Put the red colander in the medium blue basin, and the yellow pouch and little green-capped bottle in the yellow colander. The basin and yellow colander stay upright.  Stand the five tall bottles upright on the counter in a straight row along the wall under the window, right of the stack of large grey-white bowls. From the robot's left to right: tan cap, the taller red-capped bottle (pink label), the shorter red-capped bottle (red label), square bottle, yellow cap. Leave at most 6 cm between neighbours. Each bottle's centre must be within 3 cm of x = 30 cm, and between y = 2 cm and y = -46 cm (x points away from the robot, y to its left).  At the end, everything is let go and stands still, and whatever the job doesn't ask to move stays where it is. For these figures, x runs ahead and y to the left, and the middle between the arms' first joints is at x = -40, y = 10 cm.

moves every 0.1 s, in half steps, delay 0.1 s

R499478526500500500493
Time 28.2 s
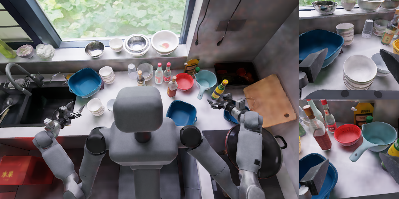C561 R598737384467557576592500539089e597701240 L373739377536527589593497464088e400742242

R498456553500500500493
R496438571502498498485e561460555
R497434577502500498488e563446561
R498442573498500498489
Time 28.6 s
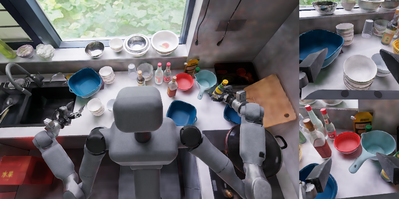C561 R597728394467556576592501539077e605698248 L373739377536527589593497464088e400742242

R496438575498498498494
R498438575e549460573
R496436573e540440565
R501470539
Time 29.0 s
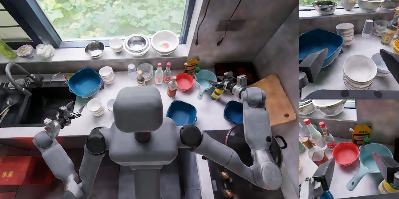C561 R596715409467557576592501539069e615691261 L373739377536527589593497464088e400742242

R504494511
R504502501
hold
R502506509e504500509
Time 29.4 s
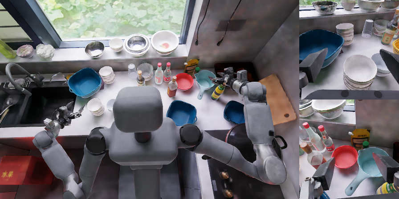C561 R596713412467557575592501539069e617687265 L373739377536527589593497464088e400742242

R508522532497498504500e515500536
R512548563493496507500e531498573
R513574592488494508500e538498609
R508600614483492505500e536496639
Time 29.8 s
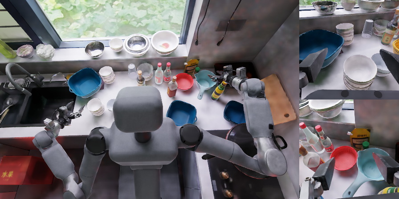C561 R597719421464558573591504541069e621686276 L373739377536527589593497464088e400742242

R503622623480492500500e528494660
R496634626479492494500e513494672
R493642619478492490500e497492673
R491636608479492484500e480492667
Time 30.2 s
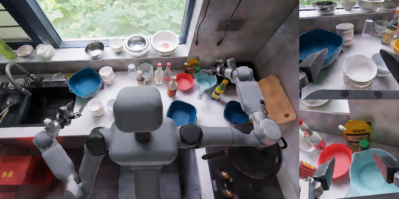C561 R597743446461568562588509546069e625685307 L373739377536527589593497464088e400742242

R493616597481492480500e469490651
R494586582488492479500e463490627
R500562561491494482500e465492595
R503534537494496489500e477494557
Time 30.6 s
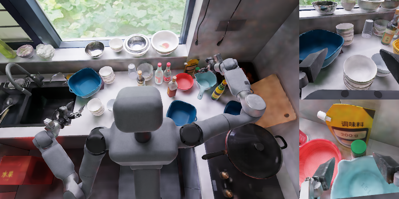C561 R595765464467579552586503550069e620684335 L373739377536527589593497464088e400742242

R505512515e490498522
R505502505
hold
hold
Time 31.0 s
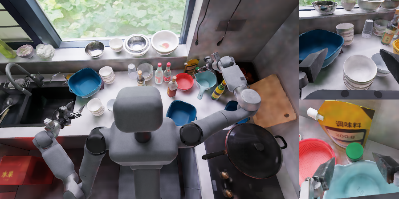C561 R595768467469581550586501551069e617684341 L373739377536527589593497464088e400742242

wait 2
R495522513500500498492
R491544527500500500492
R487552524500500500494
R493550517
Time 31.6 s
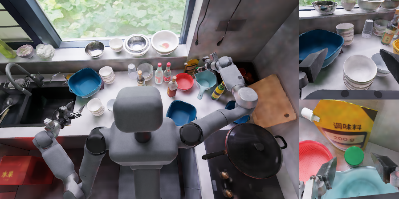C561 R594773471469580551586500552062e616685345 L373739377536527589593497464088e400742242

R496536511
R497526507e488496522
R499512504498500500460e491492513
R504504501498500498460
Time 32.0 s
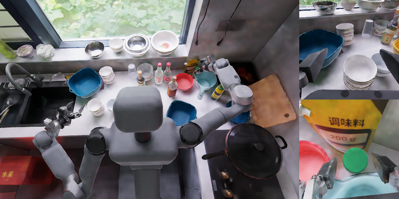C561 R592779473469581550586501551056e613686349 L373739377536527589593497464088e400742242

R502496502500500500460
R500496502502500500464
R502496502502500500464
R500496502500500500464
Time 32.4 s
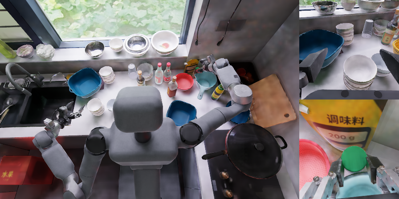C561 R593780473470581550586500552037e613686350 L373739377536527589593497464088e400742242

R494488501
R489476502
R479458502
R475446503
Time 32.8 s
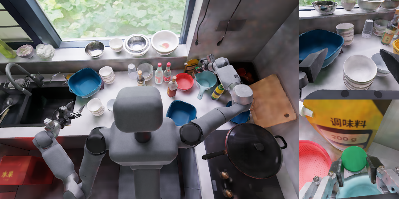C561 R591777473470582549586501551037e613685349 L373739377536527589593497464088e400742242

R475448503
R479456504
R489476502e500480498
R495488503e498484500
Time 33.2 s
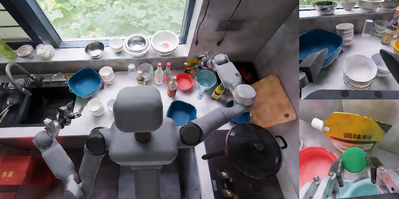C561 R587769473469581550586501551037e614682348 L373739377536527589593497464088e400742242

hold
hold
hold
hold
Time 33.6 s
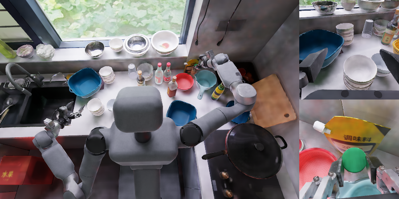C561 R587768473470581550586500551037e614680347 L373739377536527589593497464088e400742242

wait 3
R489466494500504502490
R478434490498506500490
R458402486500506500490
R443392481502508502490
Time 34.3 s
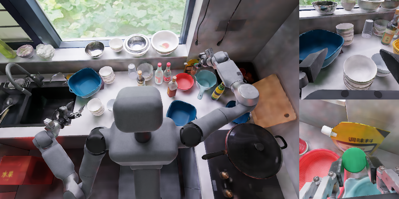C561 R585761471472582549588501548037e615677345 L373739377536527589593497464088e400742242

R426402473504506503490e492398476
R426418463501504496490
R432444462501502494490
R435462467503502496490
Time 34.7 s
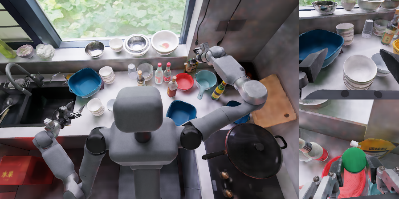C561 R570743466474581552590502543037e614662341 L373739377536527589593497464088e400742242

R437476465502502500490
R456482477
R455486479502500498490e487462495
R448488474502504498490e482454497
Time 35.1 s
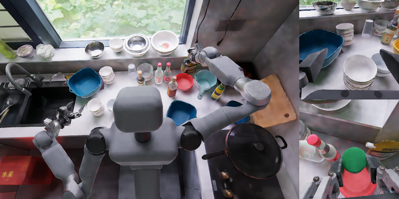C561 R559738461475580554591501541037e613656338 L373739377536527589593497464088e400742242

R434484465
R456488477
R453492479502500498490
R444492475504504501490e473452503
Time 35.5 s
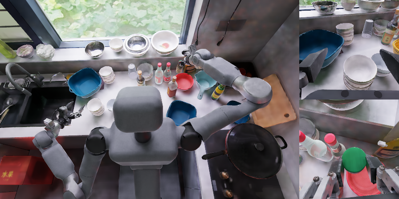C561 R550736456476580554591500540037e611651338 L373739377536527589593497464088e400742242

R425490465e462438505
R460496476
R458498477503500496490
R447498471
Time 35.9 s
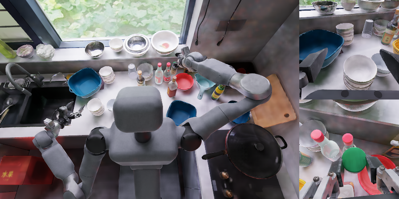C561 R538734451476579556592500539037e606642339 L373739377536527589593497464088e400742242

R428496461502500500490e463458511
R451494478e466460508
R458502474
R452508466500502498490
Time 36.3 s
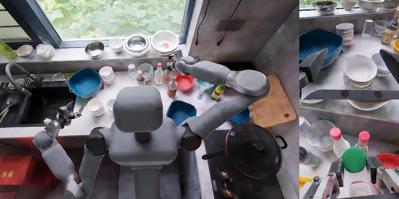C561 R527733445478578558593499537037e600636341 L373739377536527589593497464088e400742242

R435508457500500500490
R453506468
R459516468498500500490
R455524461496504499490
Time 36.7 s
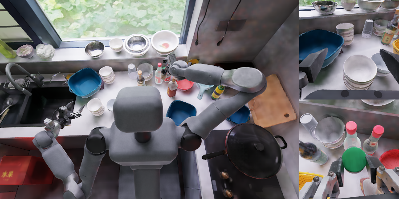C561 R518735439479578559594499535037e596633343 L373739377536527589593497464088e400742242

R445530448
R460520464
R462522464498500500490
R457526459498504500490
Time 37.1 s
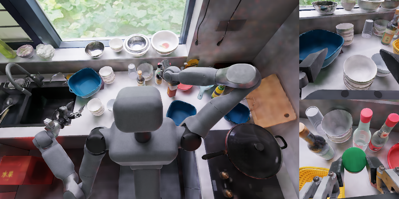C561 R509739431480579558594499533037e590631348 L373739377536527589593497464088e400742242

R447534449e475514542
R462526464e491524535
R459526461496500501490
R453528458
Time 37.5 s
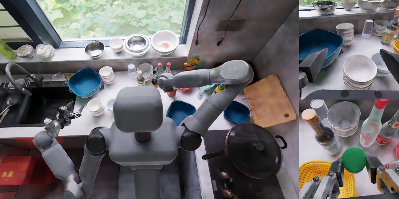C561 R502743424481580558595499532037e587632353 L373739377536527589593497464088e400742242

R444534450498500500490e465524552
R464526464e486534542
R459528461495500503490
R458528463
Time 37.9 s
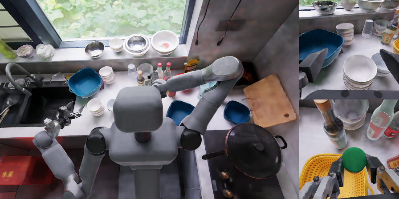C561 R493749416483580557596500529037e580636363 L373739377536527589593497464088e400742242

R459530459
R468524467498500500490e481546543
R476518477e497554538
R475520481
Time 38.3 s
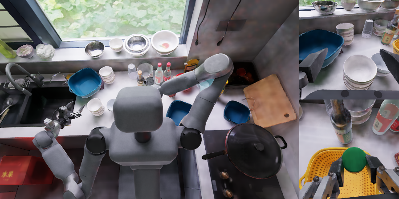C561 R488753411484580558596499528037e574640369 L373739377536527589593497464088e400742242

R484518487
R488518489e498538522
R489516492e504544523
R490514490
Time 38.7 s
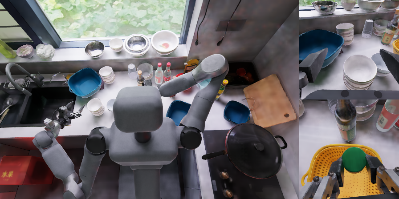C561 R484756408483580557596500528037e573647374 L373739377536527589593497464088e400742242

R493510495
R493508497
R493510495e503532515
R494510497500502500490e505538515
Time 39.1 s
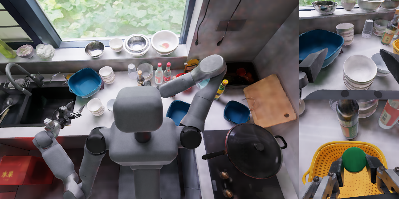C561 R483758407483580557596500528037e572650376 L373739377536527589593497464088e400742242

R495508495
R496502499
R497500504
hold
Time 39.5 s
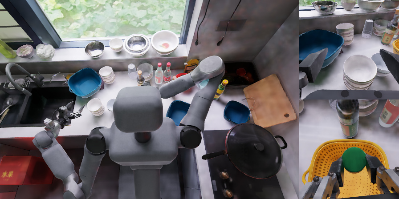C561 R483759406484581557596501527037e573655378 L373739377536527589593497464088e400742242

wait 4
R507524495
R514546491
R515572485
R507578487
R505560493
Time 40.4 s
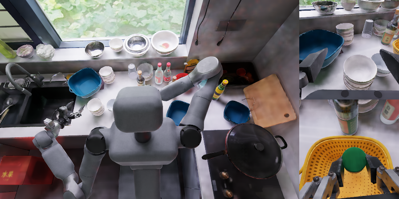C561 R484766406483580558596501527037e572658380 L373739377536527589593497464088e400742242

R505542495
R502534498
R503528496
R503520496
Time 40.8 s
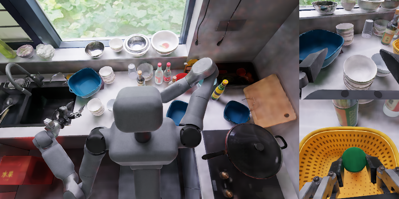C561 R484776405483580557596501527037e568664383 L373739377536527589593497464088e400742242

R500510498498500500518
R500506498498500500518e504508501
R502504498498500500516
R502502498500500500506
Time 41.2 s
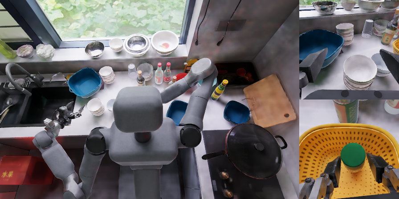C561 R484778405483581556596501527050e568665383 L373739377536527589593497464088e400742242

hold
R502502498
R502502498
R502502498
R504476489
R506448479
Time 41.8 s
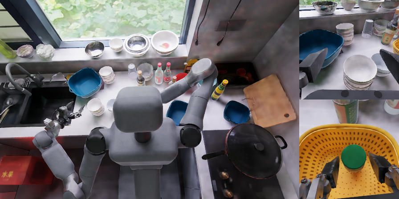C561 R485778404484581556596501527053e569665383 L373739377536527589593497464088e400742242

R506422489
R512416500
R522402521
R530392534
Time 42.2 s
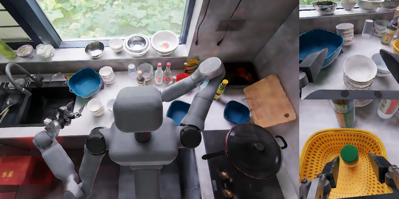C561 R487767402484582555596500527053e574658379 L373739377536527589593497464088e400742242

R532384543
R534384543e583486429
R531390541e573500437
R529398540
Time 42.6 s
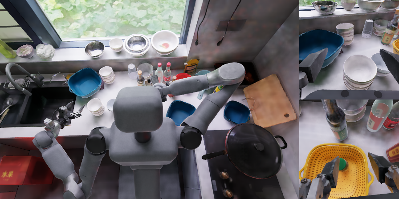C561 R494747407484582555596500528053e590651365 L373739377536527589593497464088e400742242

R515436527
R505472517
R500494502
R500496502
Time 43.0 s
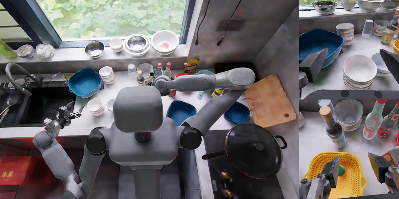C561 R498734412483581556596501527053e597650358 L373739377536527589593497464088e400742242

R500496502
R500496502
R500496502
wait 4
R502498509500502500500e498500502
R508496534502508502500e497506507
R518494567502518502500e495514515
R530494596501528504500e491522523
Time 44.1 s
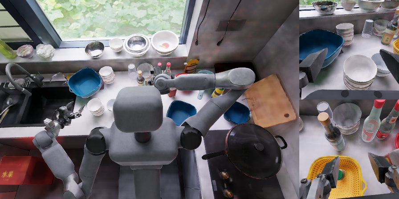C561 R499733417485580558597501523053e597651358 L373739377536527589593497464088e400742242

R542496618503534507500e489526526
R561502634503540507500e488532528
R583510640501546504500e488540532
R601520642501550504500e485544534
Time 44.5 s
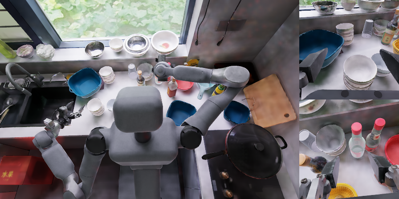C561 R510732441498578562600505497053e595657363 L373739377536527589593497464088e400742242

R619532633501554504500e486548532
R635542620498556502500e486552532
R645552602496554499500e484554529
R649558582496554499500e485552526
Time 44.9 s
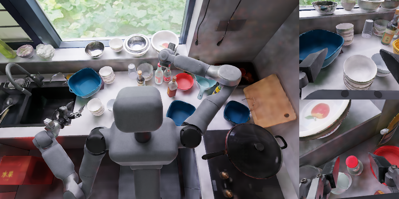C561 R536737467520578559592507460053e592666369 L373739377536527589593497464088e400742242

R647564559494550497500e488552522
R639562541494546497500e488548518
R624560522494542497500e489542514
R604552510495534495500e492536511
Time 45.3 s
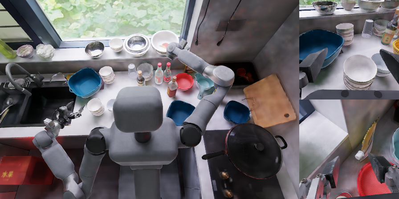C561 R565748478540579546572504431053e590675373 L373739377536527589593497464088e400742242

R575540502496524497500e495528507
R543526500498514498500e497518504
R516512499e498508502
R500506500
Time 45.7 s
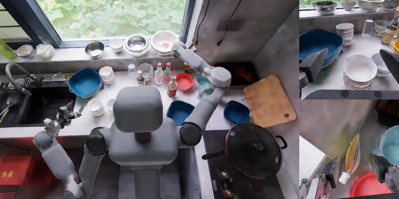C561 R579754479549578538561501421053e589680375 L373739377536527589593497464088e400742242

R496504499
R496504499
R498504500
R498504500
R498504500
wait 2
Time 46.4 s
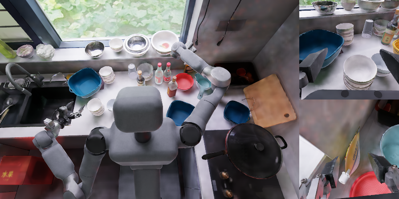C561 R579755479549579538561501421053e589680375 L373739377536527589593497464088e400742242

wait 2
R509528508
R519554518
R517544507
R515540505
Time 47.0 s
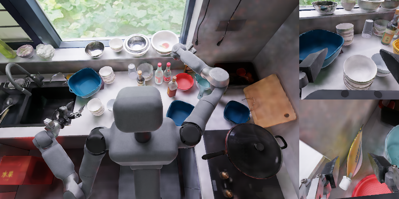C561 R581760481549578538561501421053e588683376 L373739377536527589593497464088e400742242

R514544513
R515542507
R512530502
R504512503500500500460
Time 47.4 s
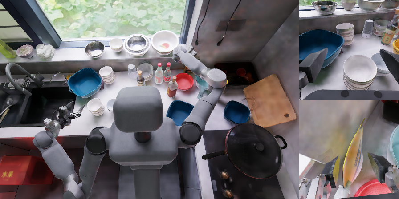C561 R583768483549578538561501421053e587686377 L373739377536527589593497464088e400742242

R502504500500500500460
R500500500500500500460
R500500500500500500476
R500500500500500500484
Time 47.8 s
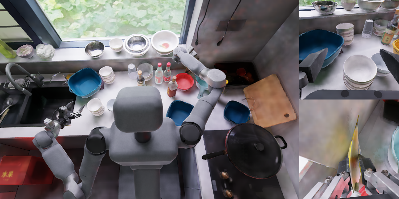C561 R583769483549579538561501421017e586687377 L373739377536527589593497464088e400742242

R500498500500500500486
R500498500500500500486
R500500500500500500486
R496486499
R494472497
R487444495
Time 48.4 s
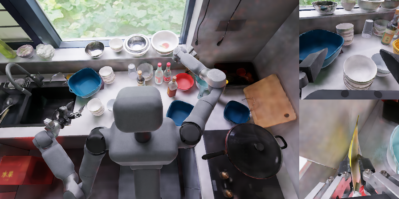C561 R583768483549579537561500420014e587686377 L373739377536527589593497464088e400742242

R485424495
R484428499
R486440499
R492468498
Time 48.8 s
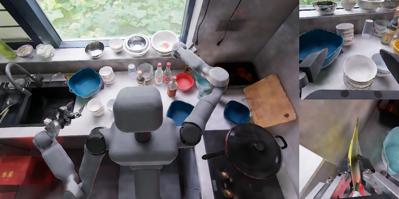C561 R581757481549579537561500420014e587681376 L373739377536527589593497464088e400742242

R497484504
R500496500
R500496500
R500496500
R500496502
R500496502
R500496502
hold
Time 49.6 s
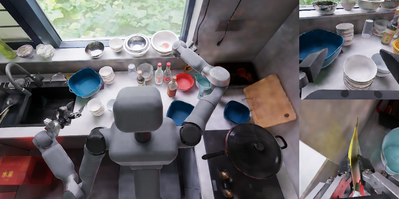C561 R580754481549579538561500421014e588680376 L373739377536527589593497464088e400742242

hold
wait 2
R486478477502494498490
R470454455505490497490
R455434440507484495490
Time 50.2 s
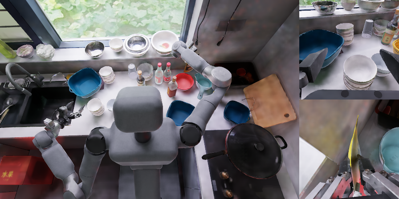C561 R579751478549578539562501422014e590678374 L373739377536527589593497464088e400742242

R446426434507482495490
R442422434509480496490e532440459
R437418437511478496490e526432458
R438414441509474494490
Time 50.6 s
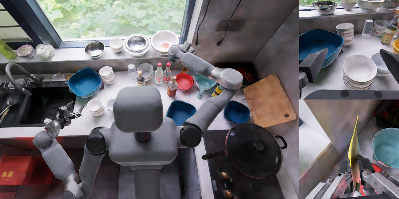C561 R568736465545574549571503430014e598670366 L373739377536527589593497464088e400742242

R437416445509474494490
R432418450511472494490
R425416457513468496490e510442461
R419422458513466498490e508438461
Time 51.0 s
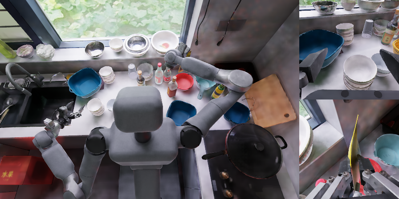C561 R555720455537569562583505445014e602661359 L373739377536527589593497464088e400742242

R419424456513466496490
R425450459509470498490
R430470464506474499490
R435478467504476501490e497472483
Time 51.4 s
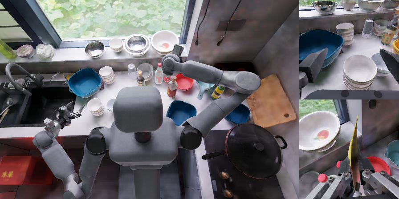C561 R539707447523564574593507465014e603653353 L373739377536527589593497464088e400742242

R458486477502484500490e497470483
R462492476502486498490
R446502465500484500490
R433504458500480502490
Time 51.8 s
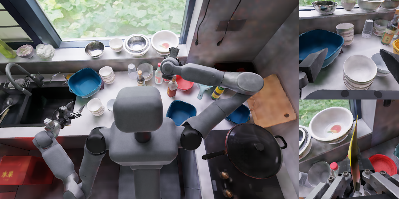C561 R529705441513563577597508476014e603649351 L373739377536527589593497464088e400742242

R454500475502486502490
R458506474500486502490e493484497
R446514463498484502490e488482500
R441516458498484500490
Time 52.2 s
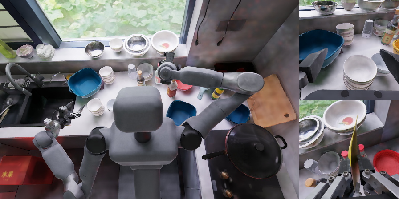C561 R520706436505563577598510486014e602648351 L373739377536527589593497464088e400742242

R459512472500488500490
R459516472498488502490
R450524462496488501490
R441528456496484501490
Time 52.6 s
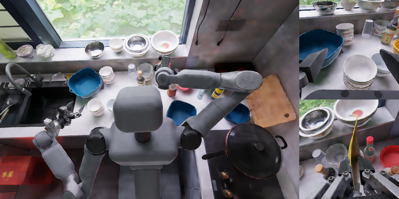C561 R509709428496564577599511495014e599646352 L373739377536527589593497464088e400742242

R459520470498488500490
R463524468496490499490
R452530462496490501490
R444536454496486501490
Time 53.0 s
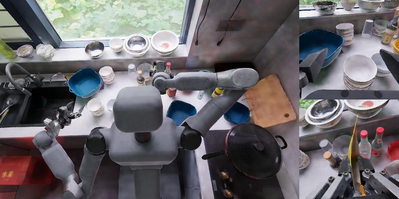C561 R500713422490566575599512503014e596645356 L373739377536527589593497464088e400742242

R461526468496490499490
R463528468494492499490
R454532463494490499490e470514537
R448540453494488499490e465518542
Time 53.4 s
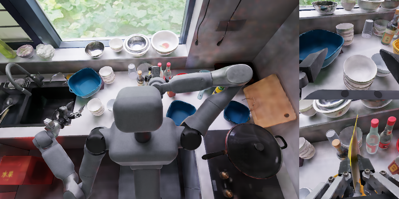C561 R492718415485568572599512509014e590644360 L373739377536527589593497464088e400742242

R464530466496490501490
R466532467494490499490
R459538461494492497490
R452546454493490497490
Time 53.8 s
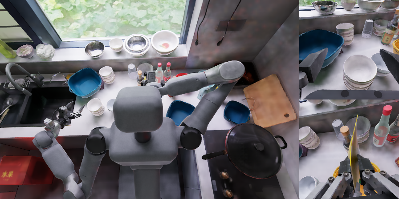C561 R484724408481570569598512514014e584646367 L373739377536527589593497464088e400742242

R468532467494492497490
R474536468495494495490
R471548462493496493490e443516540
R470554457492494490490e437520541
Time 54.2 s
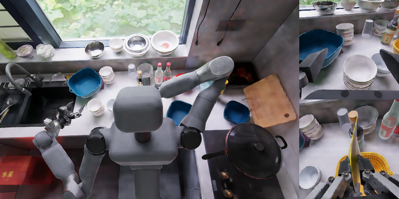C561 R477731401480573565598510518014e575646372 L373739377536527589593497464088e400742242

R476540469493496495490
R487534481495498495490
R496536487497500493490
R500536490497502493490
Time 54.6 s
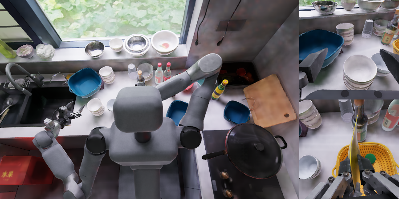C561 R473738396482576562598507520014e566648378 L373739377536527589593497464088e400742242

R500532492497500493490
R501526494
R501520494499500496490
R501518494
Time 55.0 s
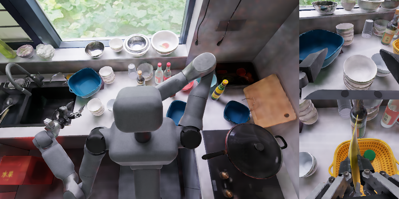C561 R473744394485577562598503520013e561650380 L373739377536527589593497464088e400742242

R501516496498502498490
R501514496
R501514496498500498490
R501514496
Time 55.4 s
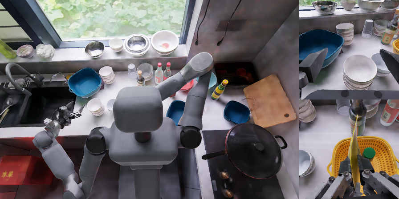C561 R473746393487578561598502519013e558650381 L373739377536527589593497464088e400742242

R500512498498500498490
R500508498
R502506498
R502506498
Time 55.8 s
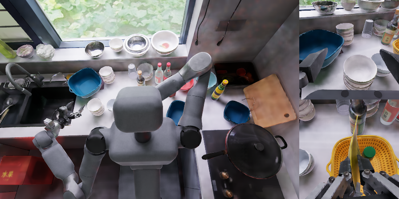C561 R473747393487578561598501519013e557651381 L373739377536527589593497464088e400742242

R502504498
hold
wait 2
R502530502
R503556505
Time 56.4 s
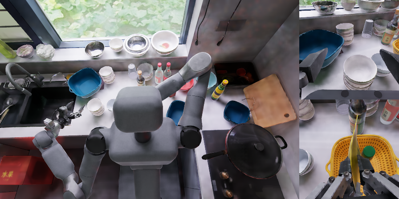C561 R473748393487578561598501519013e557651382 L373739377536527589593497464088e400742242

R506574501
R504576499
R503556496
R503540496e489532512
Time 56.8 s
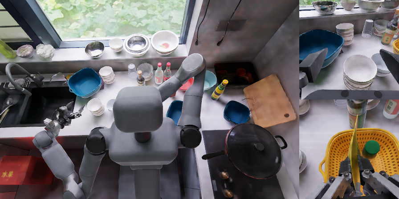C561 R474761394488578561598501519013e552657385 L373739377536527589593497464088e400742242

R500532500e494532511
R502528498
R500518498
R498506500500500500524
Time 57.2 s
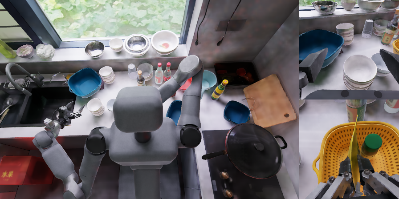C561 R474767394488579561598500519013e551662387 L373739377536527589593497464088e400742242

R498502500500500500524
R498500502500500500519
R498500500500500500506
hold
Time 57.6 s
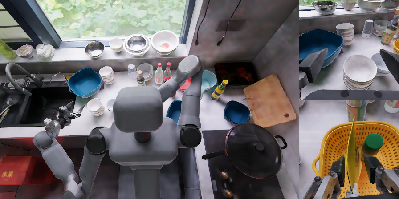C561 R474768394488579561598500519035e550662387 L373739377536527589593497464088e400742242

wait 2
R502478490
R503456482
R502432478502498502505
R501420474502498502505
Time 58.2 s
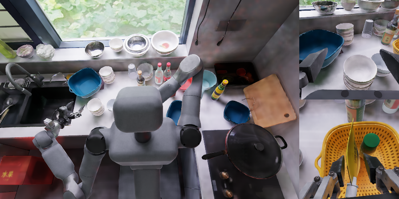C561 R475763391489579560598500518036e551660386 L373739377536527589593497464088e400742242

R499448485
R494478499
hold
hold
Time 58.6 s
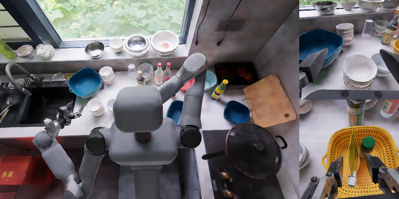C561 R475755389488579560598501519040e556655384 L373739377536527589593497464088e400742242

R528490512495490495500
R553482523491480492500
R552480528495488495500
R558492526493486493500
R564500525492478490500
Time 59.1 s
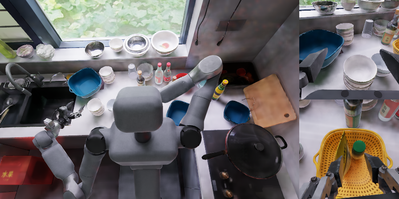C561 R483752392485582554595497531040e572654377 L373739377536527589593497464088e400742242

R562500526493484493500
R559508522496482491500
R565516523496478489500
R558516517494484491500
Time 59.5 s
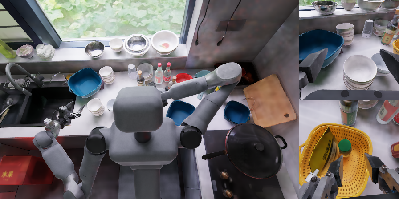C561 R494754396482586548587492548040e591655366 L373739377536527589593497464088e400742242

R558520515495484493500
R564524517498478491500
R563526510496484491500
R561526510497484493500
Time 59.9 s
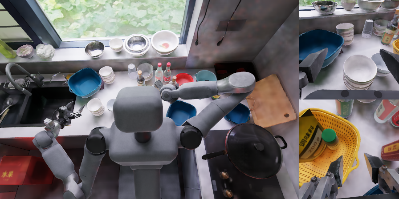C561 R505758399481589542578488562040e604659354 L373739377536527589593497464088e400742242

R566528507499478494500e545506435
R569532503497482493500e537498436
R572530506498482491500
R572530508499480494500
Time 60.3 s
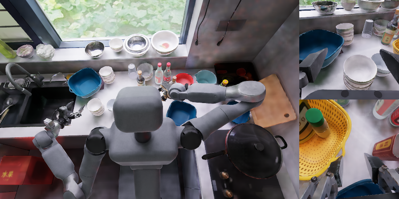C561 R517763400478590538565485574040e613661342 L373739377536527589593497464088e400742242

R578530509499480494500
R577528513499480494500e517488446
R575524523501480496500e511484455
R574522527501480496500
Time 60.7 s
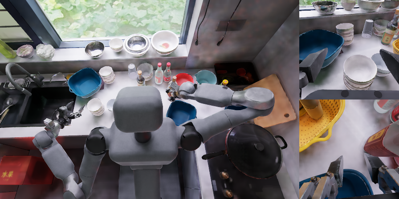C561 R530769402475591534550482585040e617658332 L373739377536527589593497464088e400742242

R573522533501482496500
R568520540501480496500e483460503
R569520542501480496500e475452515
R554512527501490494500
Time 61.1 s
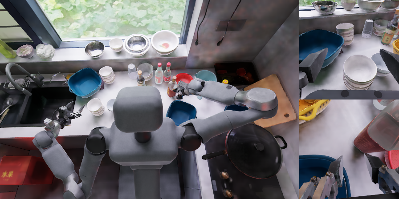C561 R540773407470591530536481591040e616655329 L373739377536527589593497464088e400742242

R547512530501490496500
R548512538503480496500
R568518550503480494500
R545514531501488496500
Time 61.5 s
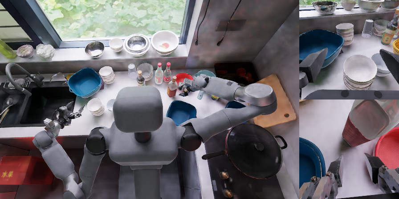C561 R551775415468591528521478595040e613651332 L373739377536527589593497464088e400742242

R543514533501488496500
R538514534500482498500
R547514540501486496500
R539512532500488498500
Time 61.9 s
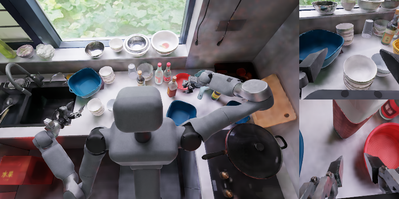C561 R559778421467591525510478597040e612651337 L373739377536527589593497464088e400742242

R530510526500490498500
R522512521500494498500
R515512517500494498500
R512512512
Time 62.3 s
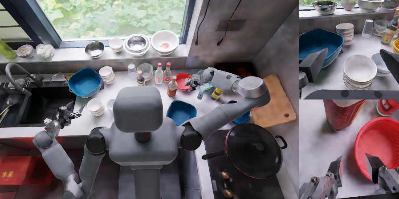C561 R564779426465591523504477597040e610652341 L373739377536527589593497464088e400742242

R510510510500496498500
R509508508
R509506508500496500500
R507506507
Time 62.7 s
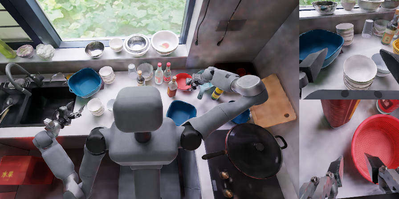C561 R565781428465591522501477597040e609653344 L373739377536527589593497464088e400742242

R509506508500498498500
R507506505
R504504503
hold
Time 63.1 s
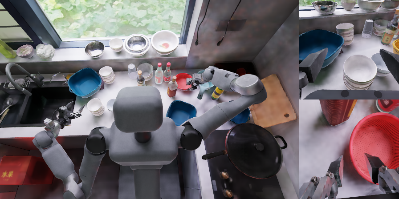C561 R566782429465591522499476597040e608654345 L373739377536527589593497464088e400742242

hold
hold
R492524509500498500488
R485548515500498500488
R484556509498500500490
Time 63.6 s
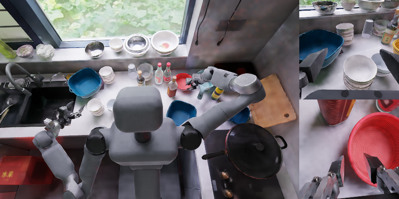C561 R565785431465591522499476597034e607655347 L373739377536527589593497464088e400742242

R487552504
R491536502
R494526501
R498512502500500500473
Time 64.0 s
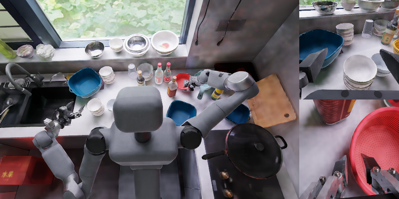C561 R563794432465591522499477597027e605659354 L373739377536527589593497464088e400742242

R500504500500500500473
R500500502500500500483
hold
hold
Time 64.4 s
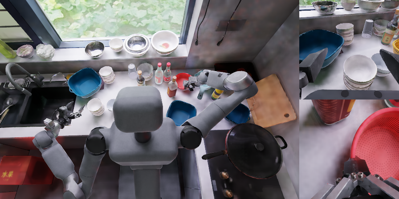C561 R563794433465591522499476597003e604659355 L373739377536527589593497464088e400742242

hold
R496486497
R492470498
R487456502
R487450504
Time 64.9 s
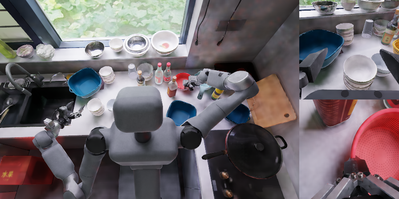C561 R562791432466592521498477597002e604657354 L373739377536527589593497464088e400742242

R491468502
R495486503
hold
hold
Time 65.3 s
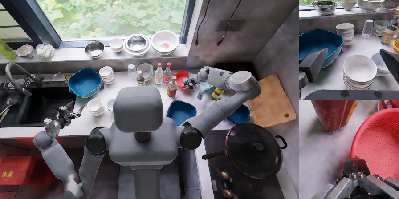C561 R561786432465591521498477597002e605655351 L373739377536527589593497464088e400742242

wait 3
R489474512502494502498
R479448522503488505498
R503420525510490502498
R530406514511494498498
R548410483509496496498
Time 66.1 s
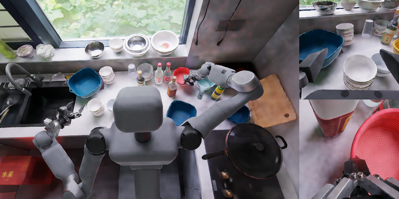C561 R560775434463590521493474596002e606652347 L373739377536527589593497464088e400742242

R552416461509496496498
R537438444507496497498
R522456441504494499498
R512468437502494500498e518492426
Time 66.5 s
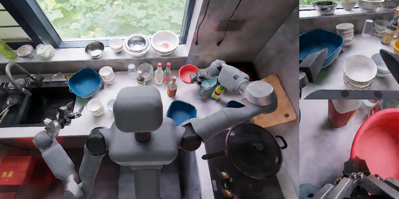C561 R569761425465591524488470595002e613648330 L373739377536527589593497464088e400742242

R506476436500494500498e513490433
R504482429498492498498
R500484429500492500498
R500490459
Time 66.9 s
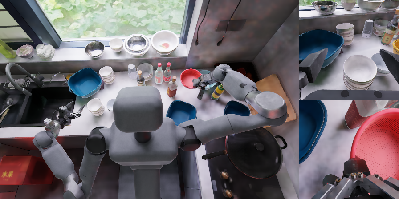C561 R571757411465591522483471594002e616646316 L373739377536527589593497464088e400742242

R498496457500494500498e494480470
R495496440498492500498e484466466
R496498426496492497498
R498498457
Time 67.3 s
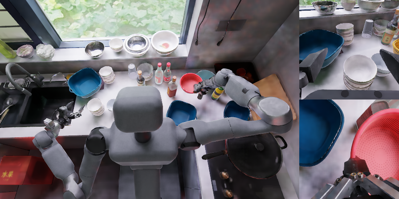C561 R570756400463591519479472594002e615643308 L373739377536527589593497464088e400742242

R496500456498494498498
R493502442498492498498
R490504427498492500498
R495502454e477468481
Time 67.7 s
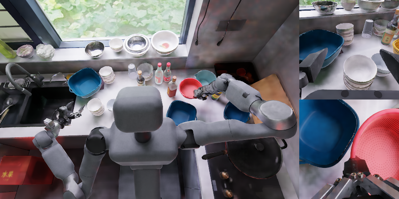C561 R569757391463592517475473593002e612638303 L373739377536527589593497464088e400742242

R494504456498494498498e476468487
R491510439496492497498
R486512426496490499498
R492506456
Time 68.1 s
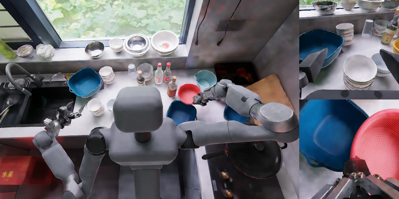C561 R566758378463592513469474592002e607632298 L373739377536527589593497464088e400742242

R490510459500496498498e480478488
R484516446500492498498e476474487
R478522426496490497498
R488512457
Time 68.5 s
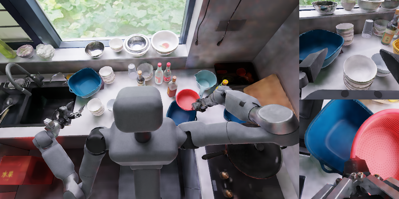C561 R563761368463592511464475590002e604628295 L373739377536527589593497464088e400742242

R485516460500496500498
R484522458502494498498
R479524451500492500498
R483518462500494500498
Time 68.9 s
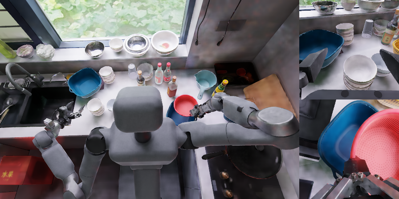C561 R561764360463593510461475589002e603627292 L373739377536527589593497464088e400742242

R490512476e491490504
R493514482e496492511
R497518483498498498498
R495518485
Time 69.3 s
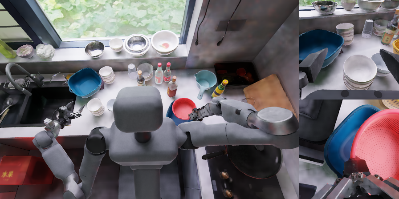C561 R558768355463593510459475587002e602626293 L373739377536527589593497464088e400742242

R494516491500498500498
R496512491
R498510491
R497510493
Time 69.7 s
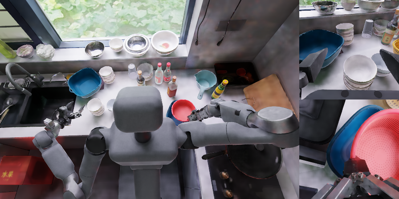C561 R557770353464593509458475587002e603628294 L373739377536527589593497464088e400742242

R497510493500498500498
R497510493
R499508494
R499504496
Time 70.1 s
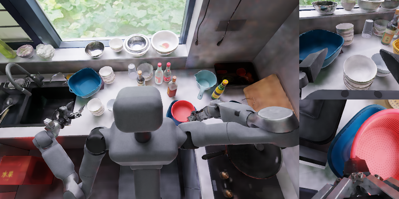C561 R557772353464593509457474587002e604629294 L373739377536527589593497464088e400742242

hold
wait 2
R500530500
R500558502
R498572500
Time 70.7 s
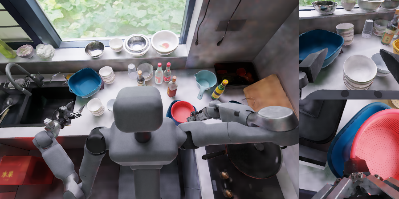C561 R557776353464593510456474586002e607632297 L373739377536527589593497464088e400742242

R500574498
R501554496e527540540
R501538496e514524531
R504534499
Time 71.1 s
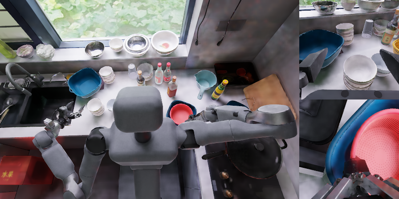C561 R556788352463592510457474587002e614642303 L373739377536527589593497464088e400742242

R502526500
R502516502
R502508502500500500514
R504502503500500500513
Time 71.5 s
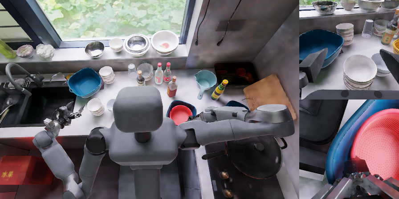C561 R556793352463593509457475587003e617647306 L373739377536527589593497464088e400742242

R504500503500500498510
R506500503
hold
hold
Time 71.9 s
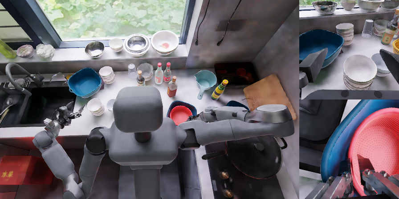C561 R557793352464593509457475587014e616646306 L373739377536527589593497464088e400742242

hold
R506478499
R509454498
R514430501502498500532
R516418499502500500532e430402482
R536428515500500498540e433414487
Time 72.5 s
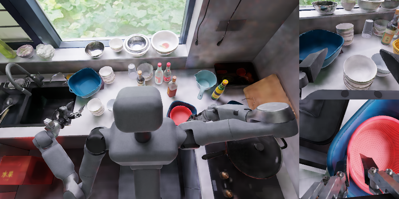C561 R558785352463592508456475586023e612638303 L373739377536527589593497464088e400742242

R550440524501498496532
R562448537503500496522
R561448541503502496510
R541468528
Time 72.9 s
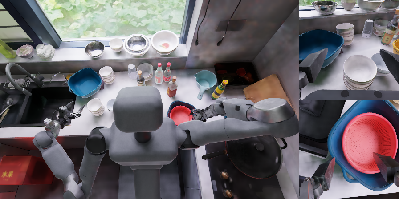C561 R566770355462592508456475586070e600624300 L373739377536527589593497464088e400742242

R518488514
hold
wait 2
R516484513
R533470521
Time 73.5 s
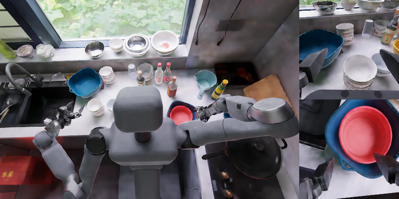C561 R570767358463593509457475586071e598622299 L373739377536527589593497464088e400742242

R547462532
R547460532
R531476520
R515492509e503502493
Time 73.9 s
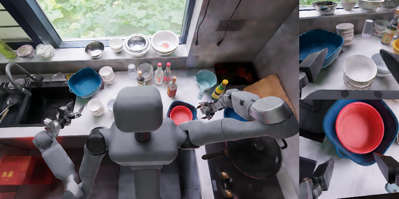C561 R577760363463593509457474586071e596620299 L373739377536527589593497464088e400742242

Re505506493
hold
hold
hold
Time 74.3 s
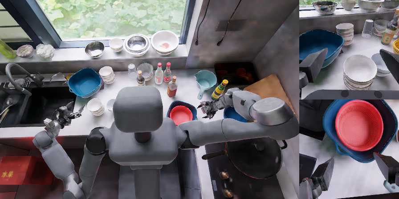C561 R578759363464593509456475586071e596620298 L373739377536527589593497464088e400742242

R491496513497512506500
R483492525496524511500
R482492531493528513500
R479490533493530515500e513510507
R479490533493530515500e520518494
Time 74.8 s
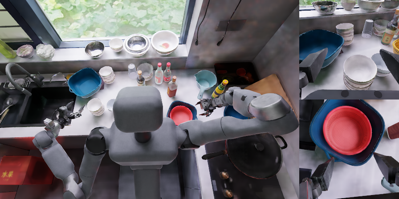C561 R574757369457589513476475594071e595619302 L373739377536527589593497464088e400742242

R472486539497530518500
R472486541497530516500
R474490538497530516500
R471490535497530518500e521520488
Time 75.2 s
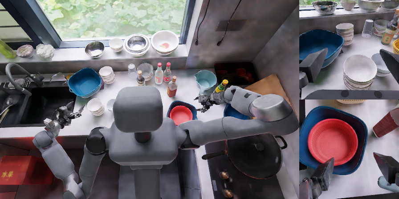C561 R569754378451584522502476597071e598622302 L373739377536527589593497464088e400742242

R469490535497530518500e523524484
R464484538500528520500
R466486536500528520500
R469488535498530520500
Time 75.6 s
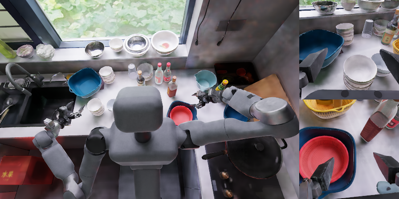C561 R563751386446577533527479594071e601625300 L373739377536527589593497464088e400742242

R469488533498530520500
R469486533498528520500
R468488530498528522500
R466488536498528520500
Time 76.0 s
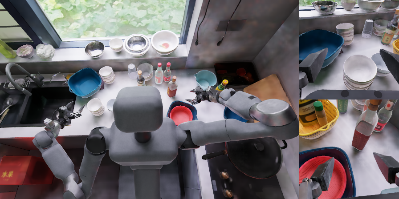C561 R558748394444570545551486585071e604627300 L373739377536527589593497464088e400742242

R464486540498528520500e510510510
R458484547502528519500e512512512
R456490546503530517500
R453490542503526517500
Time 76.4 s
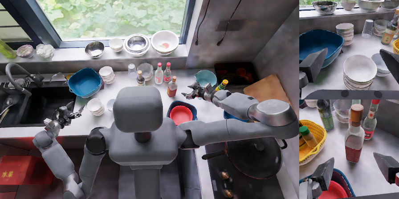C561 R553745405447562559571494570071e606630301 L373739377536527589593497464088e400742242

R456490536504520513500
R464494530502516509500
R473496515501508506500
R477498512501506506500
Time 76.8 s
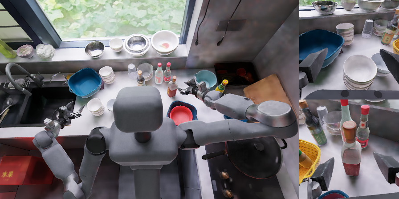C561 R547743413453556568581498558071e611636303 L373739377536527589593497464088e400742242

R482502517501506504500
R479502512501504504500
R484502511502504502500e507510516
R486502508e503508515
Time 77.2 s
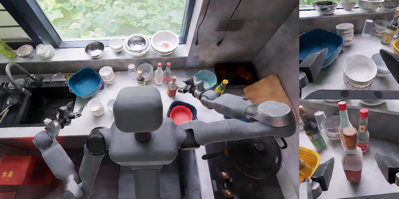C561 R544743416455554571584499554071e613640305 L373739377536527589593497464088e400742242

R487502506500502502500
R491502506
R489502504500502502500
R491502506502504502500
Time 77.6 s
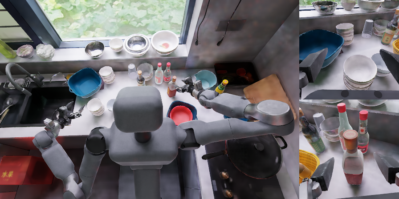C561 R543743418456554572585500553071e614642307 L373739377536527589593497464088e400742242

R489502502
R490502498
R494500499
R496502497
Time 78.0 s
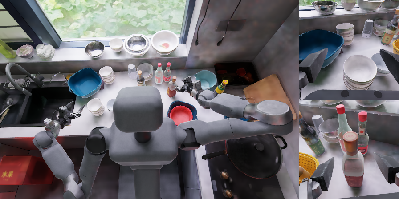C561 R542743419456553573586500551071e616644308 L373739377536527589593497464088e400742242

hold
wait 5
R488516522500500500480
R477534544500500500480
R483522535500500502486
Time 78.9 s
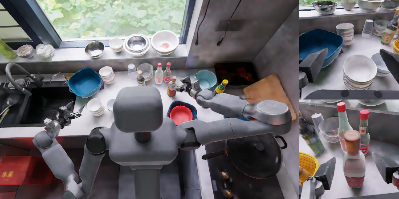C561 R540746421456553572586500552061e618649310 L373739377536527589593497464088e400742242

R483518533
R478524540
R483522535
R489514524e498514532
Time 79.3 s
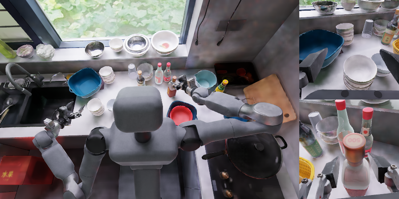C561 R535751428456553572585500552053e623665315 L373739377536527589593497464088e400742242

R496508511500500500460e493490523
R501504504500500500460
R504502503500500500460
R504500503500500500473
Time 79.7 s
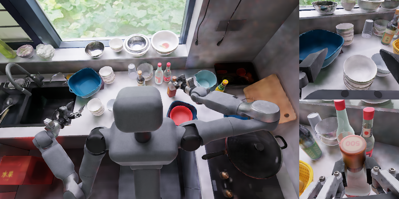C561 R534753430456553573586501552028e623667319 L373739377536527589593497464088e400742242

R502500502500500500473
R502500502500500500473
R502484502
R502470500
R506436513
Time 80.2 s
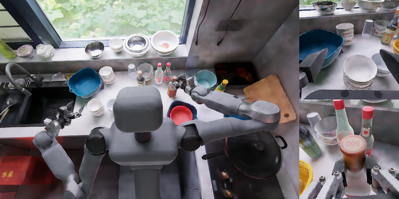C561 R535752430456554572586501552028e623666317 L373739377536527589593497464088e400742242

R507408526
R518388542508500502490
R527384548506502499490
R531384549506502499490
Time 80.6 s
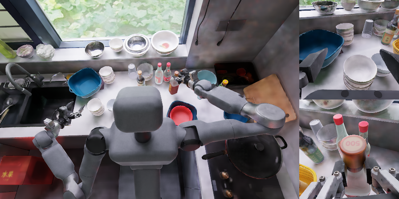C561 R537741432455555571585503552028e623663313 L373739377536527589593497464088e400742242

R527386548508500500490
R523406541508500500490
R516424532506500499490
R507454518
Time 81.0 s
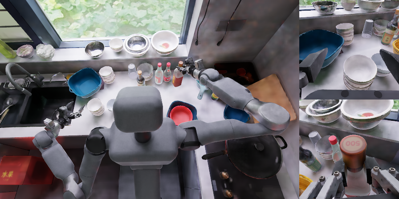C561 R543723440456555571586502551028e621656310 L373739377536527589593497464088e400742242

R500470512506500501490
R497482507
R497482506
R497482506
R497484506
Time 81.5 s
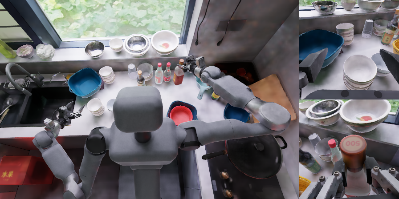C561 R544720441456555572586501551028e620654310 L373739377536527589593497464088e400742242

R497488506
R499490504
R500494502
hold
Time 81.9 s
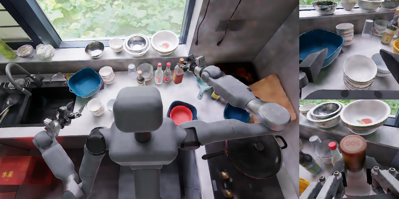C561 R544718442456553572586501552028e620655310 L373739377536527589593497464088e400742242

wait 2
R505502505e499498504
R517504520e498496512
R531510539500502500490e495494526
R548518556500506498490e493492537
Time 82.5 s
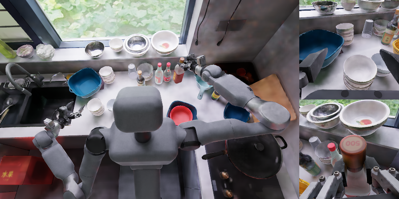C561 R545718444455553572586502552028e620654312 L373739377536527589593497464088e400742242

R558526568e490492549
R562534577e488496559
R567542584e487504567
R567550584e486512573
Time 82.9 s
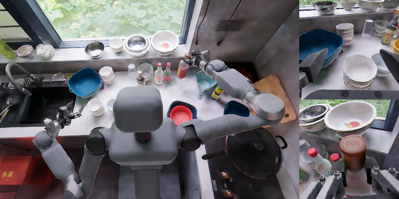C561 R556722459457552573586501550028e618654321 L373739377536527589593497464088e400742242

R564558580e485518575
R557566574e484526572
R552570565e485534568
R544572556498498498490e486540562
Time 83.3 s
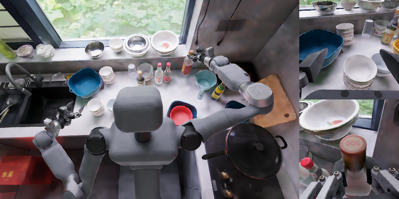C561 R568732474457552574587501550028e615657335 L373739377536527589593497464088e400742242

R538570544e487542555
R532562533e490538543
R522552521498498500490e492530531
R512534512e494520521
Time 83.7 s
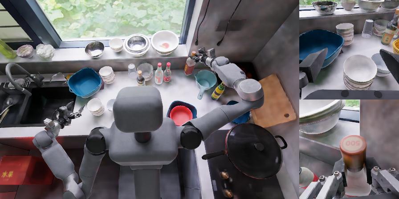C561 R575745482456553573586500551028e613664344 L373739377536527589593497464088e400742242

R505514507e496508509
hold
hold
hold
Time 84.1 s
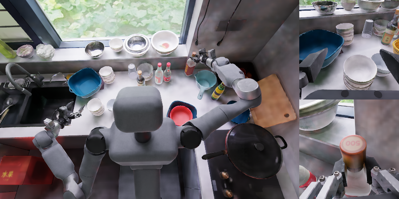C561 R576747483456553572586500552028e612666346 L373739377536527589593497464088e400742242

hold
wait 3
R500516500
R500532500
R500534498
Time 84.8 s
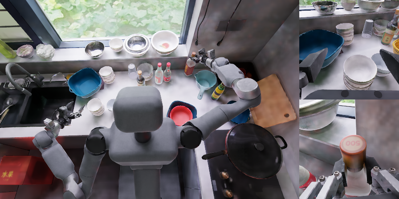C561 R576749484456553573585500552028e612667347 L373739377536527589593497464088e400742242

R502524498
R502510500500502502527
R502504500500502502527
R502502498500500500523
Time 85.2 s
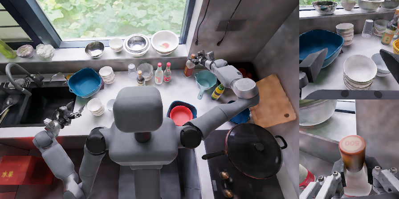C561 R575752484456552573586501552038e612668348 L373739377536527589593497464088e400742242

R503512494496500497508
R503514493
R503510494
R501508496
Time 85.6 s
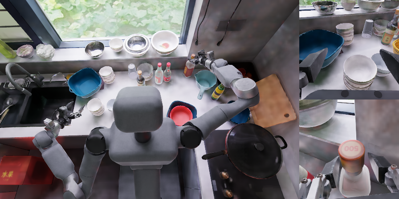C561 R575752484456552573586501552053e612668349 L373739377536527589593497464088e400742242

R501506496
R509486483
R516466472
R525442464502502502519
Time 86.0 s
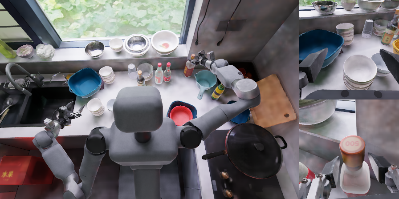C561 R577751482456554572586500552053e613668346 L373739377536527589593497464088e400742242

R525434456502500502519
R515456474502500502513
R503480494
hold
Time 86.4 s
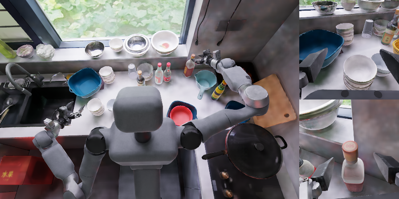C561 R581742476456553573586501551071e617666336 L373739377536527589593497464088e400742242

hold
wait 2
R501500494e503506493
R504498478499500504500e516520472
R510490461498502508500e527538446
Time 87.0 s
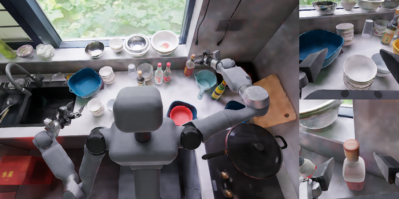C561 R581742474456553572586501552072e618668334 L373739377536527589593497464088e400742242

R519482443500502512500e534556419
R528470430502504513500e534570399
R546460421504508511500e529580381
R559448416509512508500e517584371
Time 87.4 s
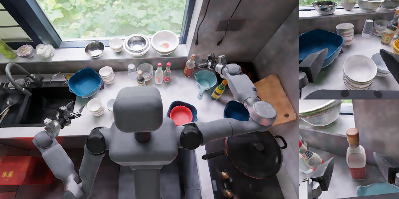C561 R586739462455552573587507549072e624679317 L373739377536527589593497464088e400742242

R576446411509516504500e503586368
R587450407508518500500e490582374
R589448411509520498500e479574386
R581454420507520495500e474562403
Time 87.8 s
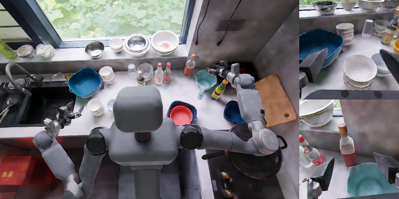C561 R603731443463549579592505539072e625695292 L373739377536527589593497464088e400742242

R564466435505516495500e475546428
R539478459504510499500e482528456
R515486485e493510482
R503494496
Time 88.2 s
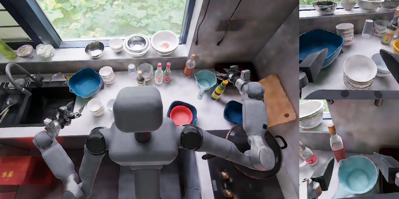C561 R614726432472547584595502530072e621704279 L373739377536527589593497464088e400742242

hold
hold
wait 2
R519506477498506500500
R537510454498512502500
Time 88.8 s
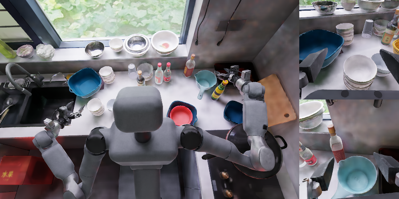C561 R615725431473547584596502530072e620704278 L373739377536527589593497464088e400742242

R537508454500510502500
R531520455502506500500e485482450
R530532451502506500500e482474446
R535548444498506500500
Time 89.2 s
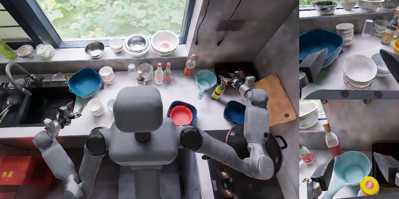C561 R621728422477546586597503524072e617705269 L373739377536527589593497464088e400742242

R530542451500504500500
R526536460502504500500
R521534467e486488469
R518530473500504500500e489482475
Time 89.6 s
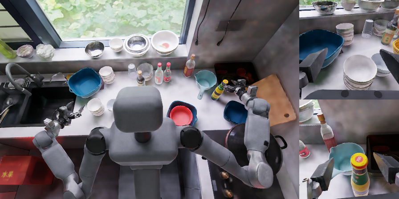C561 R627735413480545587598502522072e613704261 L373739377536527589593497464088e400742242

R517526477
R512518482502502498500
R509516487
R508518491
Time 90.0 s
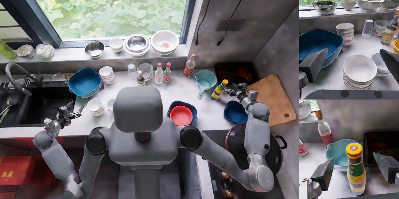C561 R629739409481544588598501520072e611703257 L373739377536527589593497464088e400742242

R507514495
R507514497
R507512497
R507512497500502500500
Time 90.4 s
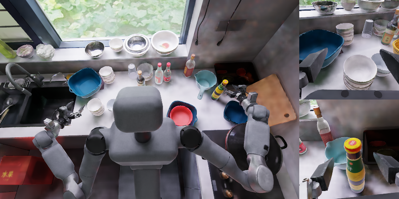C561 R630741408481544588598501520072e611703256 L373739377536527589593497464088e400742242

R507512497
R507508497
R504502499
R504500499
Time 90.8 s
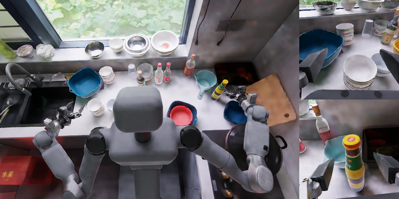C561 R630743408482544588598501520072e610703256 L373739377536527589593497464088e400742242

hold
hold
R497514526502502500485
R490528553502502500485
R484522542500498500489
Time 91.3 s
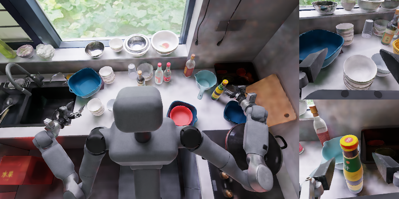C561 R630745411483543589598501518064e611704258 L373739377536527589593497464088e400742242

R487518536
R493524546
R490522541
R493514527
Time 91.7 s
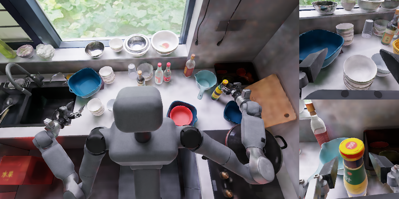C561 R628749419483543588598500519057e615704265 L373739377536527589593497464088e400742242

R500506512500500500460
R499502506500500500460
R500500502500500500460
R500500502500500500467
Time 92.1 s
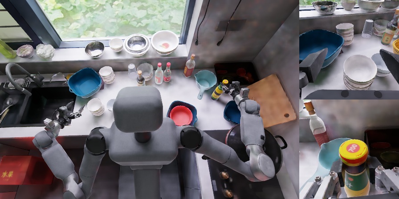C561 R627750422482543588598500519034e616703267 L373739377536527589593497464088e400742242

R500500502500500500466
R500500502500500500466
R500482502
R500464500
R500422502
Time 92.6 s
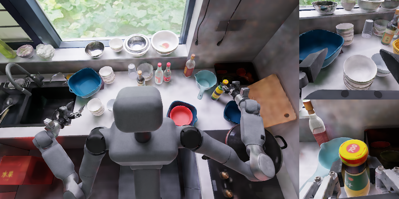C561 R628750421483545588598501519034e617703267 L373739377536527589593497464088e400742242

R497386506
R496364509506500499490
R497366507506498499490
R497388507507498497490
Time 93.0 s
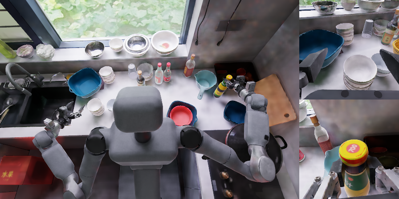C561 R628732421483546587598502518034e616702267 L373739377536527589593497464088e400742242

R497410507506500499490e507470503
R495448505e506472499
R497476506
R499490504
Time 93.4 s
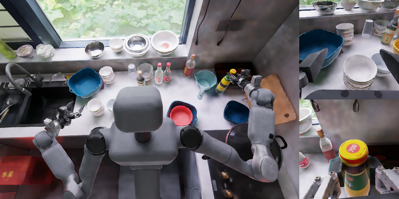C561 R628720421483545588598502518034e617699268 L373739377536527589593497464088e400742242

R497486504
R499486504
R499486504
R500488502
R498492502
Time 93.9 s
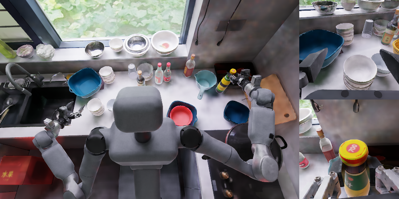C561 R628719422483545588598501519034e617699268 L373739377536527589593497464088e400742242

R498496502
hold
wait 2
R498496510e505496507
R497490538500498498490e516484532
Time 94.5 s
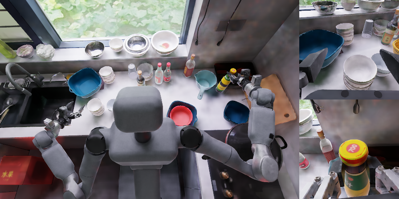C561 R627718422483544588598501519034e618698269 L373739377536527589593497464088e400742242

R492484574501498496490e529470563
R485482609e535460592
R468484634501498496490e534454617
R450490649e528454636
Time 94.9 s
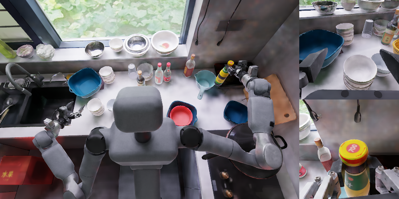C561 R625715439483543588598500519034e623693283 L373739377536527589593497464088e400742242

R433500654e516460646
R420510649e502468645
R414516636498500502490e492476637
R419520615e483484619
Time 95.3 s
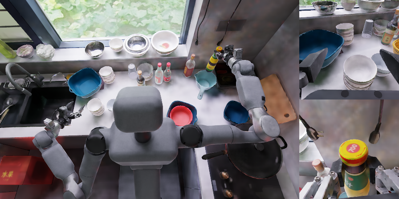C561 R610714470483543589598499519034e626685310 L373739377536527589593497464088e400742242

R434522585498500502490e482492590
R464520550e487496555
R494508519e494498519
R509500504
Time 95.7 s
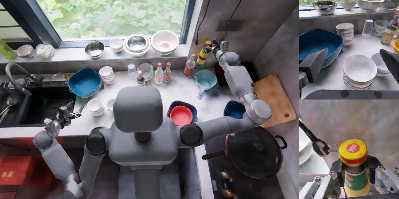C561 R597718484481544588598501520034e623683327 L373739377536527589593497464088e400742242

R512500500
R510498500
R510496500
R510496500
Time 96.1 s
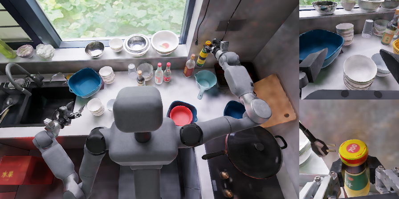C561 R598718485482544588598501520034e623683327 L373739377536527589593497464088e400742242

R508498502
hold
hold
hold
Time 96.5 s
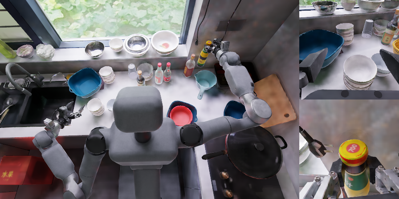C561 R599718485482544588598501519034e623683327 L373739377536527589593497464088e400742242

hold
R500528500
R500558500
R501558496
R501562496
R498564500
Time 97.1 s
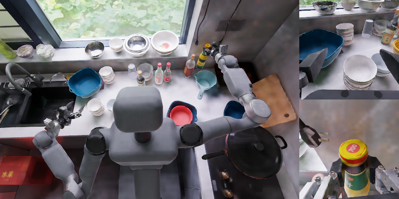C561 R599725485482543588598501519034e623684328 L373739377536527589593497464088e400742242

R498584498
R499562496
R500556498
R500564500
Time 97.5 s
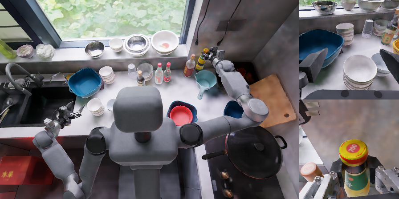C561 R599737485482543588598501519034e622686329 L373739377536527589593497464088e400742242

R499570496
R499560494
R500542500
R500532500
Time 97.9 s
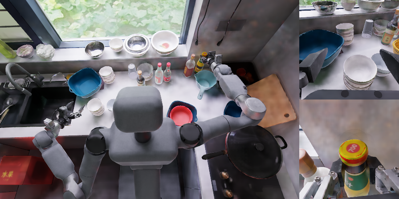C561 R599747485482543588598501519034e622687331 L373739377536527589593497464088e400742242

R500526498
R498514498500500500525e499490506
R498508498500500500525e499490506
R498506498498500500522
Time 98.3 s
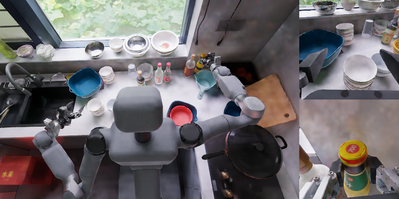C561 R599749486482542589598501519044e621687332 L373739377536527589593497464088e400742242

R498522491494500501508
R498524491
R497522493
R499516494
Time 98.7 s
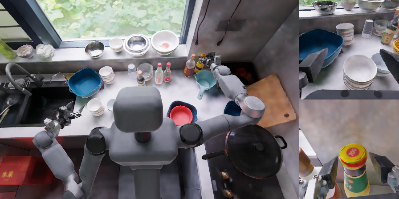C561 R599748486482543589598501519058e621686332 L373739377536527589593497464088e400742242

R501512496
R503494482
R506474469
R511448453502500498507
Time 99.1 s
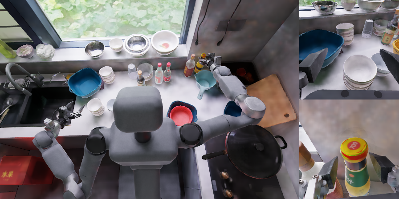C561 R599750484482544588598501519058e622686332 L373739377536527589593497464088e400742242

R509434445502500498507
R491432443502500500512
R473430448504500501508
R463434450504498501505
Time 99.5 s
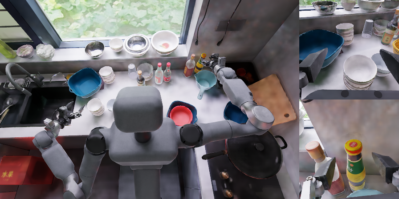C561 R600739472483545588598501519069e625685317 L373739377536527589593497464088e400742242

R463438450
R477460471
R489480492
R500494500
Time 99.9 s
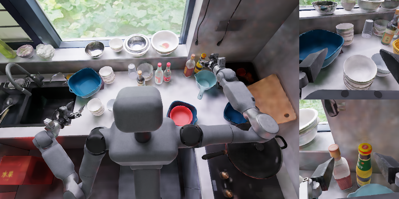C561 R594730464482544588598501519071e626685309 L373739377536527589593497464088e400742242

R502496500
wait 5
R471508502498498500500e500498512
R398532509496492497500e495496544
R305566505493482497500e490494584
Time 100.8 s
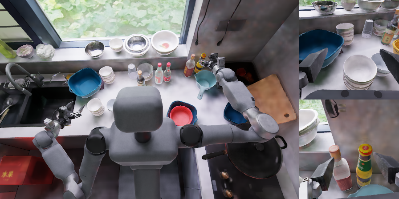C561 R591730465483544588598500519071e626685311 L373739377536527589593497464088e400742242

R243594482486476497500e481496608
R239604451484476499500e474502613
R277590434486478499500e471506596
R356566443488484500500e478506563
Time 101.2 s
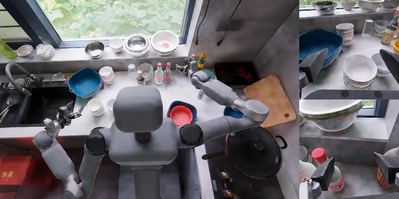C561 R546746461473550583595500531071e622685329 L373739377536527589593497464088e400742242

R438532472494492501500e491502527
R487512491
R500508498
R498504498
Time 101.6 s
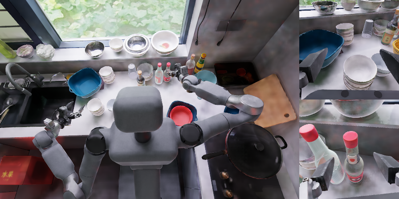C561 R534751456469553579593501536071e620685336 L373739377536527589593497464088e400742242

R498504498
R498504498
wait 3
R489516524500500500482
R482530550500500500481
R488528542498500498487
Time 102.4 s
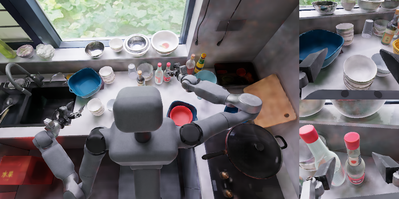C561 R532753459469552579593501536062e619685339 L373739377536527589593497464088e400742242

R492528539
R490528541
R491528535
R493522525
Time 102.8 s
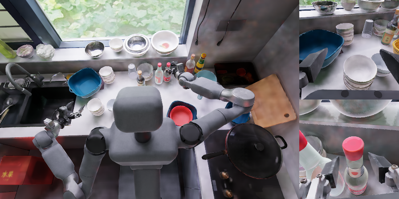C561 R529757466469553579593501536054e614687347 L373739377536527589593497464088e400742242

R496518522
R500512512500500500460e491492515
R503506505500500500460e497490507
R504500503500500500460
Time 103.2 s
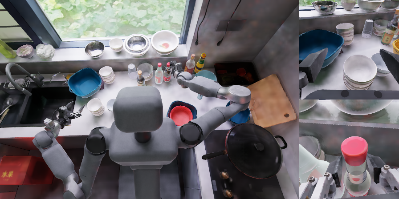C561 R528761470469553579593501536037e612687351 L373739377536527589593497464088e400742242

R503496505500500500471
R502496502502500500470
R502496502502500500470
R504488503
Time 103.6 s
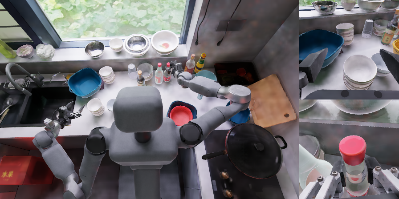C561 R528761470469553579593501536030e612686352 L373739377536527589593497464088e400742242

R504476503
R503464505
R500452508
R500464508
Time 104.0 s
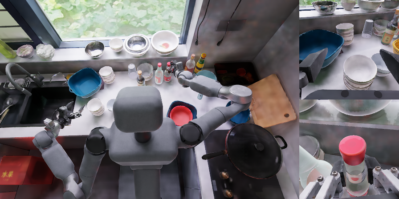C561 R529759470469554578593501536030e612685351 L373739377536527589593497464088e400742242

R499478506
R498488502
R498490502
R497492504
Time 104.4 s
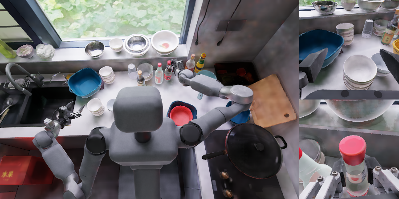C561 R529756470469553579593501536030e613685350 L373739377536527589593497464088e400742242

R498494502
R498496502
hold
hold
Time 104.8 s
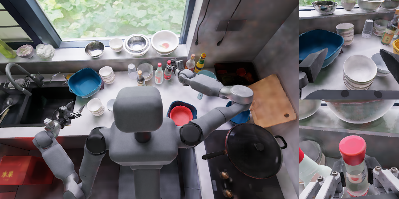C561 R529755471469553579593501536030e613685350 L373739377536527589593497464088e400742242

hold
R528494514500510500490
R553490529500518500490
R548490526500514498490
R554494525500520498490
R562496528500528500490
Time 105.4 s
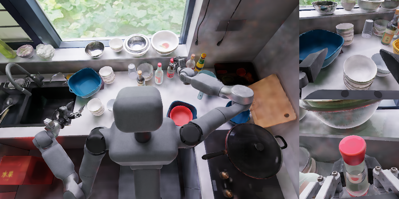C561 R537754475477553582596501527030e613684350 L373739377536527589593497464088e400742242

R554496527500524500490
R550512524500518500490
R560524526500518500490
R566532525498520500490
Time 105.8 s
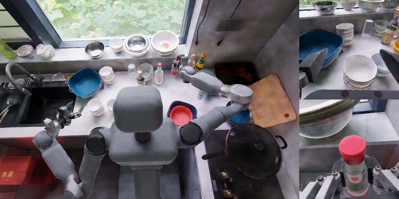C561 R548753480490552585599501511030e612685351 L373739377536527589593497464088e400742242

R548534517498514500490
R530536512498508498490
R517532505
R508528500
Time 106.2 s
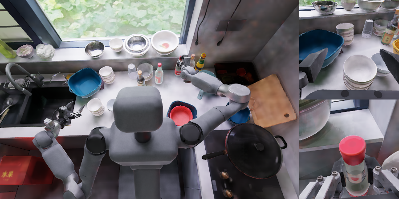C561 R556758484498552585600501502030e611687353 L373739377536527589593497464088e400742242

R505516497498500500525
R503512496498500500525
R504508499498500500522
R507512497498500498508
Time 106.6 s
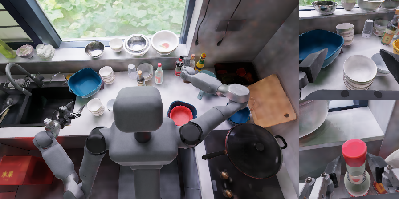C561 R556760484498552585600501502050e611687353 L373739377536527589593497464088e400742242

R507512497
R505514495
R505512495
R503510496
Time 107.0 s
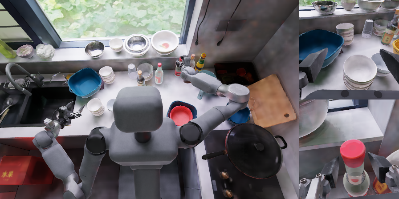C561 R556759484498552585600501502054e611687353 L373739377536527589593497464088e400742242

R503492484
R501474472
R498446457500500502509
R496430446502500502509
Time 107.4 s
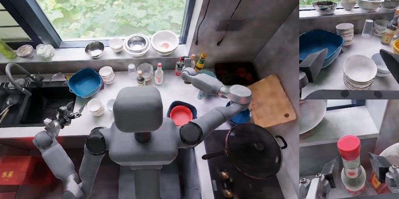C561 R558758480499554584600500501056e613686350 L373739377536527589593497464088e400742242

R495424440504498501515
R493430433502498502511
R494438438502500502507
R495440444
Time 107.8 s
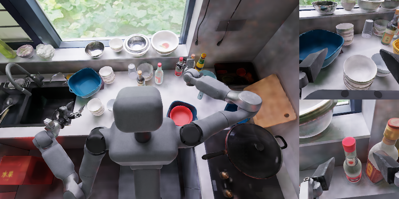C561 R558747469499554584600500501070e618683340 L373739377536527589593497464088e400742242

R494464466
R496482491
R496496499
R498496500
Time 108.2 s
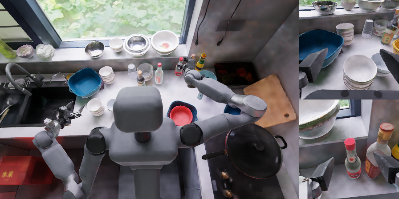C561 R558740462498553585600501501072e621682334 L373739377536527589593497464088e400742242

R498496500
R496496499
R498496500
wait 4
R441502488500492500500e491498525
R317506448500478498500e464496581
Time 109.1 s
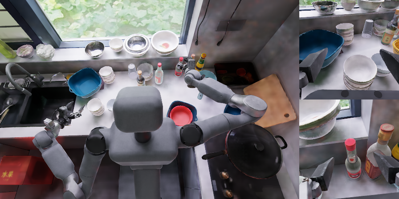C561 R556739462498553585600501502072e620682336 L373739377536527589593497464088e400742242

R227516398500466500500e439498623
R308518418498474502500e456502581
R390518436496484501500e470504549
R455508471e485502524
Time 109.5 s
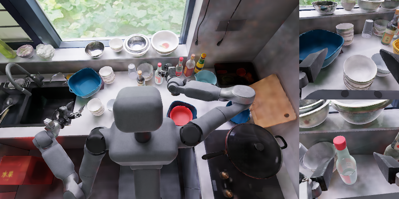C561 R520741448486552584599501516072e612682350 L373739377536527589593497464088e400742242

R469506482498494500500
hold
hold
hold
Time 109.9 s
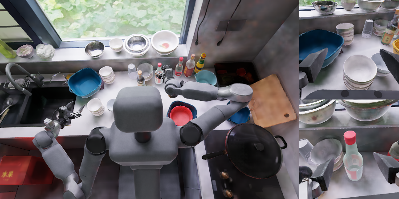C561 R515741445484553583598501519072e610682353 L373739377536527589593497464088e400742242

R493516523500500500481
R488530549500500500481
R490540561500500500486
R494544562
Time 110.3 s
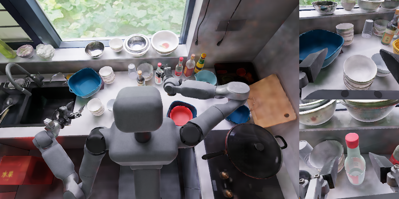C561 R513744451483552583598501519055e608683357 L373739377536527589593497464088e400742242

R496538550
R495534544
R494530540
R499522526
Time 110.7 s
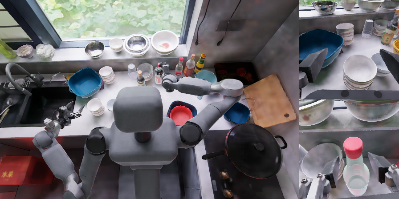C561 R511751461483552583598501519053e604685362 L373739377536527589593497464088e400742242

R501514516
R499514516
R500510510500500498460
R501506504500500498460
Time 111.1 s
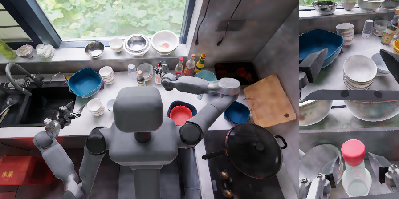C561 R511753465483553583598501519048e602686364 L373739377536527589593497464088e400742242

R500504500500500500460
R502504500500500500471
R502504500500500500471
R502504500498500500471
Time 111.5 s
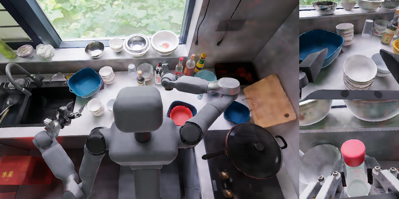C561 R510753465483552583598501519029e601686365 L373739377536527589593497464088e400742242

R502494500
R502482500
R500470500
R500458502
R497460506
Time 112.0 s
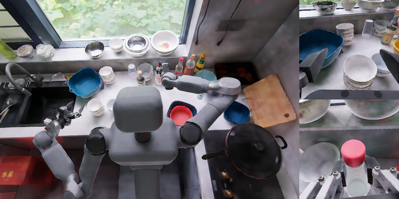C561 R511753464484555582598501519029e602685364 L373739377536527589593497464088e400742242

R496468509506500501490
R497480506
R497482506
R495482505
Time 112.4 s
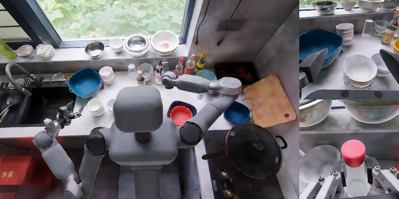C561 R511750464484555582598500519029e602684364 L373739377536527589593497464088e400742242

R497482506
R497486504
R497490504
R500496502
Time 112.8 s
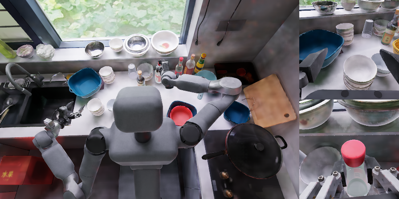C561 R511749465483553583598501519029e602684364 L373739377536527589593497464088e400742242

hold
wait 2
R525494519
R548488536
R547488532
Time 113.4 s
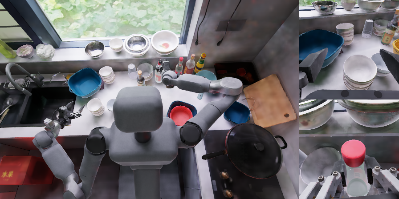C561 R511748465482554583598501521029e602684363 L373739377536527589593497464088e400742242

R547494532
R548502536
R568502548
R570514548
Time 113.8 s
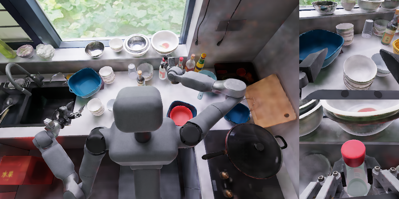C561 R521746474482553583598501520029e606683359 L373739377536527589593497464088e400742242

R563524545
R554528535
R540534522
R526536513
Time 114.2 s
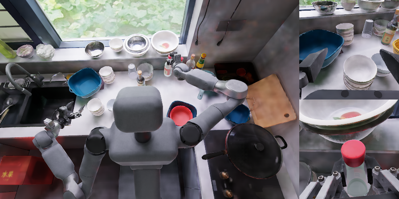C561 R531748481483552583598501520029e607683358 L373739377536527589593497464088e400742242

R515532505
R506526501
R500516500498500500527
R498512498498500500527
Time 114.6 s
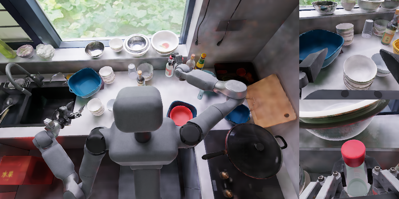C561 R535753483484553583598500519029e607685358 L373739377536527589593497464088e400742242

R500510498498500500523
R501514494498500500508
R501514494
R502518492
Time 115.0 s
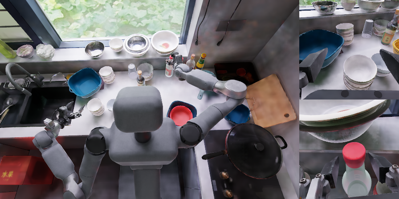C561 R534752484483552584598500519055e607685358 L373739377536527589593497464088e400742242

R501516494
R501512494
R503488482
R506468469
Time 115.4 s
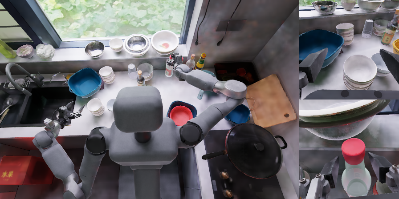C561 R535753483484553583598500519055e608685357 L373739377536527589593497464088e400742242

R508442459500500502510
R507428453502500502510
R503418472504500501514
R500420490502498500509
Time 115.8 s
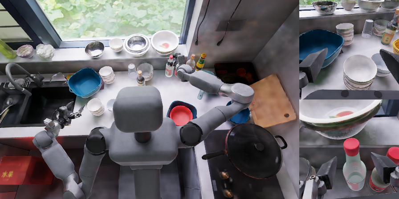C561 R536744474484554583598501519064e612682351 L373739377536527589593497464088e400742242

R498446502504500501506
R501474504
R498496500
hold
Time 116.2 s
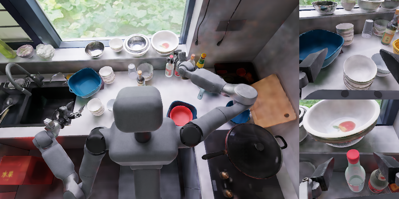C561 R536736474484553583598501519072e613680349 L373739377536527589593497464088e400742242

hold
R482494499e495496507
R436488494504496503500e480490529
R376478480507492505500e461480555
R331480457509492506500e438472578
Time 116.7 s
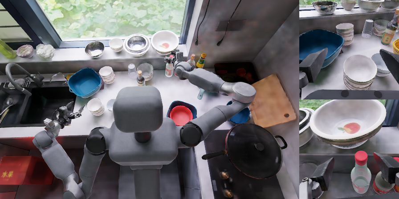C561 R529734473483551584598502519072e610678353 L373739377536527589593497464088e400742242

R306486429507490505500e417464592
R306504399504490503500e398456592
R330516377500494500500e385452586
R364534363494496497500e381450575
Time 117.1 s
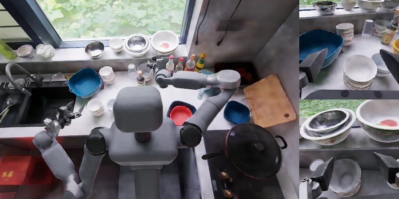C561 R498732462479546586598505521072e596672368 L373739377536527589593497464088e400742242

R402542365493498493500e385452559
R440544378492500490500e396460543
R466536402494500491500e419468527
R485520440497498493500e451480513
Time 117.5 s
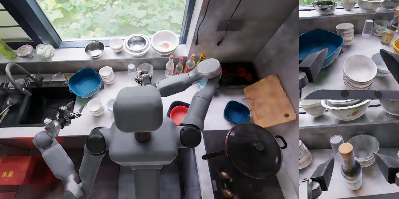C561 R478740435482551584598503519072e573663381 L373739377536527589593497464088e400742242

R493510474e481490504
hold
hold
hold
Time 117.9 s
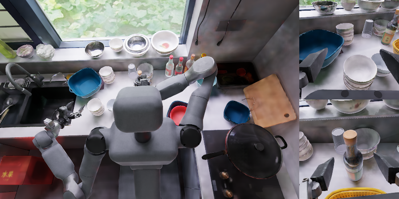C561 R476743428483553583598501519072e567661383 L373739377536527589593497464088e400742242

hold
R495514524500500500482
R489530547500500500482
R490540561500502500487
R490542561e475510511
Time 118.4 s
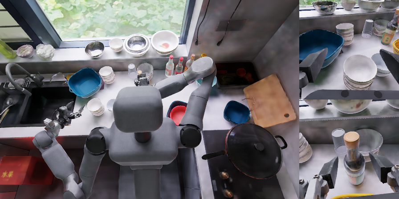C561 R475745432483553583598501520058e566662383 L373739377536527589593497464088e400742242

R494534550e478504508
R497526544
R494526542
R496524532
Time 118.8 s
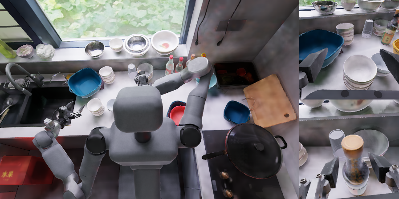C561 R473752443483553583598501519054e562665385 L373739377536527589593497464088e400742242

R498516522
R498508512500500500460
R499504504500500500460
R500502502500500500460
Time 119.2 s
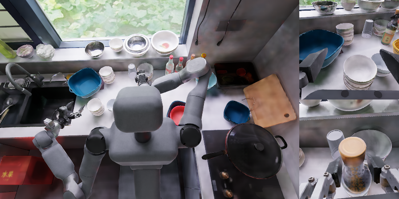C561 R472755447483553583598501519037e561667386 L373739377536527589593497464088e400742242

R500502502500500500471
R500502500500500500471
R500502500500500500471
R500488500
R500472500
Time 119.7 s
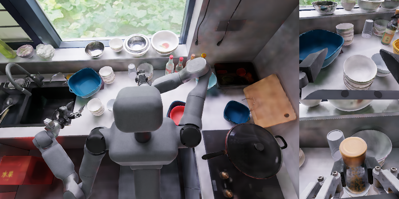C561 R472755447483553583598501519030e562666386 L373739377536527589593497464088e400742242

R500436502
R497402506
R492376509506500503490
R495374507
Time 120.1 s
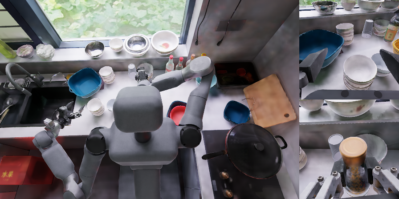C561 R473747446484555582598500519030e564662384 L373739377536527589593497464088e400742242

R493374507506498503490
R495378507506500503490
R495400507506500503490
R495420507506500503490
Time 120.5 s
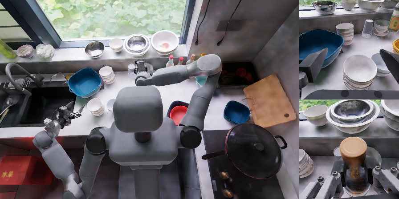C561 R473725446484555582598500519030e569651378 L373739377536527589593497464088e400742242

R499452506
R498470508
R499484506
R501484506
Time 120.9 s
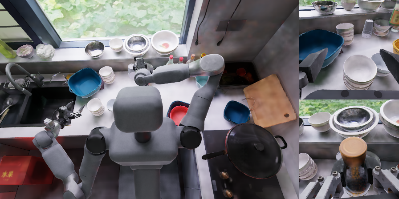C561 R472719446484554582598500519030e570649376 L373739377536527589593497464088e400742242

R499484506
R499484504
R499488504
R500494502
R500496502
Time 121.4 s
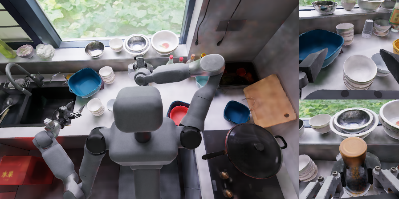C561 R472717447484554583598500519030e570648376 L373739377536527589593497464088e400742242

hold
hold
hold
hold
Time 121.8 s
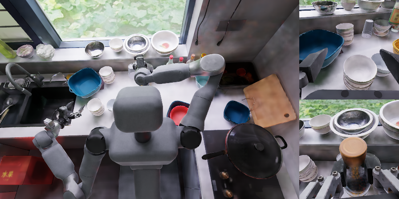C561 R472717447484553583598500519030e571649376 L373739377536527589593497464088e400742242

hold
R516496523502500502490e522508494
R561492575503498505490e567528480
R632504626503500505490e614552461
R701530641498506500490e634568441
R717556610493510497490e619566436
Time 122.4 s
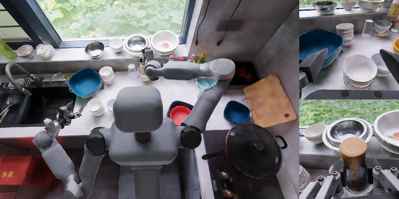C561 R487715464479550584597501523030e584654371 L373739377536527589593497464088e400742242

R661554562492510498490e577546450
R570534518494504499490e531520478
R508514500
R493506497
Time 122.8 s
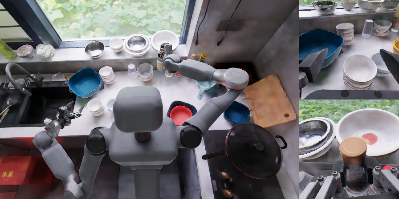C561 R514722476484553583598500519030e599662362 L373739377536527589593497464088e400742242

R494504497
R496506497
R496504497
R496504497
R496504497
R496504497
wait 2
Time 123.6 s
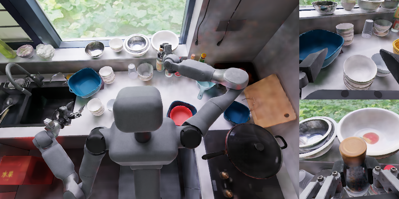C561 R513722475483553583598500519030e599663363 L373739377536527589593497464088e400742242

hold
R500530508
R501558516
R504550513
R506550513
R500554518
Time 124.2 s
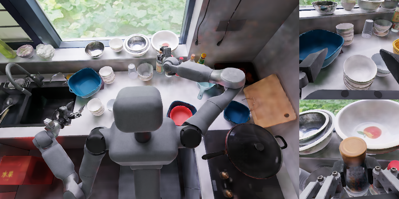C561 R513731477483553583598501520030e597666365 L373739377536527589593497464088e400742242

R504576519
R504552511
R504548511
R503556517
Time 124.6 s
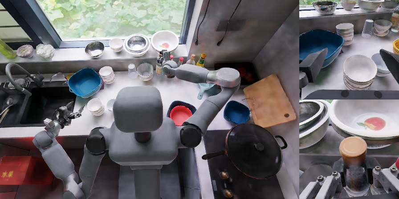C561 R513742480483553583598501519030e595670368 L373739377536527589593497464088e400742242

R504562513
R505552507
R502536509
R503526507
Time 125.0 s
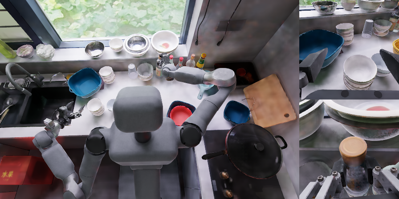C561 R513752482483553583598501519030e593674371 L373739377536527589593497464088e400742242

R504518503
R502506502502500500527
R502504502500500500527
R504506501500500500523
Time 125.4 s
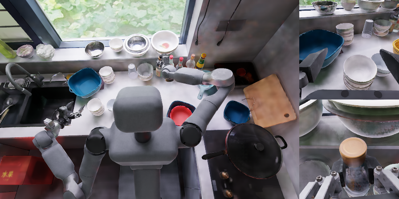C561 R513754483483552583598501519040e592675372 L373739377536527589593497464088e400742242

R504508499498500500508
R505508497
R505508497
R504506499
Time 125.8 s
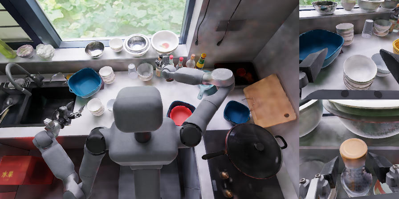C561 R512754483483553583598501520055e592675372 L373739377536527589593497464088e400742242

R502504498
R505488485
R507472473
R506444456502500500520
R507430444502500500520
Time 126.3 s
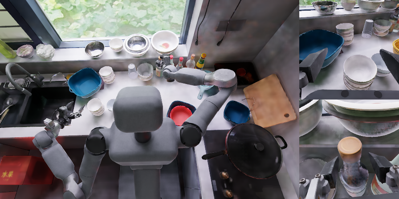C561 R514753480483553583598501519055e594674370 L373739377536527589593497464088e400742242

R504422440502498500527
R504420440502498500517
R503426444502498502510
R502430447
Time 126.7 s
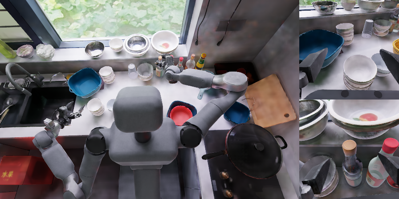C561 R517738467484553583598500519086e602668361 L373739377536527589593497464088e400742242

R502458470
R496480491
R496496497
R496498497
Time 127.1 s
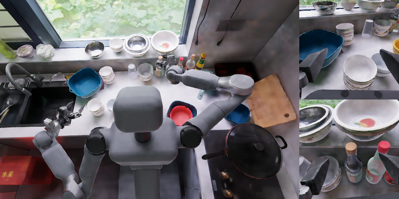C561 R517731463483553583598501519088e606667356 L373739377536527589593497464088e400742242

R496498499
R498498500
hold
hold
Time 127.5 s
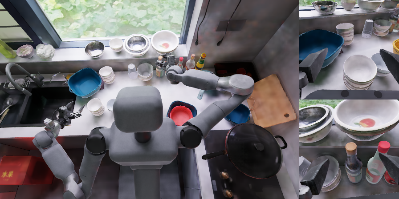C561 R517731463483553583598501519088e606667356 L373739377536527589593497464088e400742242

hold
hold
hold
hold
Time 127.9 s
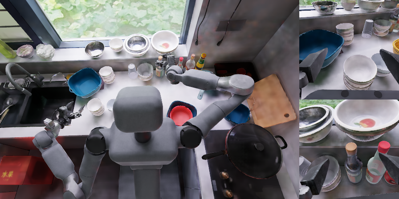C561 R517731462483553583598501519088e606666356 L373739377536527589593497464088e400742242

hold
hold
hold
hold
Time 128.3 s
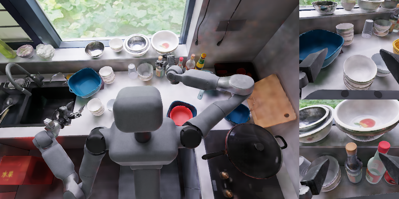C561 R517731462483553583598501519088e606666356 L373739377536527589593497464088e400742242

done
